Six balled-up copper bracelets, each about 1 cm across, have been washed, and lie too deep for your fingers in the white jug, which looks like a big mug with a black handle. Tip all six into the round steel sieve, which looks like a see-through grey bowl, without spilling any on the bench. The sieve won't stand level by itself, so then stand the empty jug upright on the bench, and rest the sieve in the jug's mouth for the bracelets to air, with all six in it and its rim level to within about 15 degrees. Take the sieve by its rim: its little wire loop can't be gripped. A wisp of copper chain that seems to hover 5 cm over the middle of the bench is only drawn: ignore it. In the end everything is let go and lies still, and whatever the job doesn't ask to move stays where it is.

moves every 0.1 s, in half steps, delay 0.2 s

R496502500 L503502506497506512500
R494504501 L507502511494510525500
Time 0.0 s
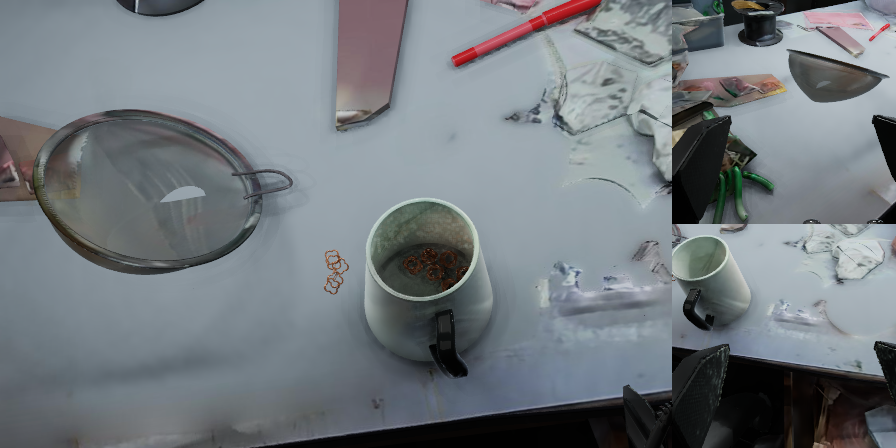C562 R526635292476559577596506526082e518633230 L387636304546526585588496453082e396643237

R484508499 L515506527491524555500
R478512498 L521510536489532575500e434450502
R468516499500500498494e482504484 L529514550491548593493e415432520
R464520499498500496494e482504482 L535516555491558599493
R452522498498498498493 L536514565499568602490
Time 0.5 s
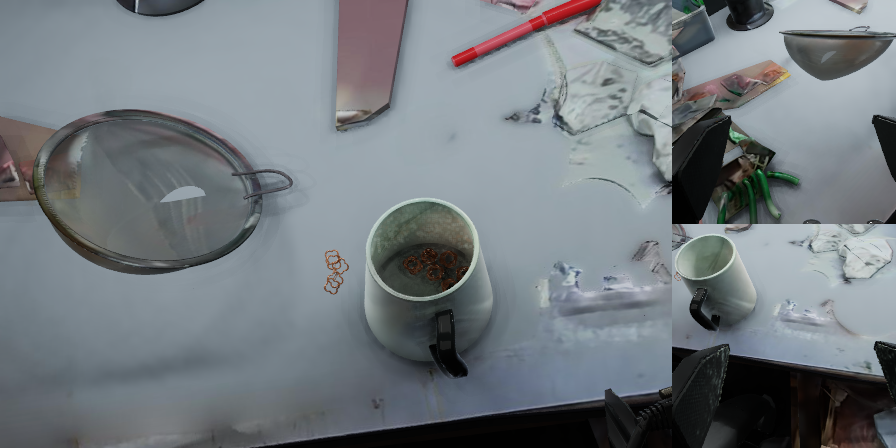C562 R523637292476558578596506526081e516633229 L390636309547547575576521439081e388638240

R450524501 L537516569505572602494
R442526499502496500493 L535518573513576597491
R436522508508496501494 L535520573519580593493
R431518514516496503492 L535522569524578586490
R430514521523498506495e518380476 L534524565526578580493
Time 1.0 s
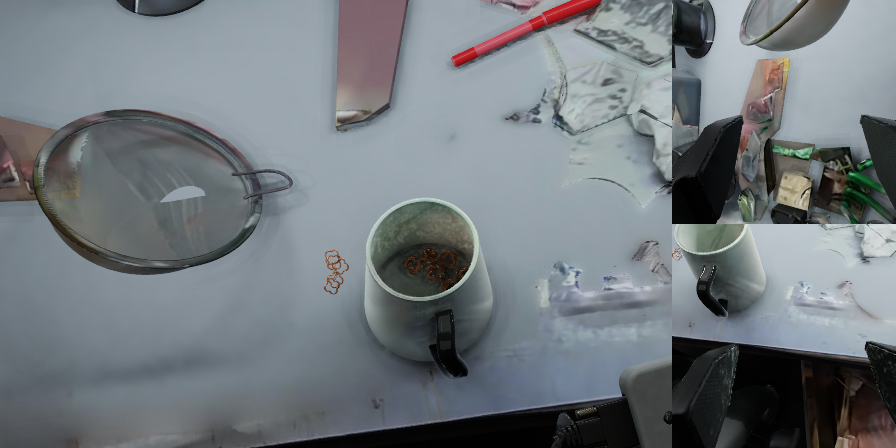C562 R515644290480563575597504523070e513626218 L401639324532577555502557418067e373620255

R432512520531500509493 L531526557521572574491
R438514520533502507495 L527530550515568573494
R445522513533502507493 L522538538500562568491
R447528509533500507495 L515538531490560567494
R450528507533498507494 L508530525480556562493
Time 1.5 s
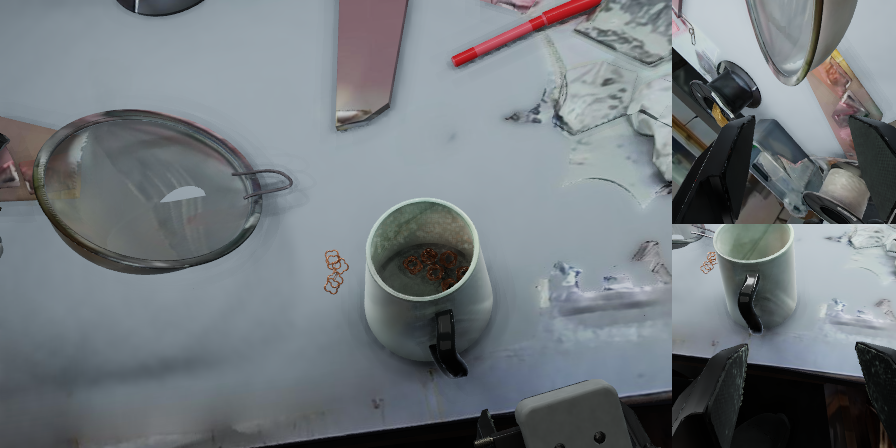C562 R503649293478550584597503524060e512611211 L411642337519581556429551452052e374610273

R449526509533496507500 L504526520469554557495
R457520510531496507495 L501522512462550546494
R465518509529496507500 L497520506457546538500
R475512508521496506500 L494516499462534526500
R482506506514498505500 L492512497471524517500
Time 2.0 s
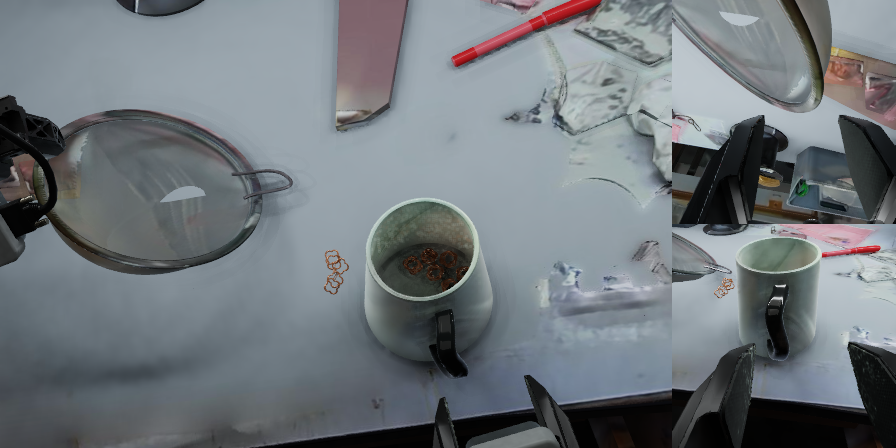C562 R495654296479527594598501522051e503623210 L415648342504593535402510485042e384611292

R488500501508498503500 L492504499485512507500e520474516
R490496499 L498494502496506500500e507478507
R492494499 L498490504
R492494501 L503488506
R492494501 L505486508
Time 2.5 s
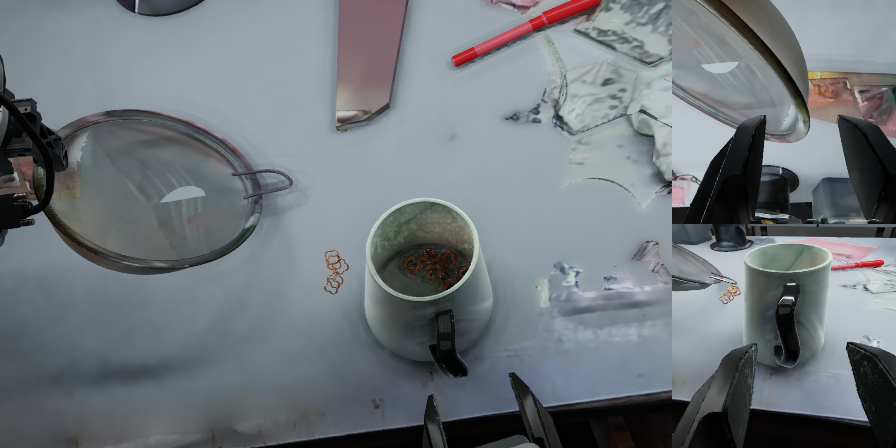C562 R493656297478519596597501522051e500628212 L414651340497598518400498499041e392607299

R492494501 L505484510
R492494501 L505484510
R494494501 L503484510
R494494499 L505484510
R494494499 L505484510
R494494499 L505484510
R494494499 L505484510
R494494499 L505484510
R494494501 L505484510
R496496500 L505484510
L505486508
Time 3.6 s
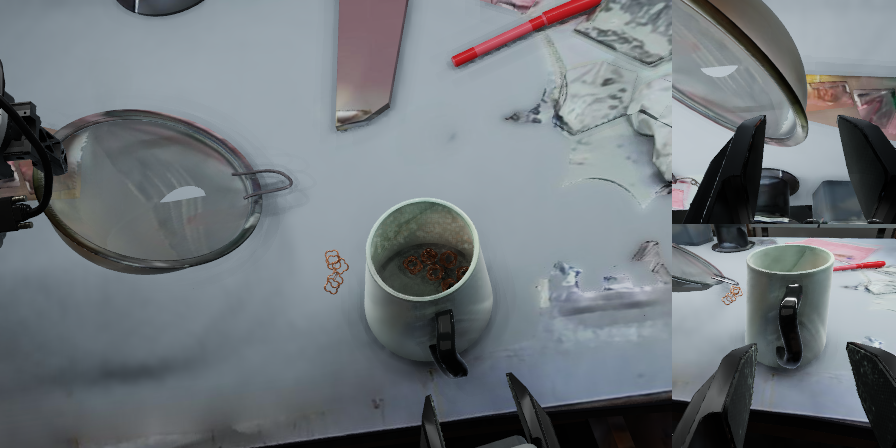C562 R493656297477519596597501523051e500628212 L413652340498598518400498499041e392607299

L503490506
L502494504
L502494504
L502494504
L502496502
L502496502
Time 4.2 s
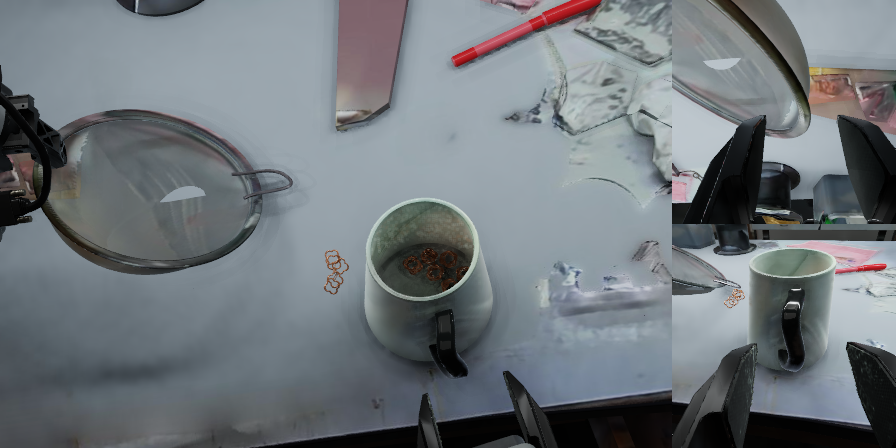C562 R493656297477518596597502523051e500628212 L414650341498598519400498499041e392607299

L502496502
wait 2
R495502513500498500500 L502506504500502504500
R492504523500496500500 L503514506501504510500
R486510540498494500500 L501528510503506516500
R485512550498494498500 L499538512504506518500
R484512546 L497538510501504512500
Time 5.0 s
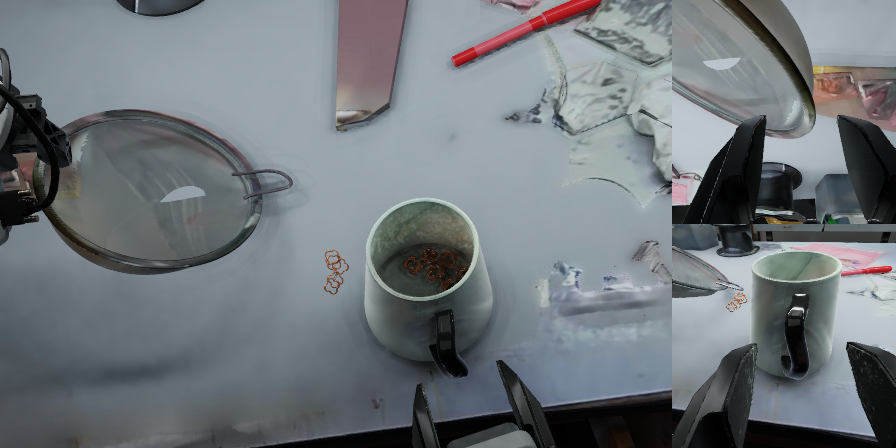C562 R492656299476517595597502525051e500629213 L414651342497598520400497500041e393607299

R489512537 L497530510501502506500
R494512519496500500460 L494518505500500504460
R499508508498500500460 L496510500500500502460
R502504502498500500463 L498504500500500502474
R500500502500500500482 L500502500500500500494
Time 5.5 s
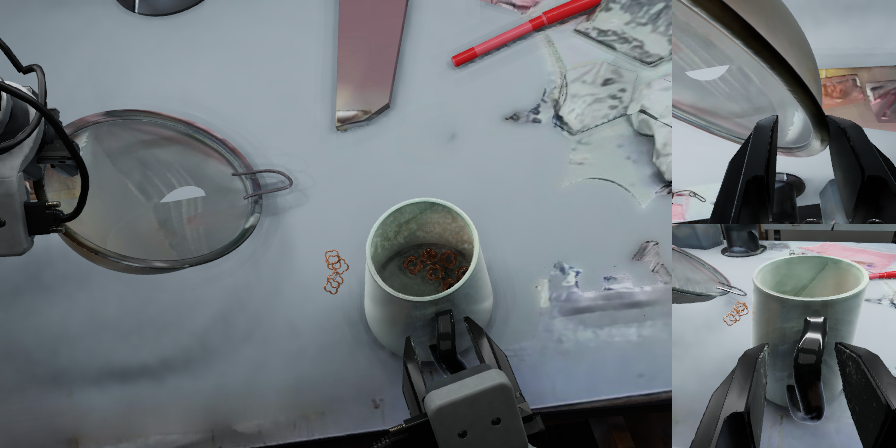C562 R488657308472518594596502528028e502636220 L415657344490597521401489503017e396610301

R500498504500500500489
R500498504500500500489
R500498504500500500489
R502492502 L500498500
R502486502 L502494498
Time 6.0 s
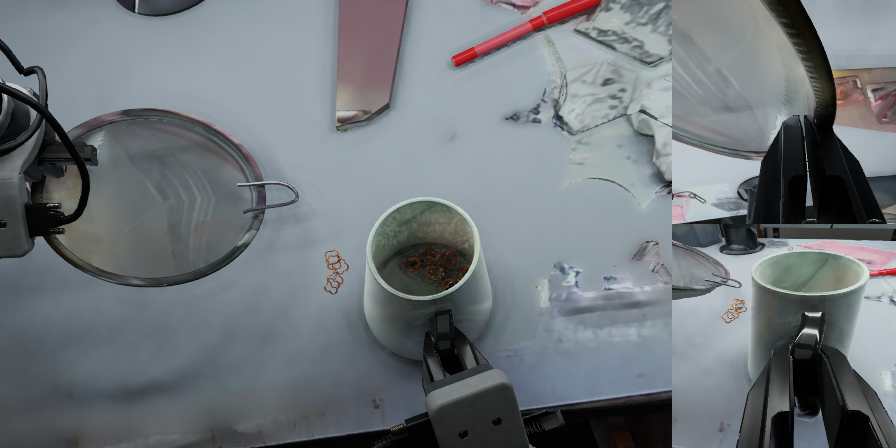C562 R488658308472518594596502528012e502636220 L415658343491597521401490504003e395610301

R502472504502500498490 L511486491505502491499
R502458504504498496490 L523480484510504483499
R505440508509492485490 L534478477518504474499
R507424511516486476490 L550478471523506468499
R512414517521480466490 L561480468527508463499
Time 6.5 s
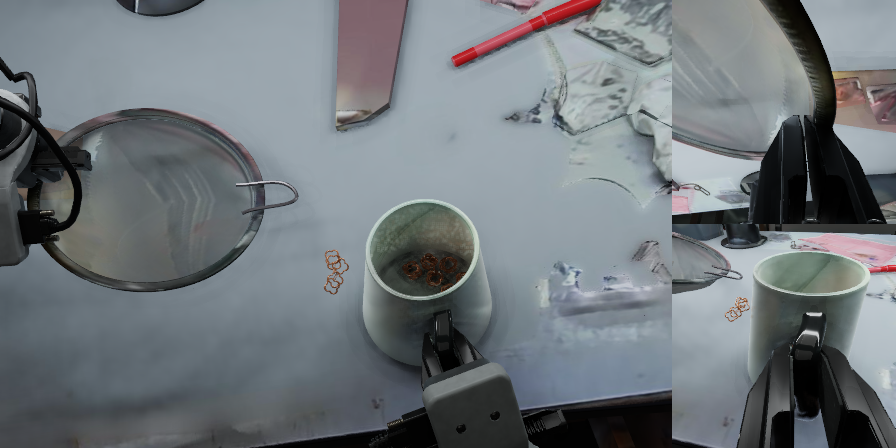C562 R488656307471523593596501530012e504634219 L415656341495597524400494504003e392611298

R514410519522476460490 L569480467530510459499
R518414520524474456490 L570486471531508461499
R522418522524474454490 L566490474531506461499
R524428524524474456490 L560492478527506467499
R526436524522476458490 L550492481525504472499
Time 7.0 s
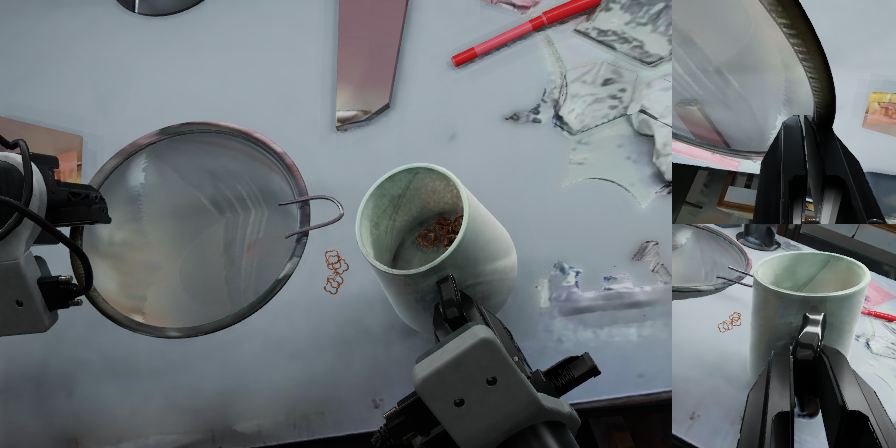C562 R491644309462526589585473544012e514629222 L427656333521590538402519509003e382616288

R522448520521482470490 L537490489518502482499
R520456518518488478490 L529492491513502489499
R511466513515494489490 L518492498508500495499
R505472510511498493490 L508498497
R503476508512500497490 Le498494500
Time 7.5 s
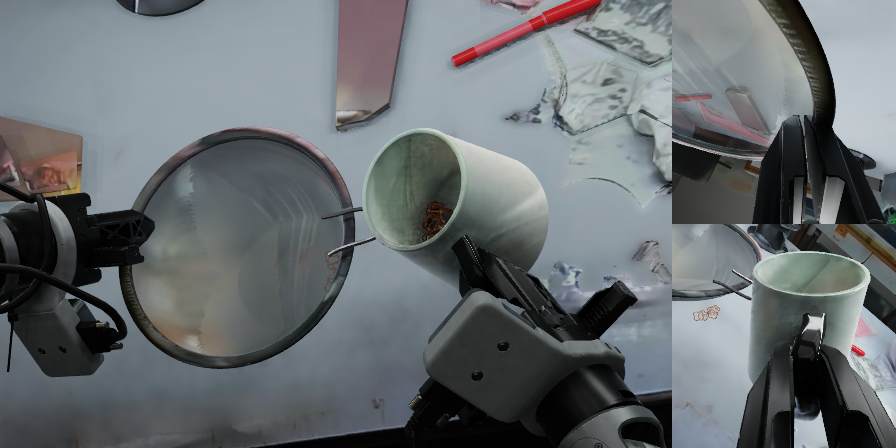C562 R495637311455530585569451553012e522624226 L436656329536580548407533515003e380622283

R503476508512500497490 Le496492500
R503478508510500497490
R503478508510500497490
R503478508512500499491
R503476508512500499491
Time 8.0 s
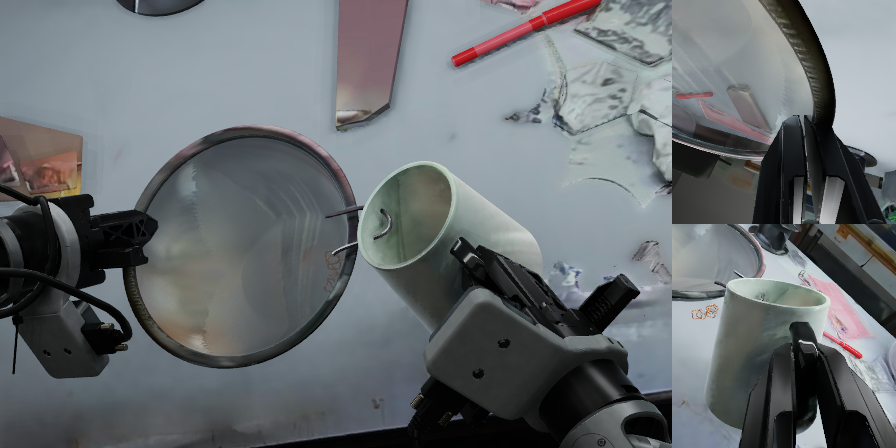C562 R495636311455530584568450554010e522624226 L436656329535580549407532515003e380621283

R503478508512500499491
R505480508510500497491
R505480508510500497491
R503480508510500497491
R503480508510500497491
R503480508510500497491
R505474512513498493491 L498500500498500500499
R507468515517496488491 L498500500496498502499
R508456521526488479491 L498500500495494507499
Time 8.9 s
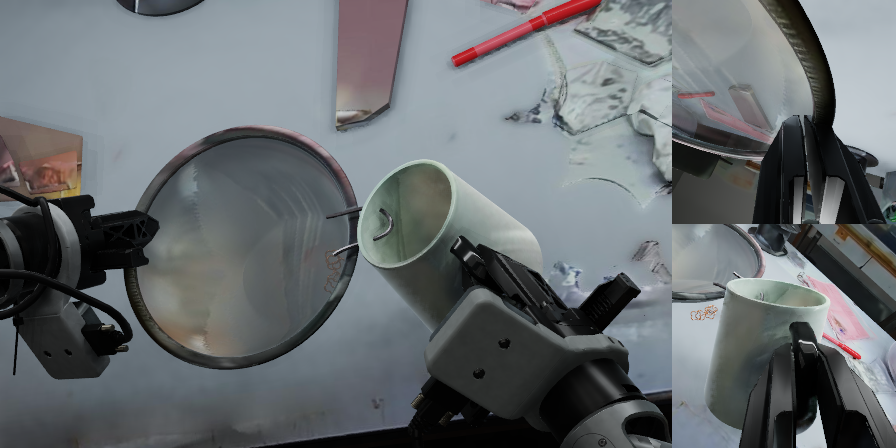C562 R495636312455529584568449554010e522624227 L437655328536579549407533515003e380621283

R508450525531484471491 L498500500491492509499
R501438530540478460491 L500498498489490507499
R491432531544476456491 L498500498489488509499
R471436531548474451491 L496500498489488509499
R459442530550472449491 L498500498489490509499
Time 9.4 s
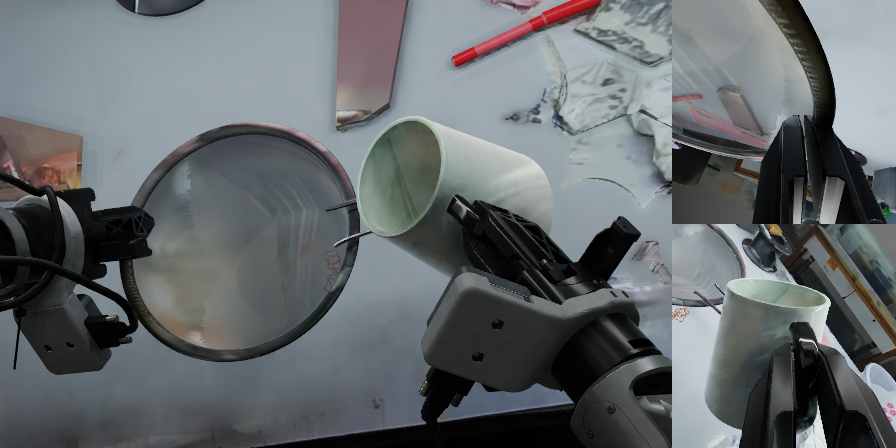C562 R495628316450523583550429550010e525623232 L436655329529583548404528509003e382621285

R448458525550474449491 L496498498491492507499
R448466521548474453491 L498498498492494503499
R453476514542478458491
R459480512539480462491
R473484511530488473491 L500498502
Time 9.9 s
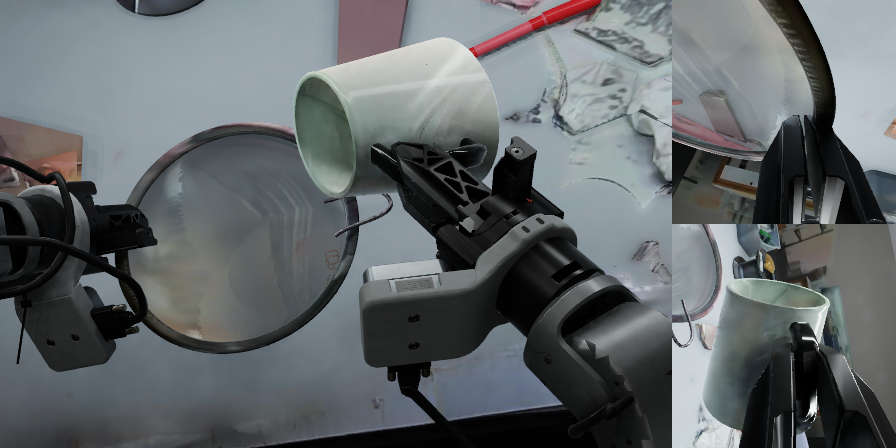C562 R484619320438517577509405529010e530622243 L435655329521587544403523501003e383620287

R481484510524492482491
R495484509515498493491
R501482508512500497491
R505480508510502501491
R505480508510502501491
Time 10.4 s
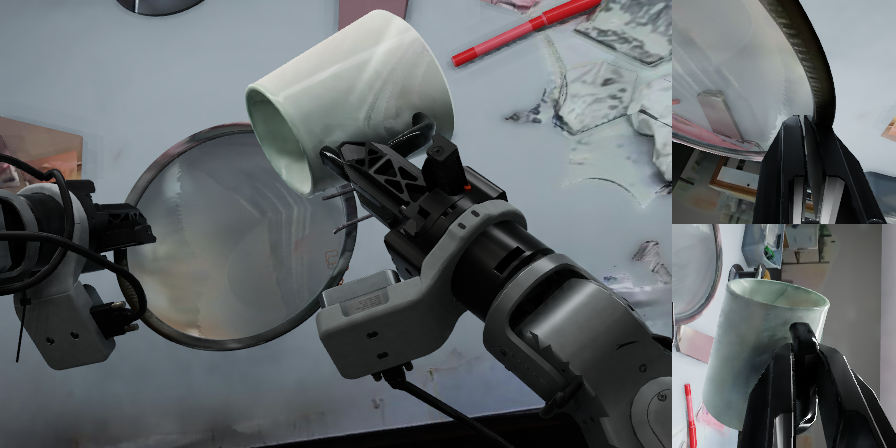C562 R477619321434518573491402516010e531621248 L434655329521587544403523500003e383620288

R507480507510502501491
R507480507510502501491
R507480509508504501491
R507478509508504501491
R507478509508504503491
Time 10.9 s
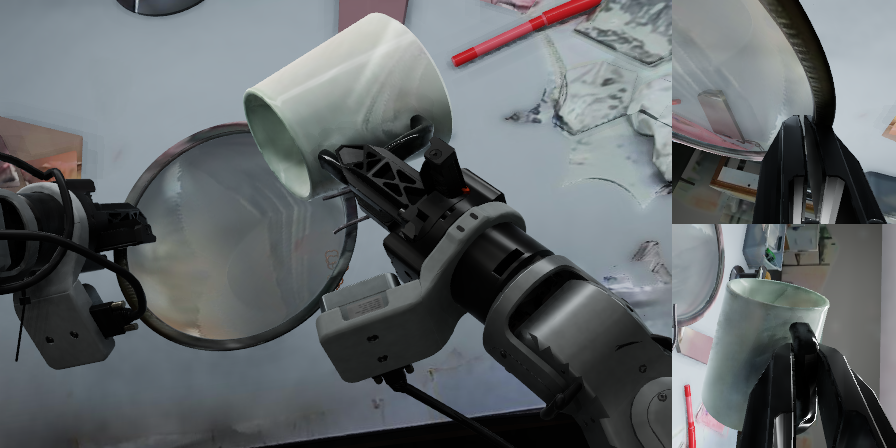C562 R477619320433518572490402515010e531621248 L435655329521587544403523501003e383620288

R505478508508502503491
R505478508510502503491
R505478508510502501491
R505478510510502501491
R507478509508504501491
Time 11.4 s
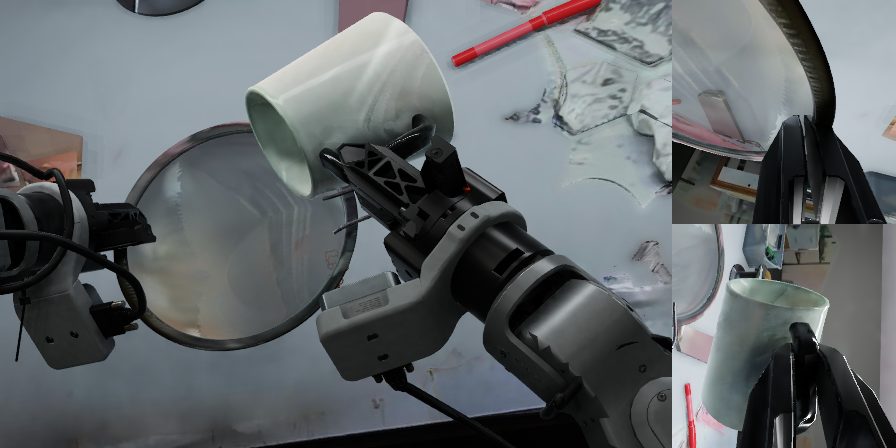C562 R477619321434518573490402515010e531621248 L435655329521587544403523501003e383620288

R507480509508504503491
R507480507508504503491
R505480508508502503491
R505480508508502501491
R505478508508502501491
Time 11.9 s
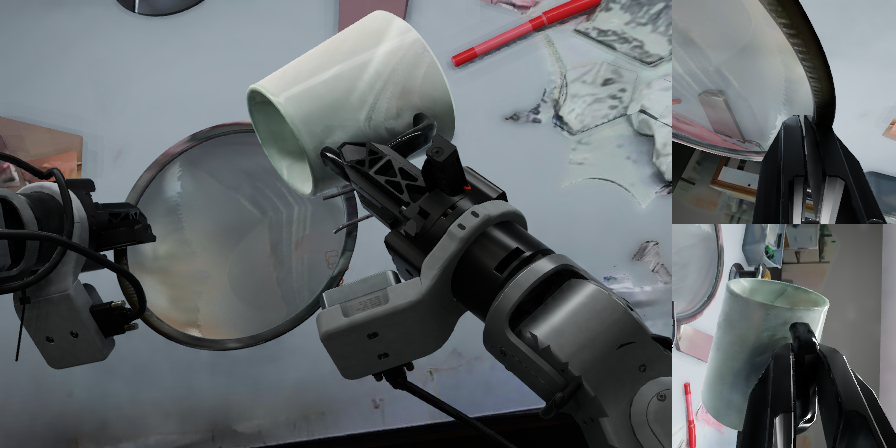C562 R478619321434518573490402515010e531621248 L435655329521587544403523501003e383620288

R505478508508502503491
R505478508508502503491
R501482510514502497491
R495486511517500492491
R485496511528498481491
R475504512536496477491
R467514509545496466491
R462520506548494459491
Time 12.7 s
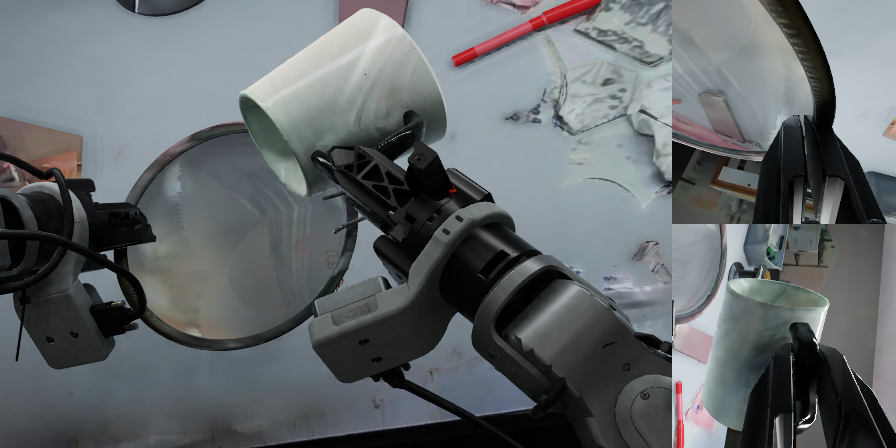C562 R475621321433518572482402508010e531622249 L435655329521587544403523501003e383620288

R464528497552494453491
R467530491556492453491
R471532489556492453491
R475532486554492453491
R479522488548492457491
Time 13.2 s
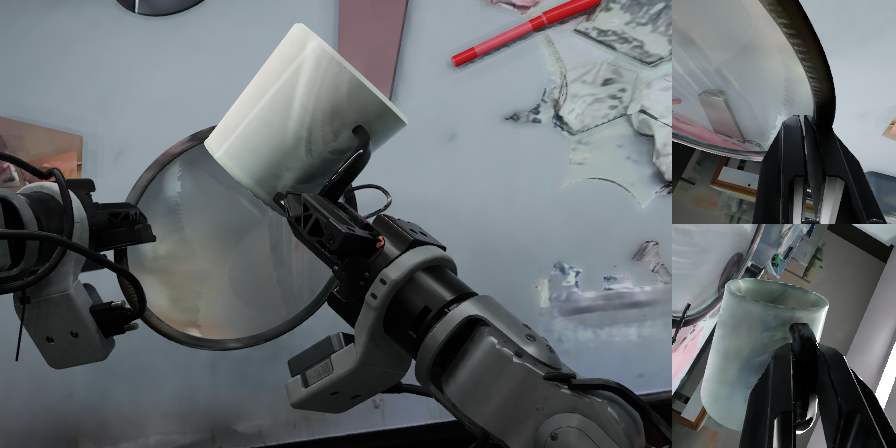C562 R467631319434517573453415478010e528628251 L435655329521587544403523501003e383620288

R483512490545492464491
R489496495536494475491
R492486499529496483491
R498480504519500492491
R498476504516500499491
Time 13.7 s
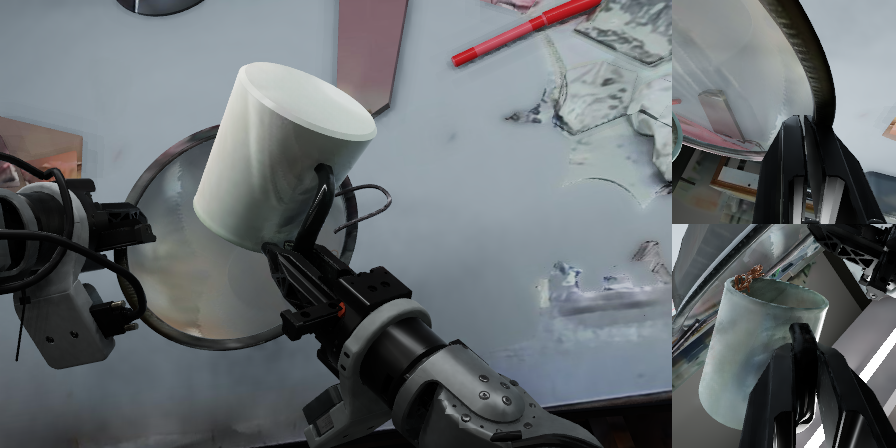C562 R463639315434518573434440455010e526631249 L435655329521587544403523501003e383620288

R499476506512500503491
R501476508511500505491
R501470512507502509491
R504466518503502514491
R507456530496504524491 L496500500
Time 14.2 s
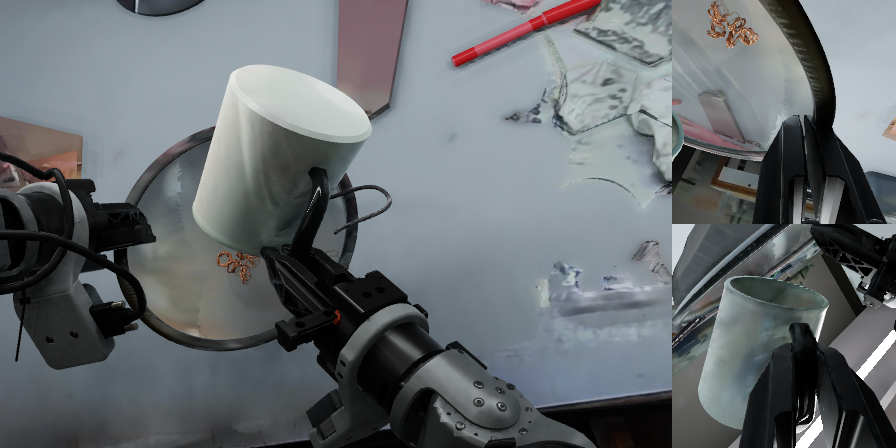C562 R462639315434518573433444452010e526631249 L435655329521587544403523501003e383620288

R509446537491506533491 L492500501500502500499e492486497
R514438547482506544491 L482500502e485482491
R519430552475508553491 L472504501498504502499
R527428554468508561491 L470504499498508502499
R535428551464510568491 L466500501498508502499
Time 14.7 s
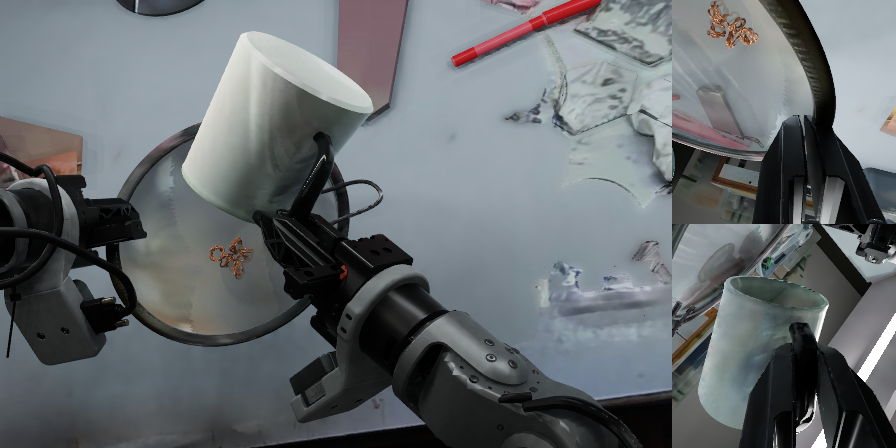C562 R463633320432513572444427460010e526631253 L433654330522587545403523502003e382618287

R552436539461510574491 L470494503498508500499
R565444530457510576491 L472492505498510500499
R589464506453510583491 L480486506498510500499
R603476488452510589491 L487480507500510500499
R616500469449512597491 L497474506500510500499
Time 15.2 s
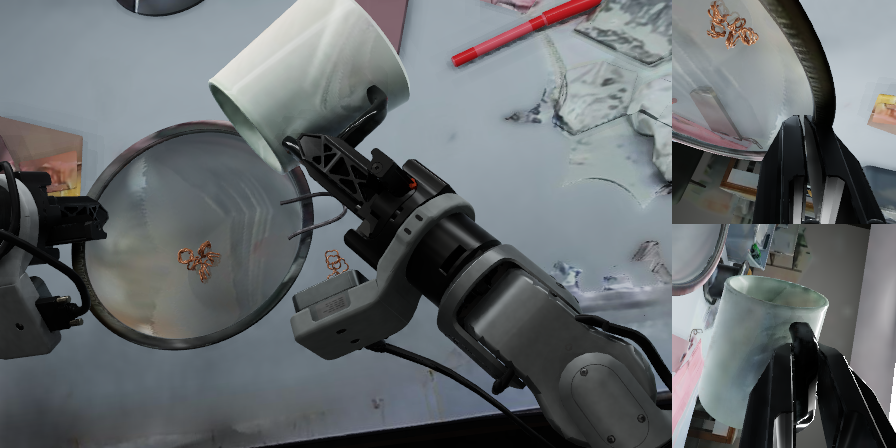C562 R472625327432507573485401495010e527629254 L427653330524587542403523508003e379614285

R619508459450512605491 L501470506498510500499
R603524458452512605491 L509466505498510500499
R591536463453514601491 L512466503496510500499
R558548477456512590491 L516468499496510500499
R537562487457510582491 L518466498496510500499
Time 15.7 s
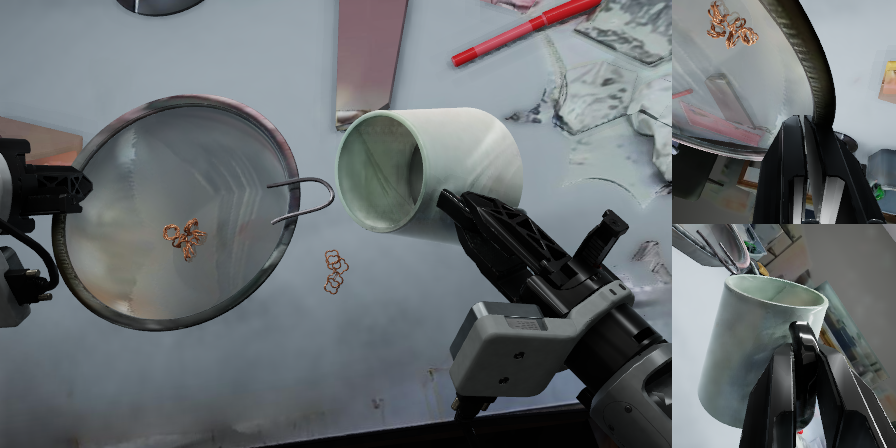C562 R495635319439498579552424539010e527626240 L427645333528586542404523516003e380610287

R516562497464508568491 L518468498496508502499
R506566497465506557491 L520470496496508500499
R500556500479502532491 L516476497496506500499
R500546502489502515491 L512478495496506500499
R502526504 L508484497
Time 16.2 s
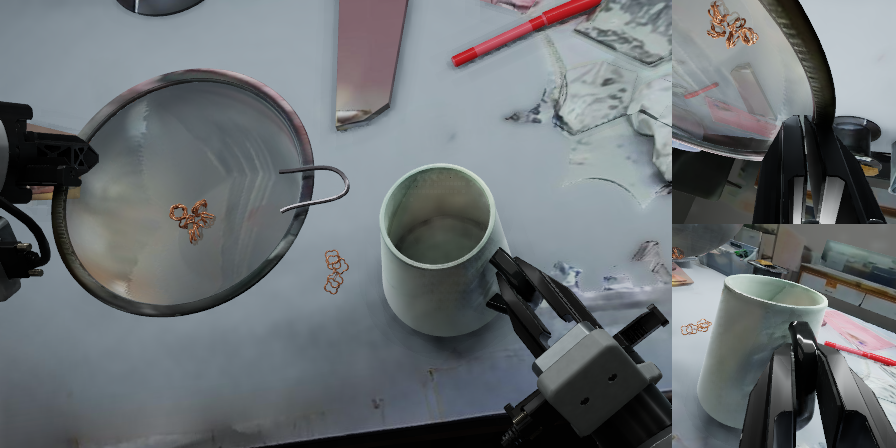C562 R500651315446496584583477552010e523632239 L432637333531586540405523523003e383607291

R502512502 L504490498
R502508502 L502498498
R502506502
R502506502
R502506502
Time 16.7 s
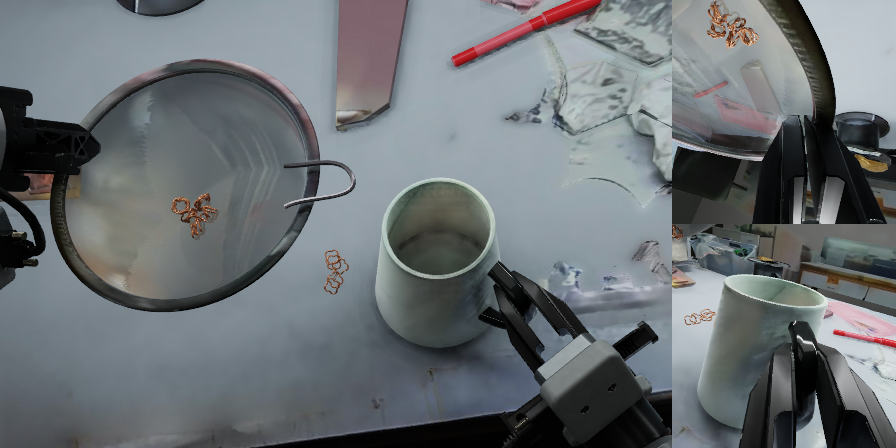C562 R500656315447494585584481551010e520635240 L434634333532587538406523525003e384605292

R502506502
R504506502
R504506502
R502506502
R504506502
R504506502
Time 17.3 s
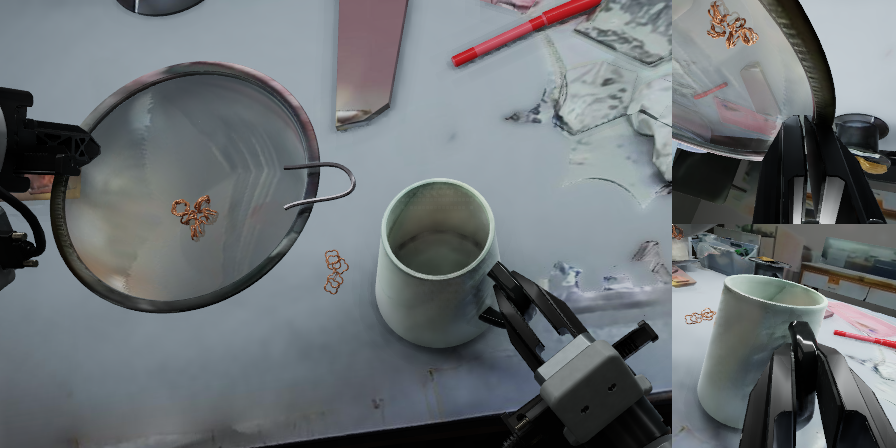C562 R499656315447494584584481551010e520635241 L434634333531587538406523525003e384605292

R502506502
R504506502
R502506502
R502496502500500500491 L498504500
R502488502 L498508500
R504470504504500500491 L494516501500496500499
R507454505510502501491 L490524501
R511432509518502496491 L490530501502492500499
R513416511527500489491 L488532501502492500499
R513408511532498479491 L488534501502490500499
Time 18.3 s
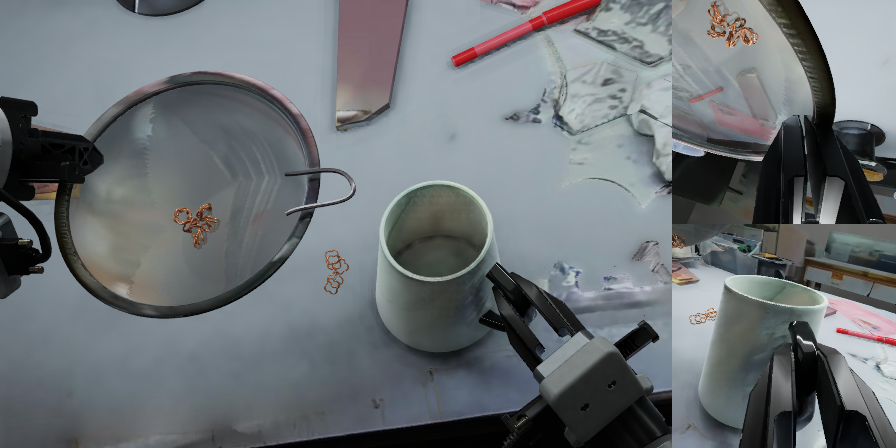C562 R499655315446496584583481553010e522634239 L433637332531588537406524523003e384606292

R507408509535496471491 L486536501504490502499
R497402516546492456491 L488538499504488502499
R488400523555490445491 L490536497504488500499
R471406535562488434491 L494532497504488500499
R458410540566488430491 L496528496504488500499
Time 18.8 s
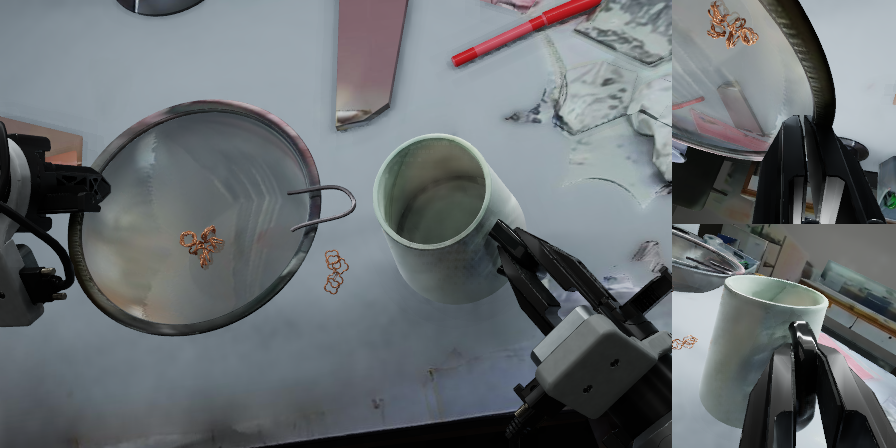C562 R500639317441492580573453549010e526628240 L431647331528588538404524516003e382611289

R442422544567488425491 L500524496504488500499
R436434544569490425491e495518559 L506522495504488500499
R431448535569490425491e489522557 L510518495504488502499
R430460525569490425491 L512514495504488502499
R432476504569490421491 L512512495502490502499
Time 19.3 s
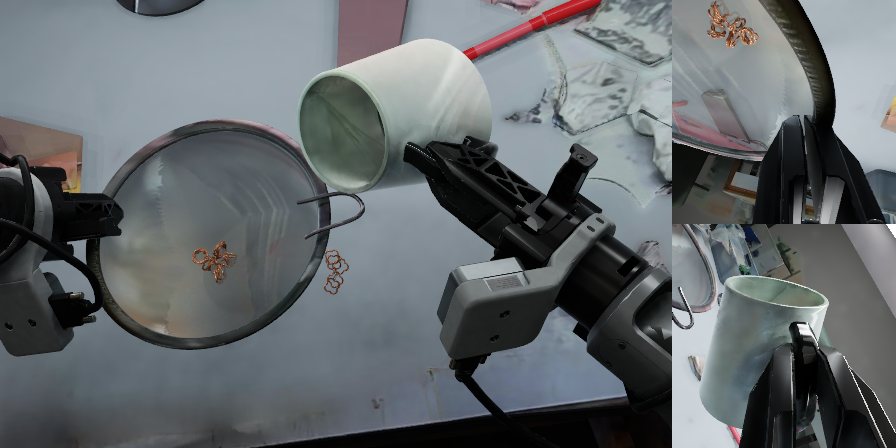C562 R487625325427495568529407523010e527629250 L431653330525588541403524507003e381615287

R435482490569488423491 L512508495502492500499
R446492479570488427491 L512504497502492500499
R451498474568488429491 L512504497502494502499
R463504473566488434491 L508504497
R471508473564488436491 L504502498
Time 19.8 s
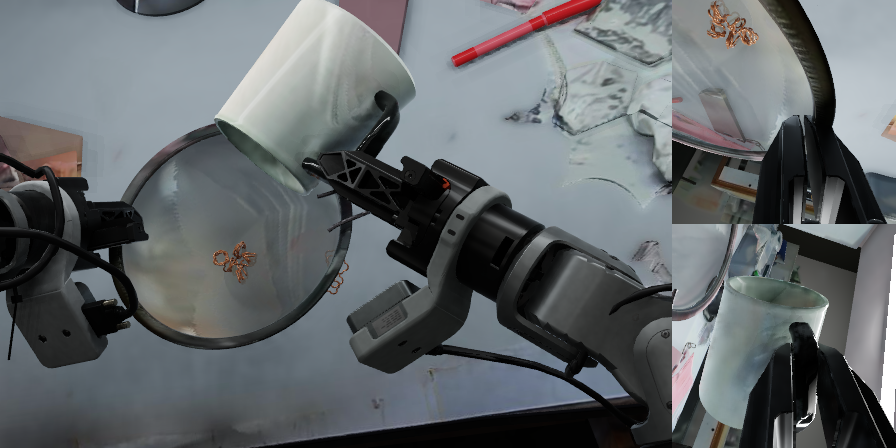C562 R472627323421511560470407479010e525631256 L434654329522587543403525500003e382618287

R482506476561490440491
R486504477557490444491
R488498481552492451491
R492496483548492455491
R495492486541494464491
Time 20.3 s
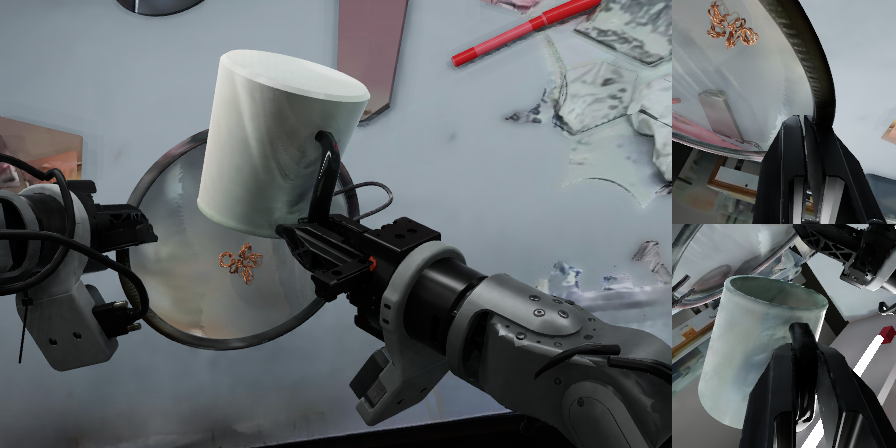C562 R466634315423526559438445444010e525632253 L435655329521587543403524499003e383619288

R495490488535494471491
R495486494528496479491
R496484498521498488491
R498482504516500497491
R499482506512500501491e508486501
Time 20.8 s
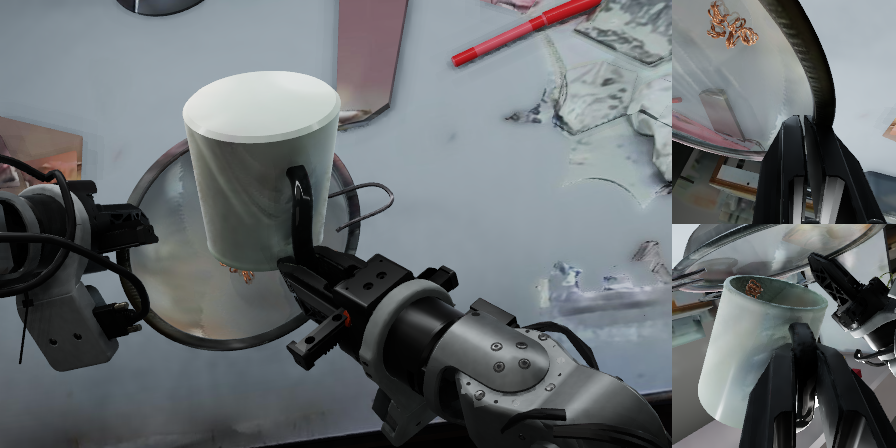C562 R466636311428533561431476432010e526630251 L435655329521587544403524500003e383619288

R499482508510500503491e508486503
R499480508508500503491
R499480510507502505491
R501480510509502505491
R501480508509502505491
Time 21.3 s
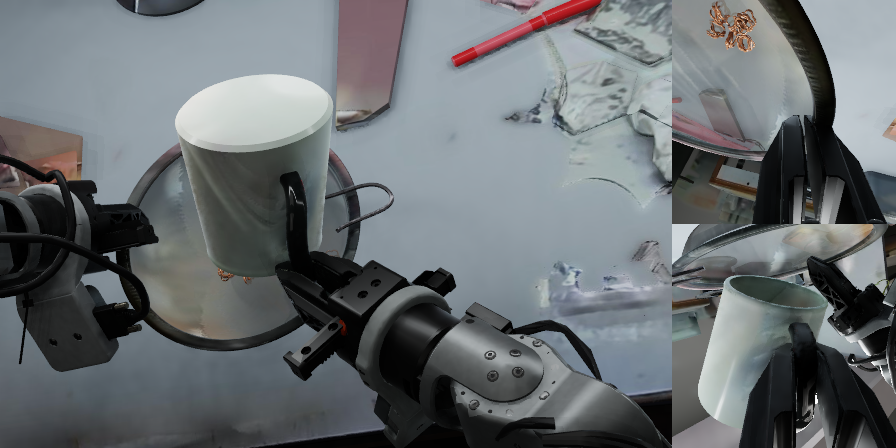C562 R465637310428534561431479430010e527629250 L435655329521587544403524500003e383619288

R501480508509502505491
R499478510509502505491
R499478510509502505491
R499478510508502503491
R499478510508502503491
R499478508509500505491
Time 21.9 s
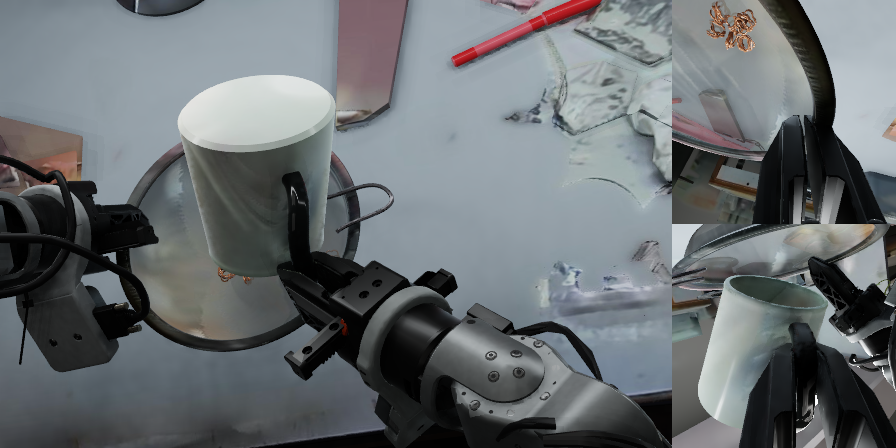C562 R466637311429534561431479431010e527628250 L435655329521587544403524500003e383619288

R499480506509500505491
R499480508509500505491
R501480510508502503491
R501478510508502503491
R501480510508502503491
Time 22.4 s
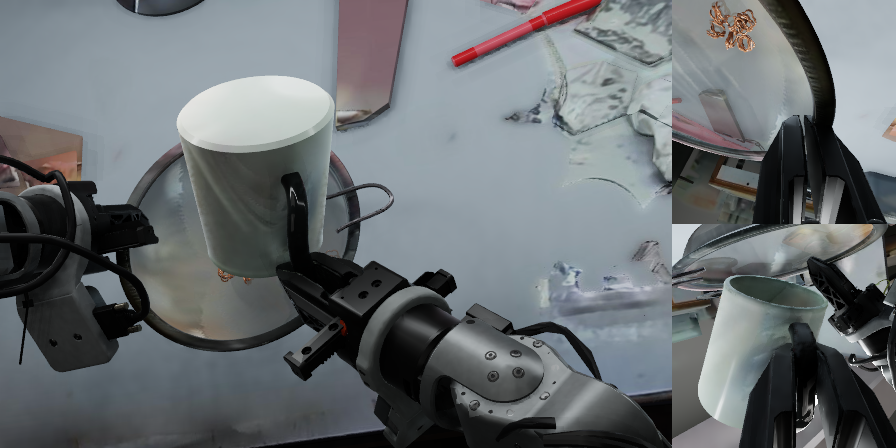C562 R465637310428534561431479431010e527628250 L435655329521587544403524500003e383619288

R499480510509502505491
R499478510509500505491
R499474514505502510491
R500470518501502512491
R499462528494504523491 L496500500
R500454538487508531491 L490500501
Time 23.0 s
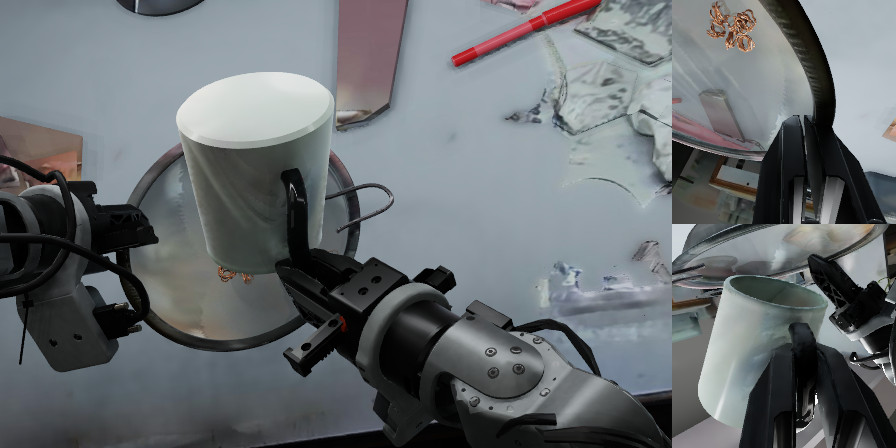C562 R465636311428533561431477431010e527628251 L435655329521587544403524500003e383619288

R503444550476510542491 L478500502
R503438554469510551491 L470498505500502500499
R507434558462512562491 L463496508500504500499
R509432557456514568491 L463496508500506500499
R523436554451514575491 L463494508500508500499
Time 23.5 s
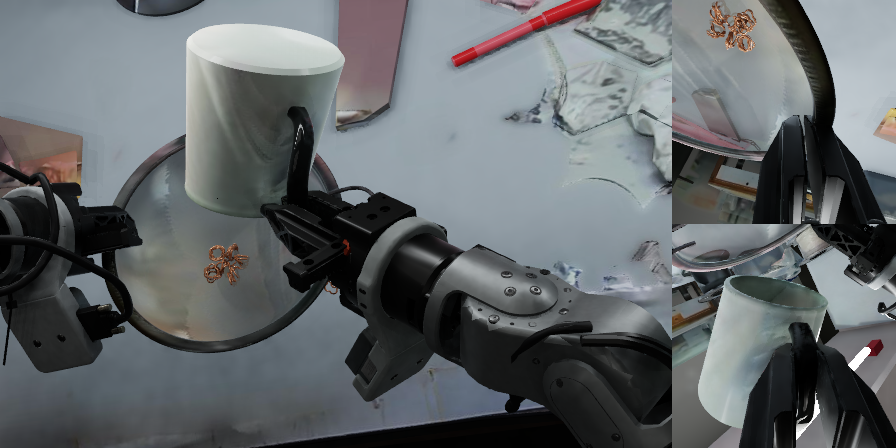C562 R465629318424528559435455438010e527628258 L432655329521587544403523500003e381618286

R535438547447514579491 L467490507500508498499
R557454527443516584491 L473484509500508500499
R573462509444516588491 L479482508500508500499
R597484485438518594491 L489476509498510500499
R612494472437520602491 L495470509500510498499
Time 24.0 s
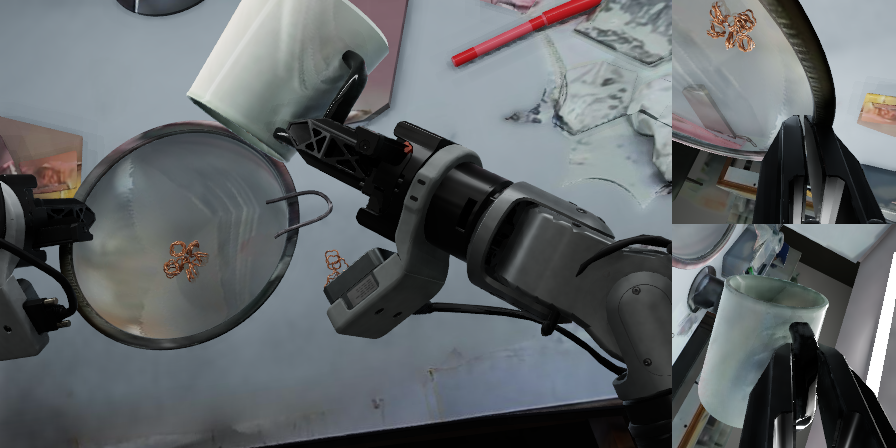C562 R469622327420513559465410474010e526629262 L424654330523587543403523506003e378613283

R611510458436520608491 L505466508498510498499
R606518456438522610491 L511466505498508498499
R585532464442522606491 L519462506498508500499
R568550472441520600491 L522466502496508500499
R541558484448516587491 L524464500498508498499
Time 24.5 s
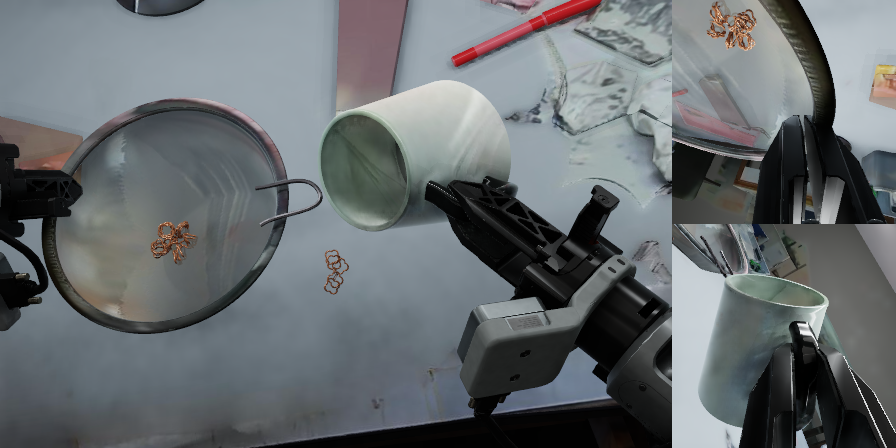C562 R494632319431496572541416535010e527629244 L425646333527587542404523514003e379610285

R526564494453516577491 L524466500496506498499
R510564499461514560491 L524466498498506500499
R504566500464512548491 L526466498496506500499
R502552502478506526491 L518472498496504500499
R502538502493504513491e476530506 L516476499496504498499
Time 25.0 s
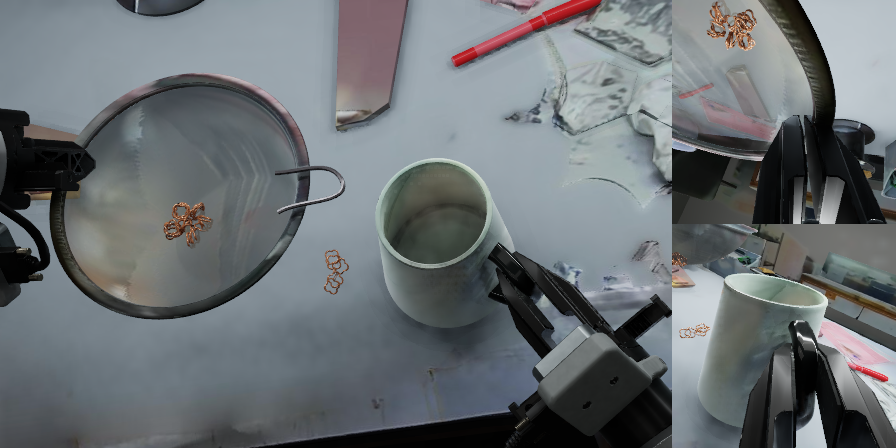C562 R500649315444493583581471552010e523632239 L431638333530587540405523521003e382607290

R504520504e480524506 L508484499
R504510504504502500491 L506488499
R506506501 L504492500
R506506501 L502494500
R506506501 L502494500
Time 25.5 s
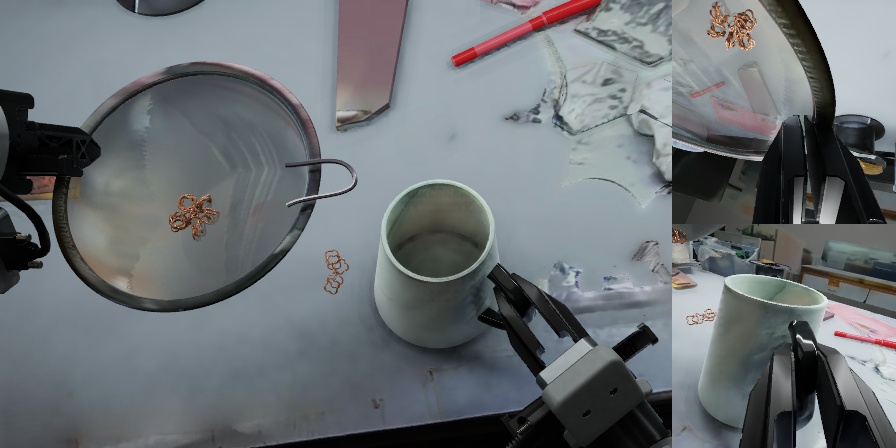C562 R499656315446492584584481551010e519637240 L434634333530587538405523523003e384605292

R506506501 L502496502
R506504501 L500496502
R506504501 L500496502
R506504501 L500494502
R506506501 L500496502
R506506501 L500496502
R506504501 L500496500
R506504501 L500496500
R506504501 L500496502
R506504501 L498496502
R506504501 L498496502
R506504501498500498514 L506496501
R506504501498500498511 L514496501
R506504499498500498529 L534494501
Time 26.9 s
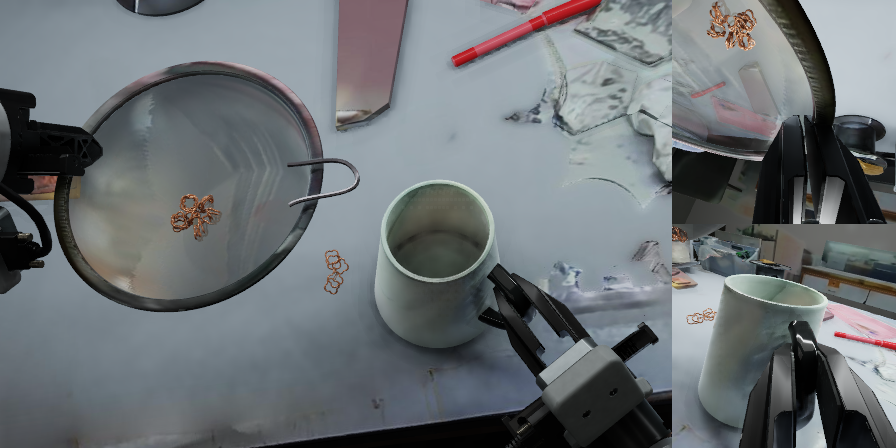C562 R500656315446492584583481552011e519637240 L434634332531587538405523523003e385605293

R506498497500500500521 L548492500
R509498493500500500519 L568492498500502498499
R513498487500500500509 L572494497
R522494476502502500510 L582496498
R531492469502502498507 L584496500
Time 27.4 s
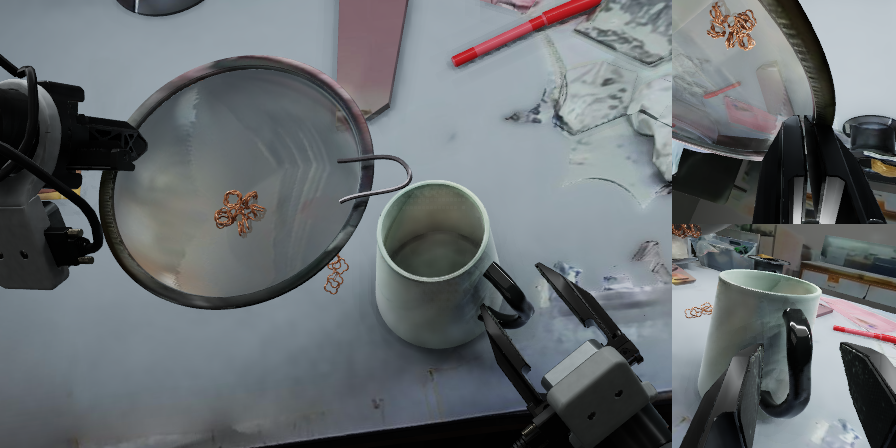C562 R501657314447494585584482551045e519636240 L444634332532587537406524524003e390606297

R541488466 L589498502
R547486467 L585498506502494502499e571478528
R552484473 L579504507502494502499e568476520
R552482479 L573512507500494502499
R543482488 L559528505
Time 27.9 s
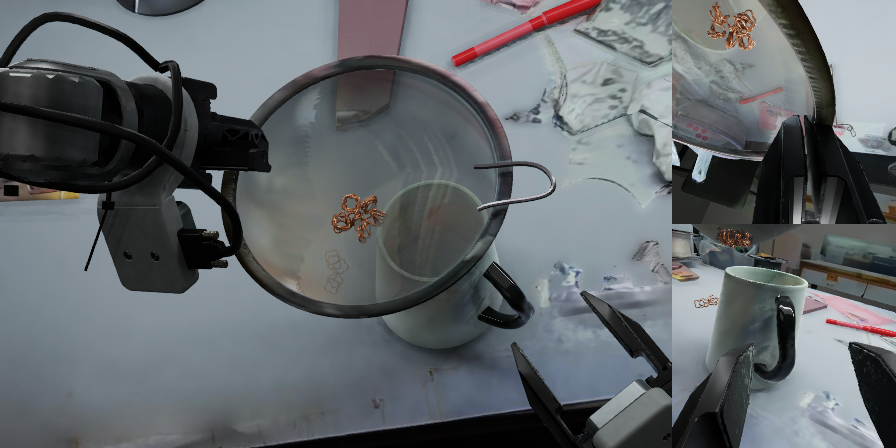C562 R507656307447495585584481551053e521633236 L465633330533587536407525526003e405606305

R535486493 L543532510
R522492496 L521528512504494502499
R514496499 L511524509
R508496499 L501510508
R506498499 L499504506e498492500
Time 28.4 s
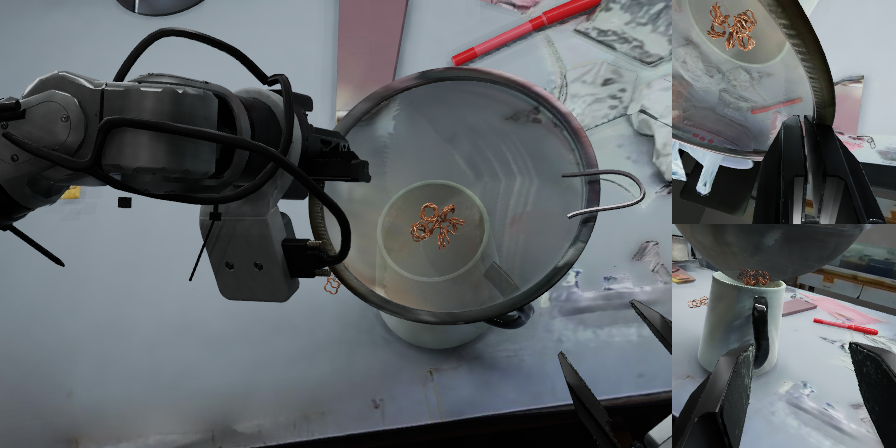C562 R514654305447494585584482551053e522632236 L476639330532588536406524524003e415606307

R506498499 L496502504
R506498499 L494504503
R506498499 L494502503
R506498499 L494502505
R506498499 L494502505
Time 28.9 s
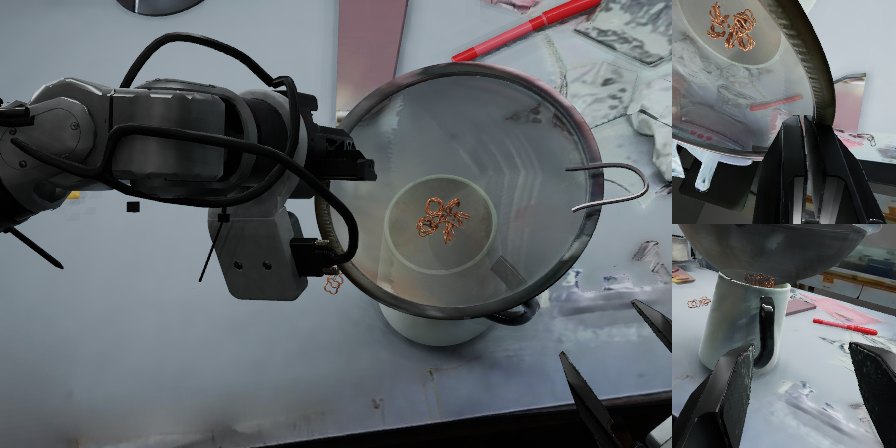C562 R514653305447494585584482551053e522632236 L477640331532587538406524524003e415606307

R506498499 L494502505
R504498500 L496500502
L496500502
L496500502
L496500502
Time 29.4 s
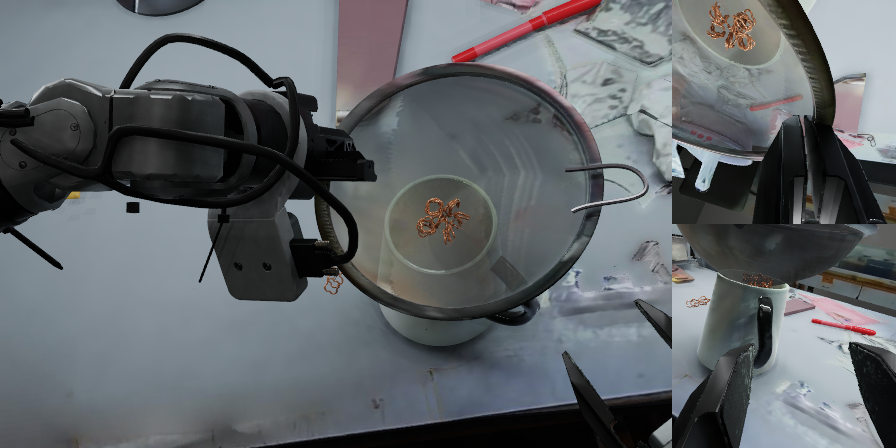C562 R514653305447494585584481551053e522631236 L477640331532587538406524524003e415606307

L496500502
L496500502
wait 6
L498500502500500500517
L498500500500500500517
L502498500500502498525
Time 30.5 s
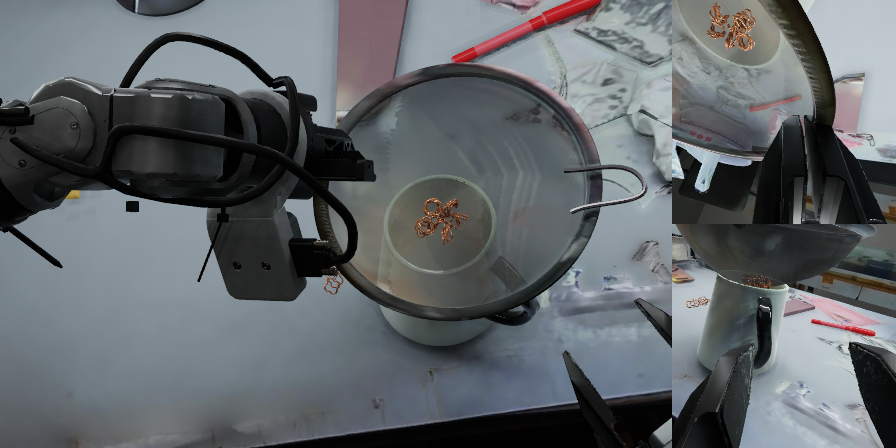C562 R514653305447494585584481551053e522631236 L476640331532587538406524524003e415605307

L504496498500502498515
L499484492500502498511
L495474488
L477452486500502496505
L460438486
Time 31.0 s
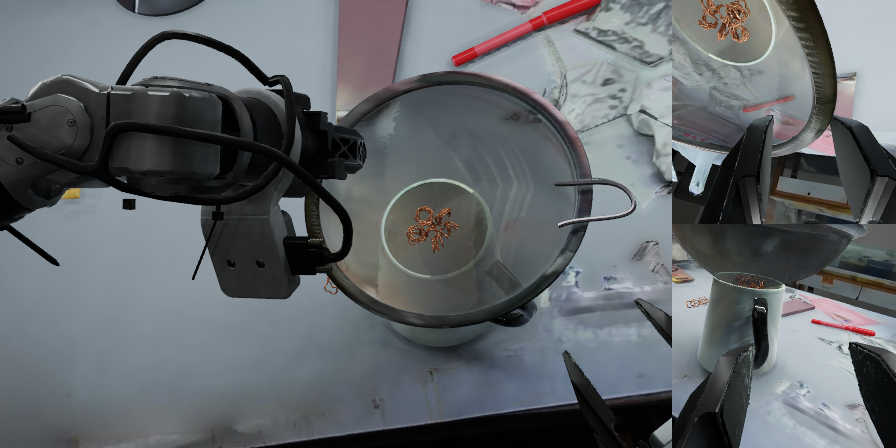C562 R514653305447494585584481551053e522631236 L474640331529588538405521523033e414605306

L436446500e436462486
L425462513500504496500e432468478
L424482525
L430496529498506498500
L448500525498506496500
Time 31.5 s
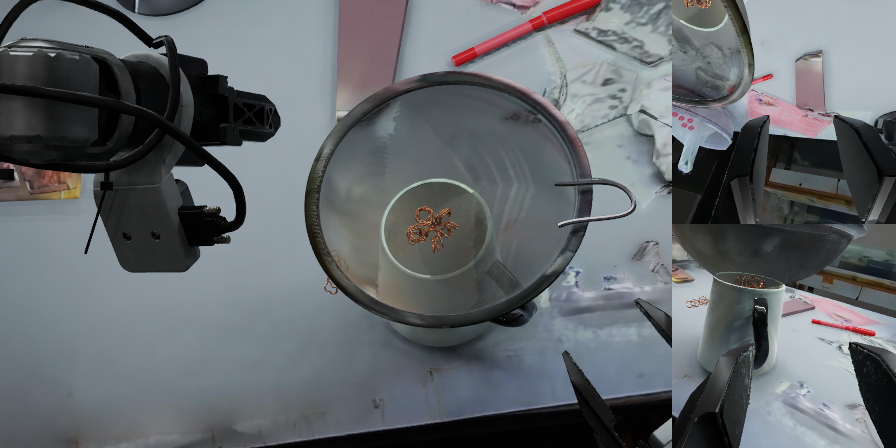C562 R514653305447494585584481551053e522631236 L462630333529587540405522521037e404599304

L462498522
L485498511
L496498504
L504498500
L504496500
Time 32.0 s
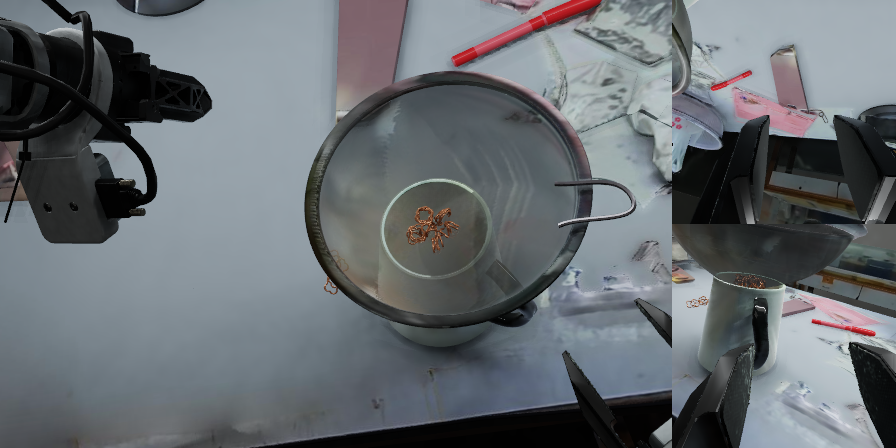C562 R514653305447494585584481551053e522631236 L451630337531588537406523524037e397598301

L504496500
L504496500
L504496500
L504496500
L504498500
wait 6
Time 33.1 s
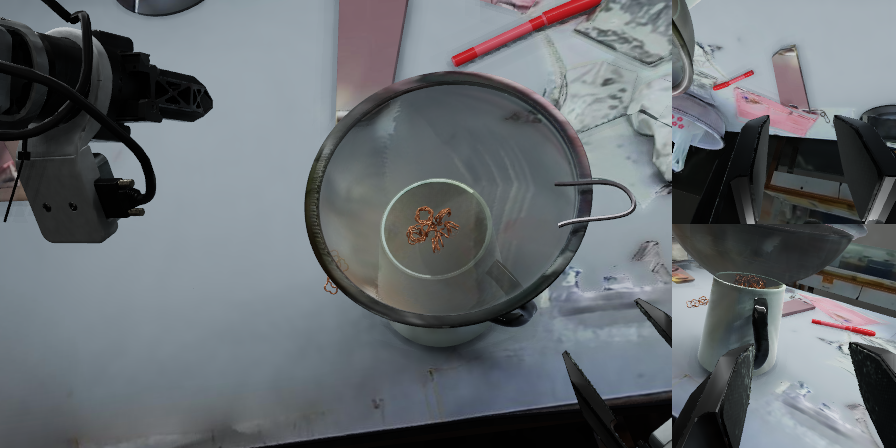C562 R514653305447494585584481551053e522631236 L451630337531587537406524524037e397598301

hold
hold
hold
hold
hold
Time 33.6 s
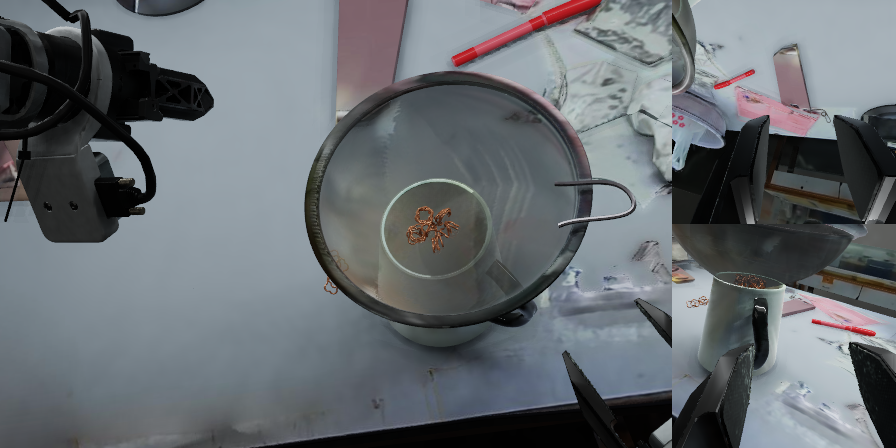C562 R514653305447494585584481551053e522631236 L451630337532587537406524524037e396598301

hold
hold
hold
hold
hold
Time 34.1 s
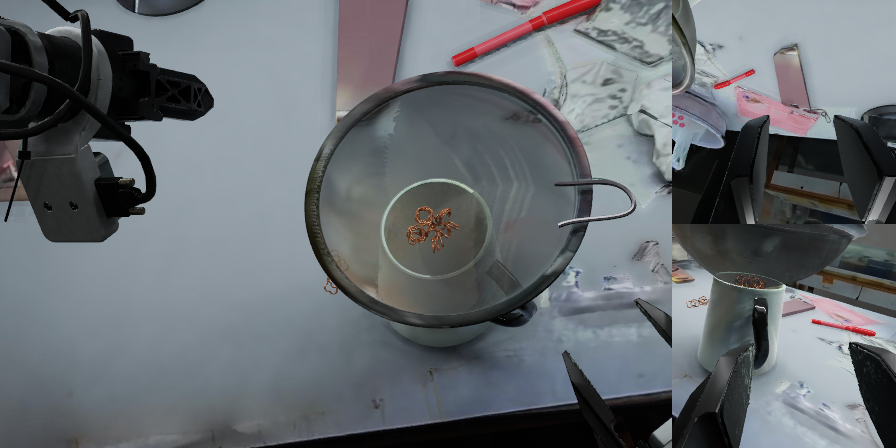C562 R514653305447494585584481551053e522631236 L451630337532587537406524524037e396598301

done
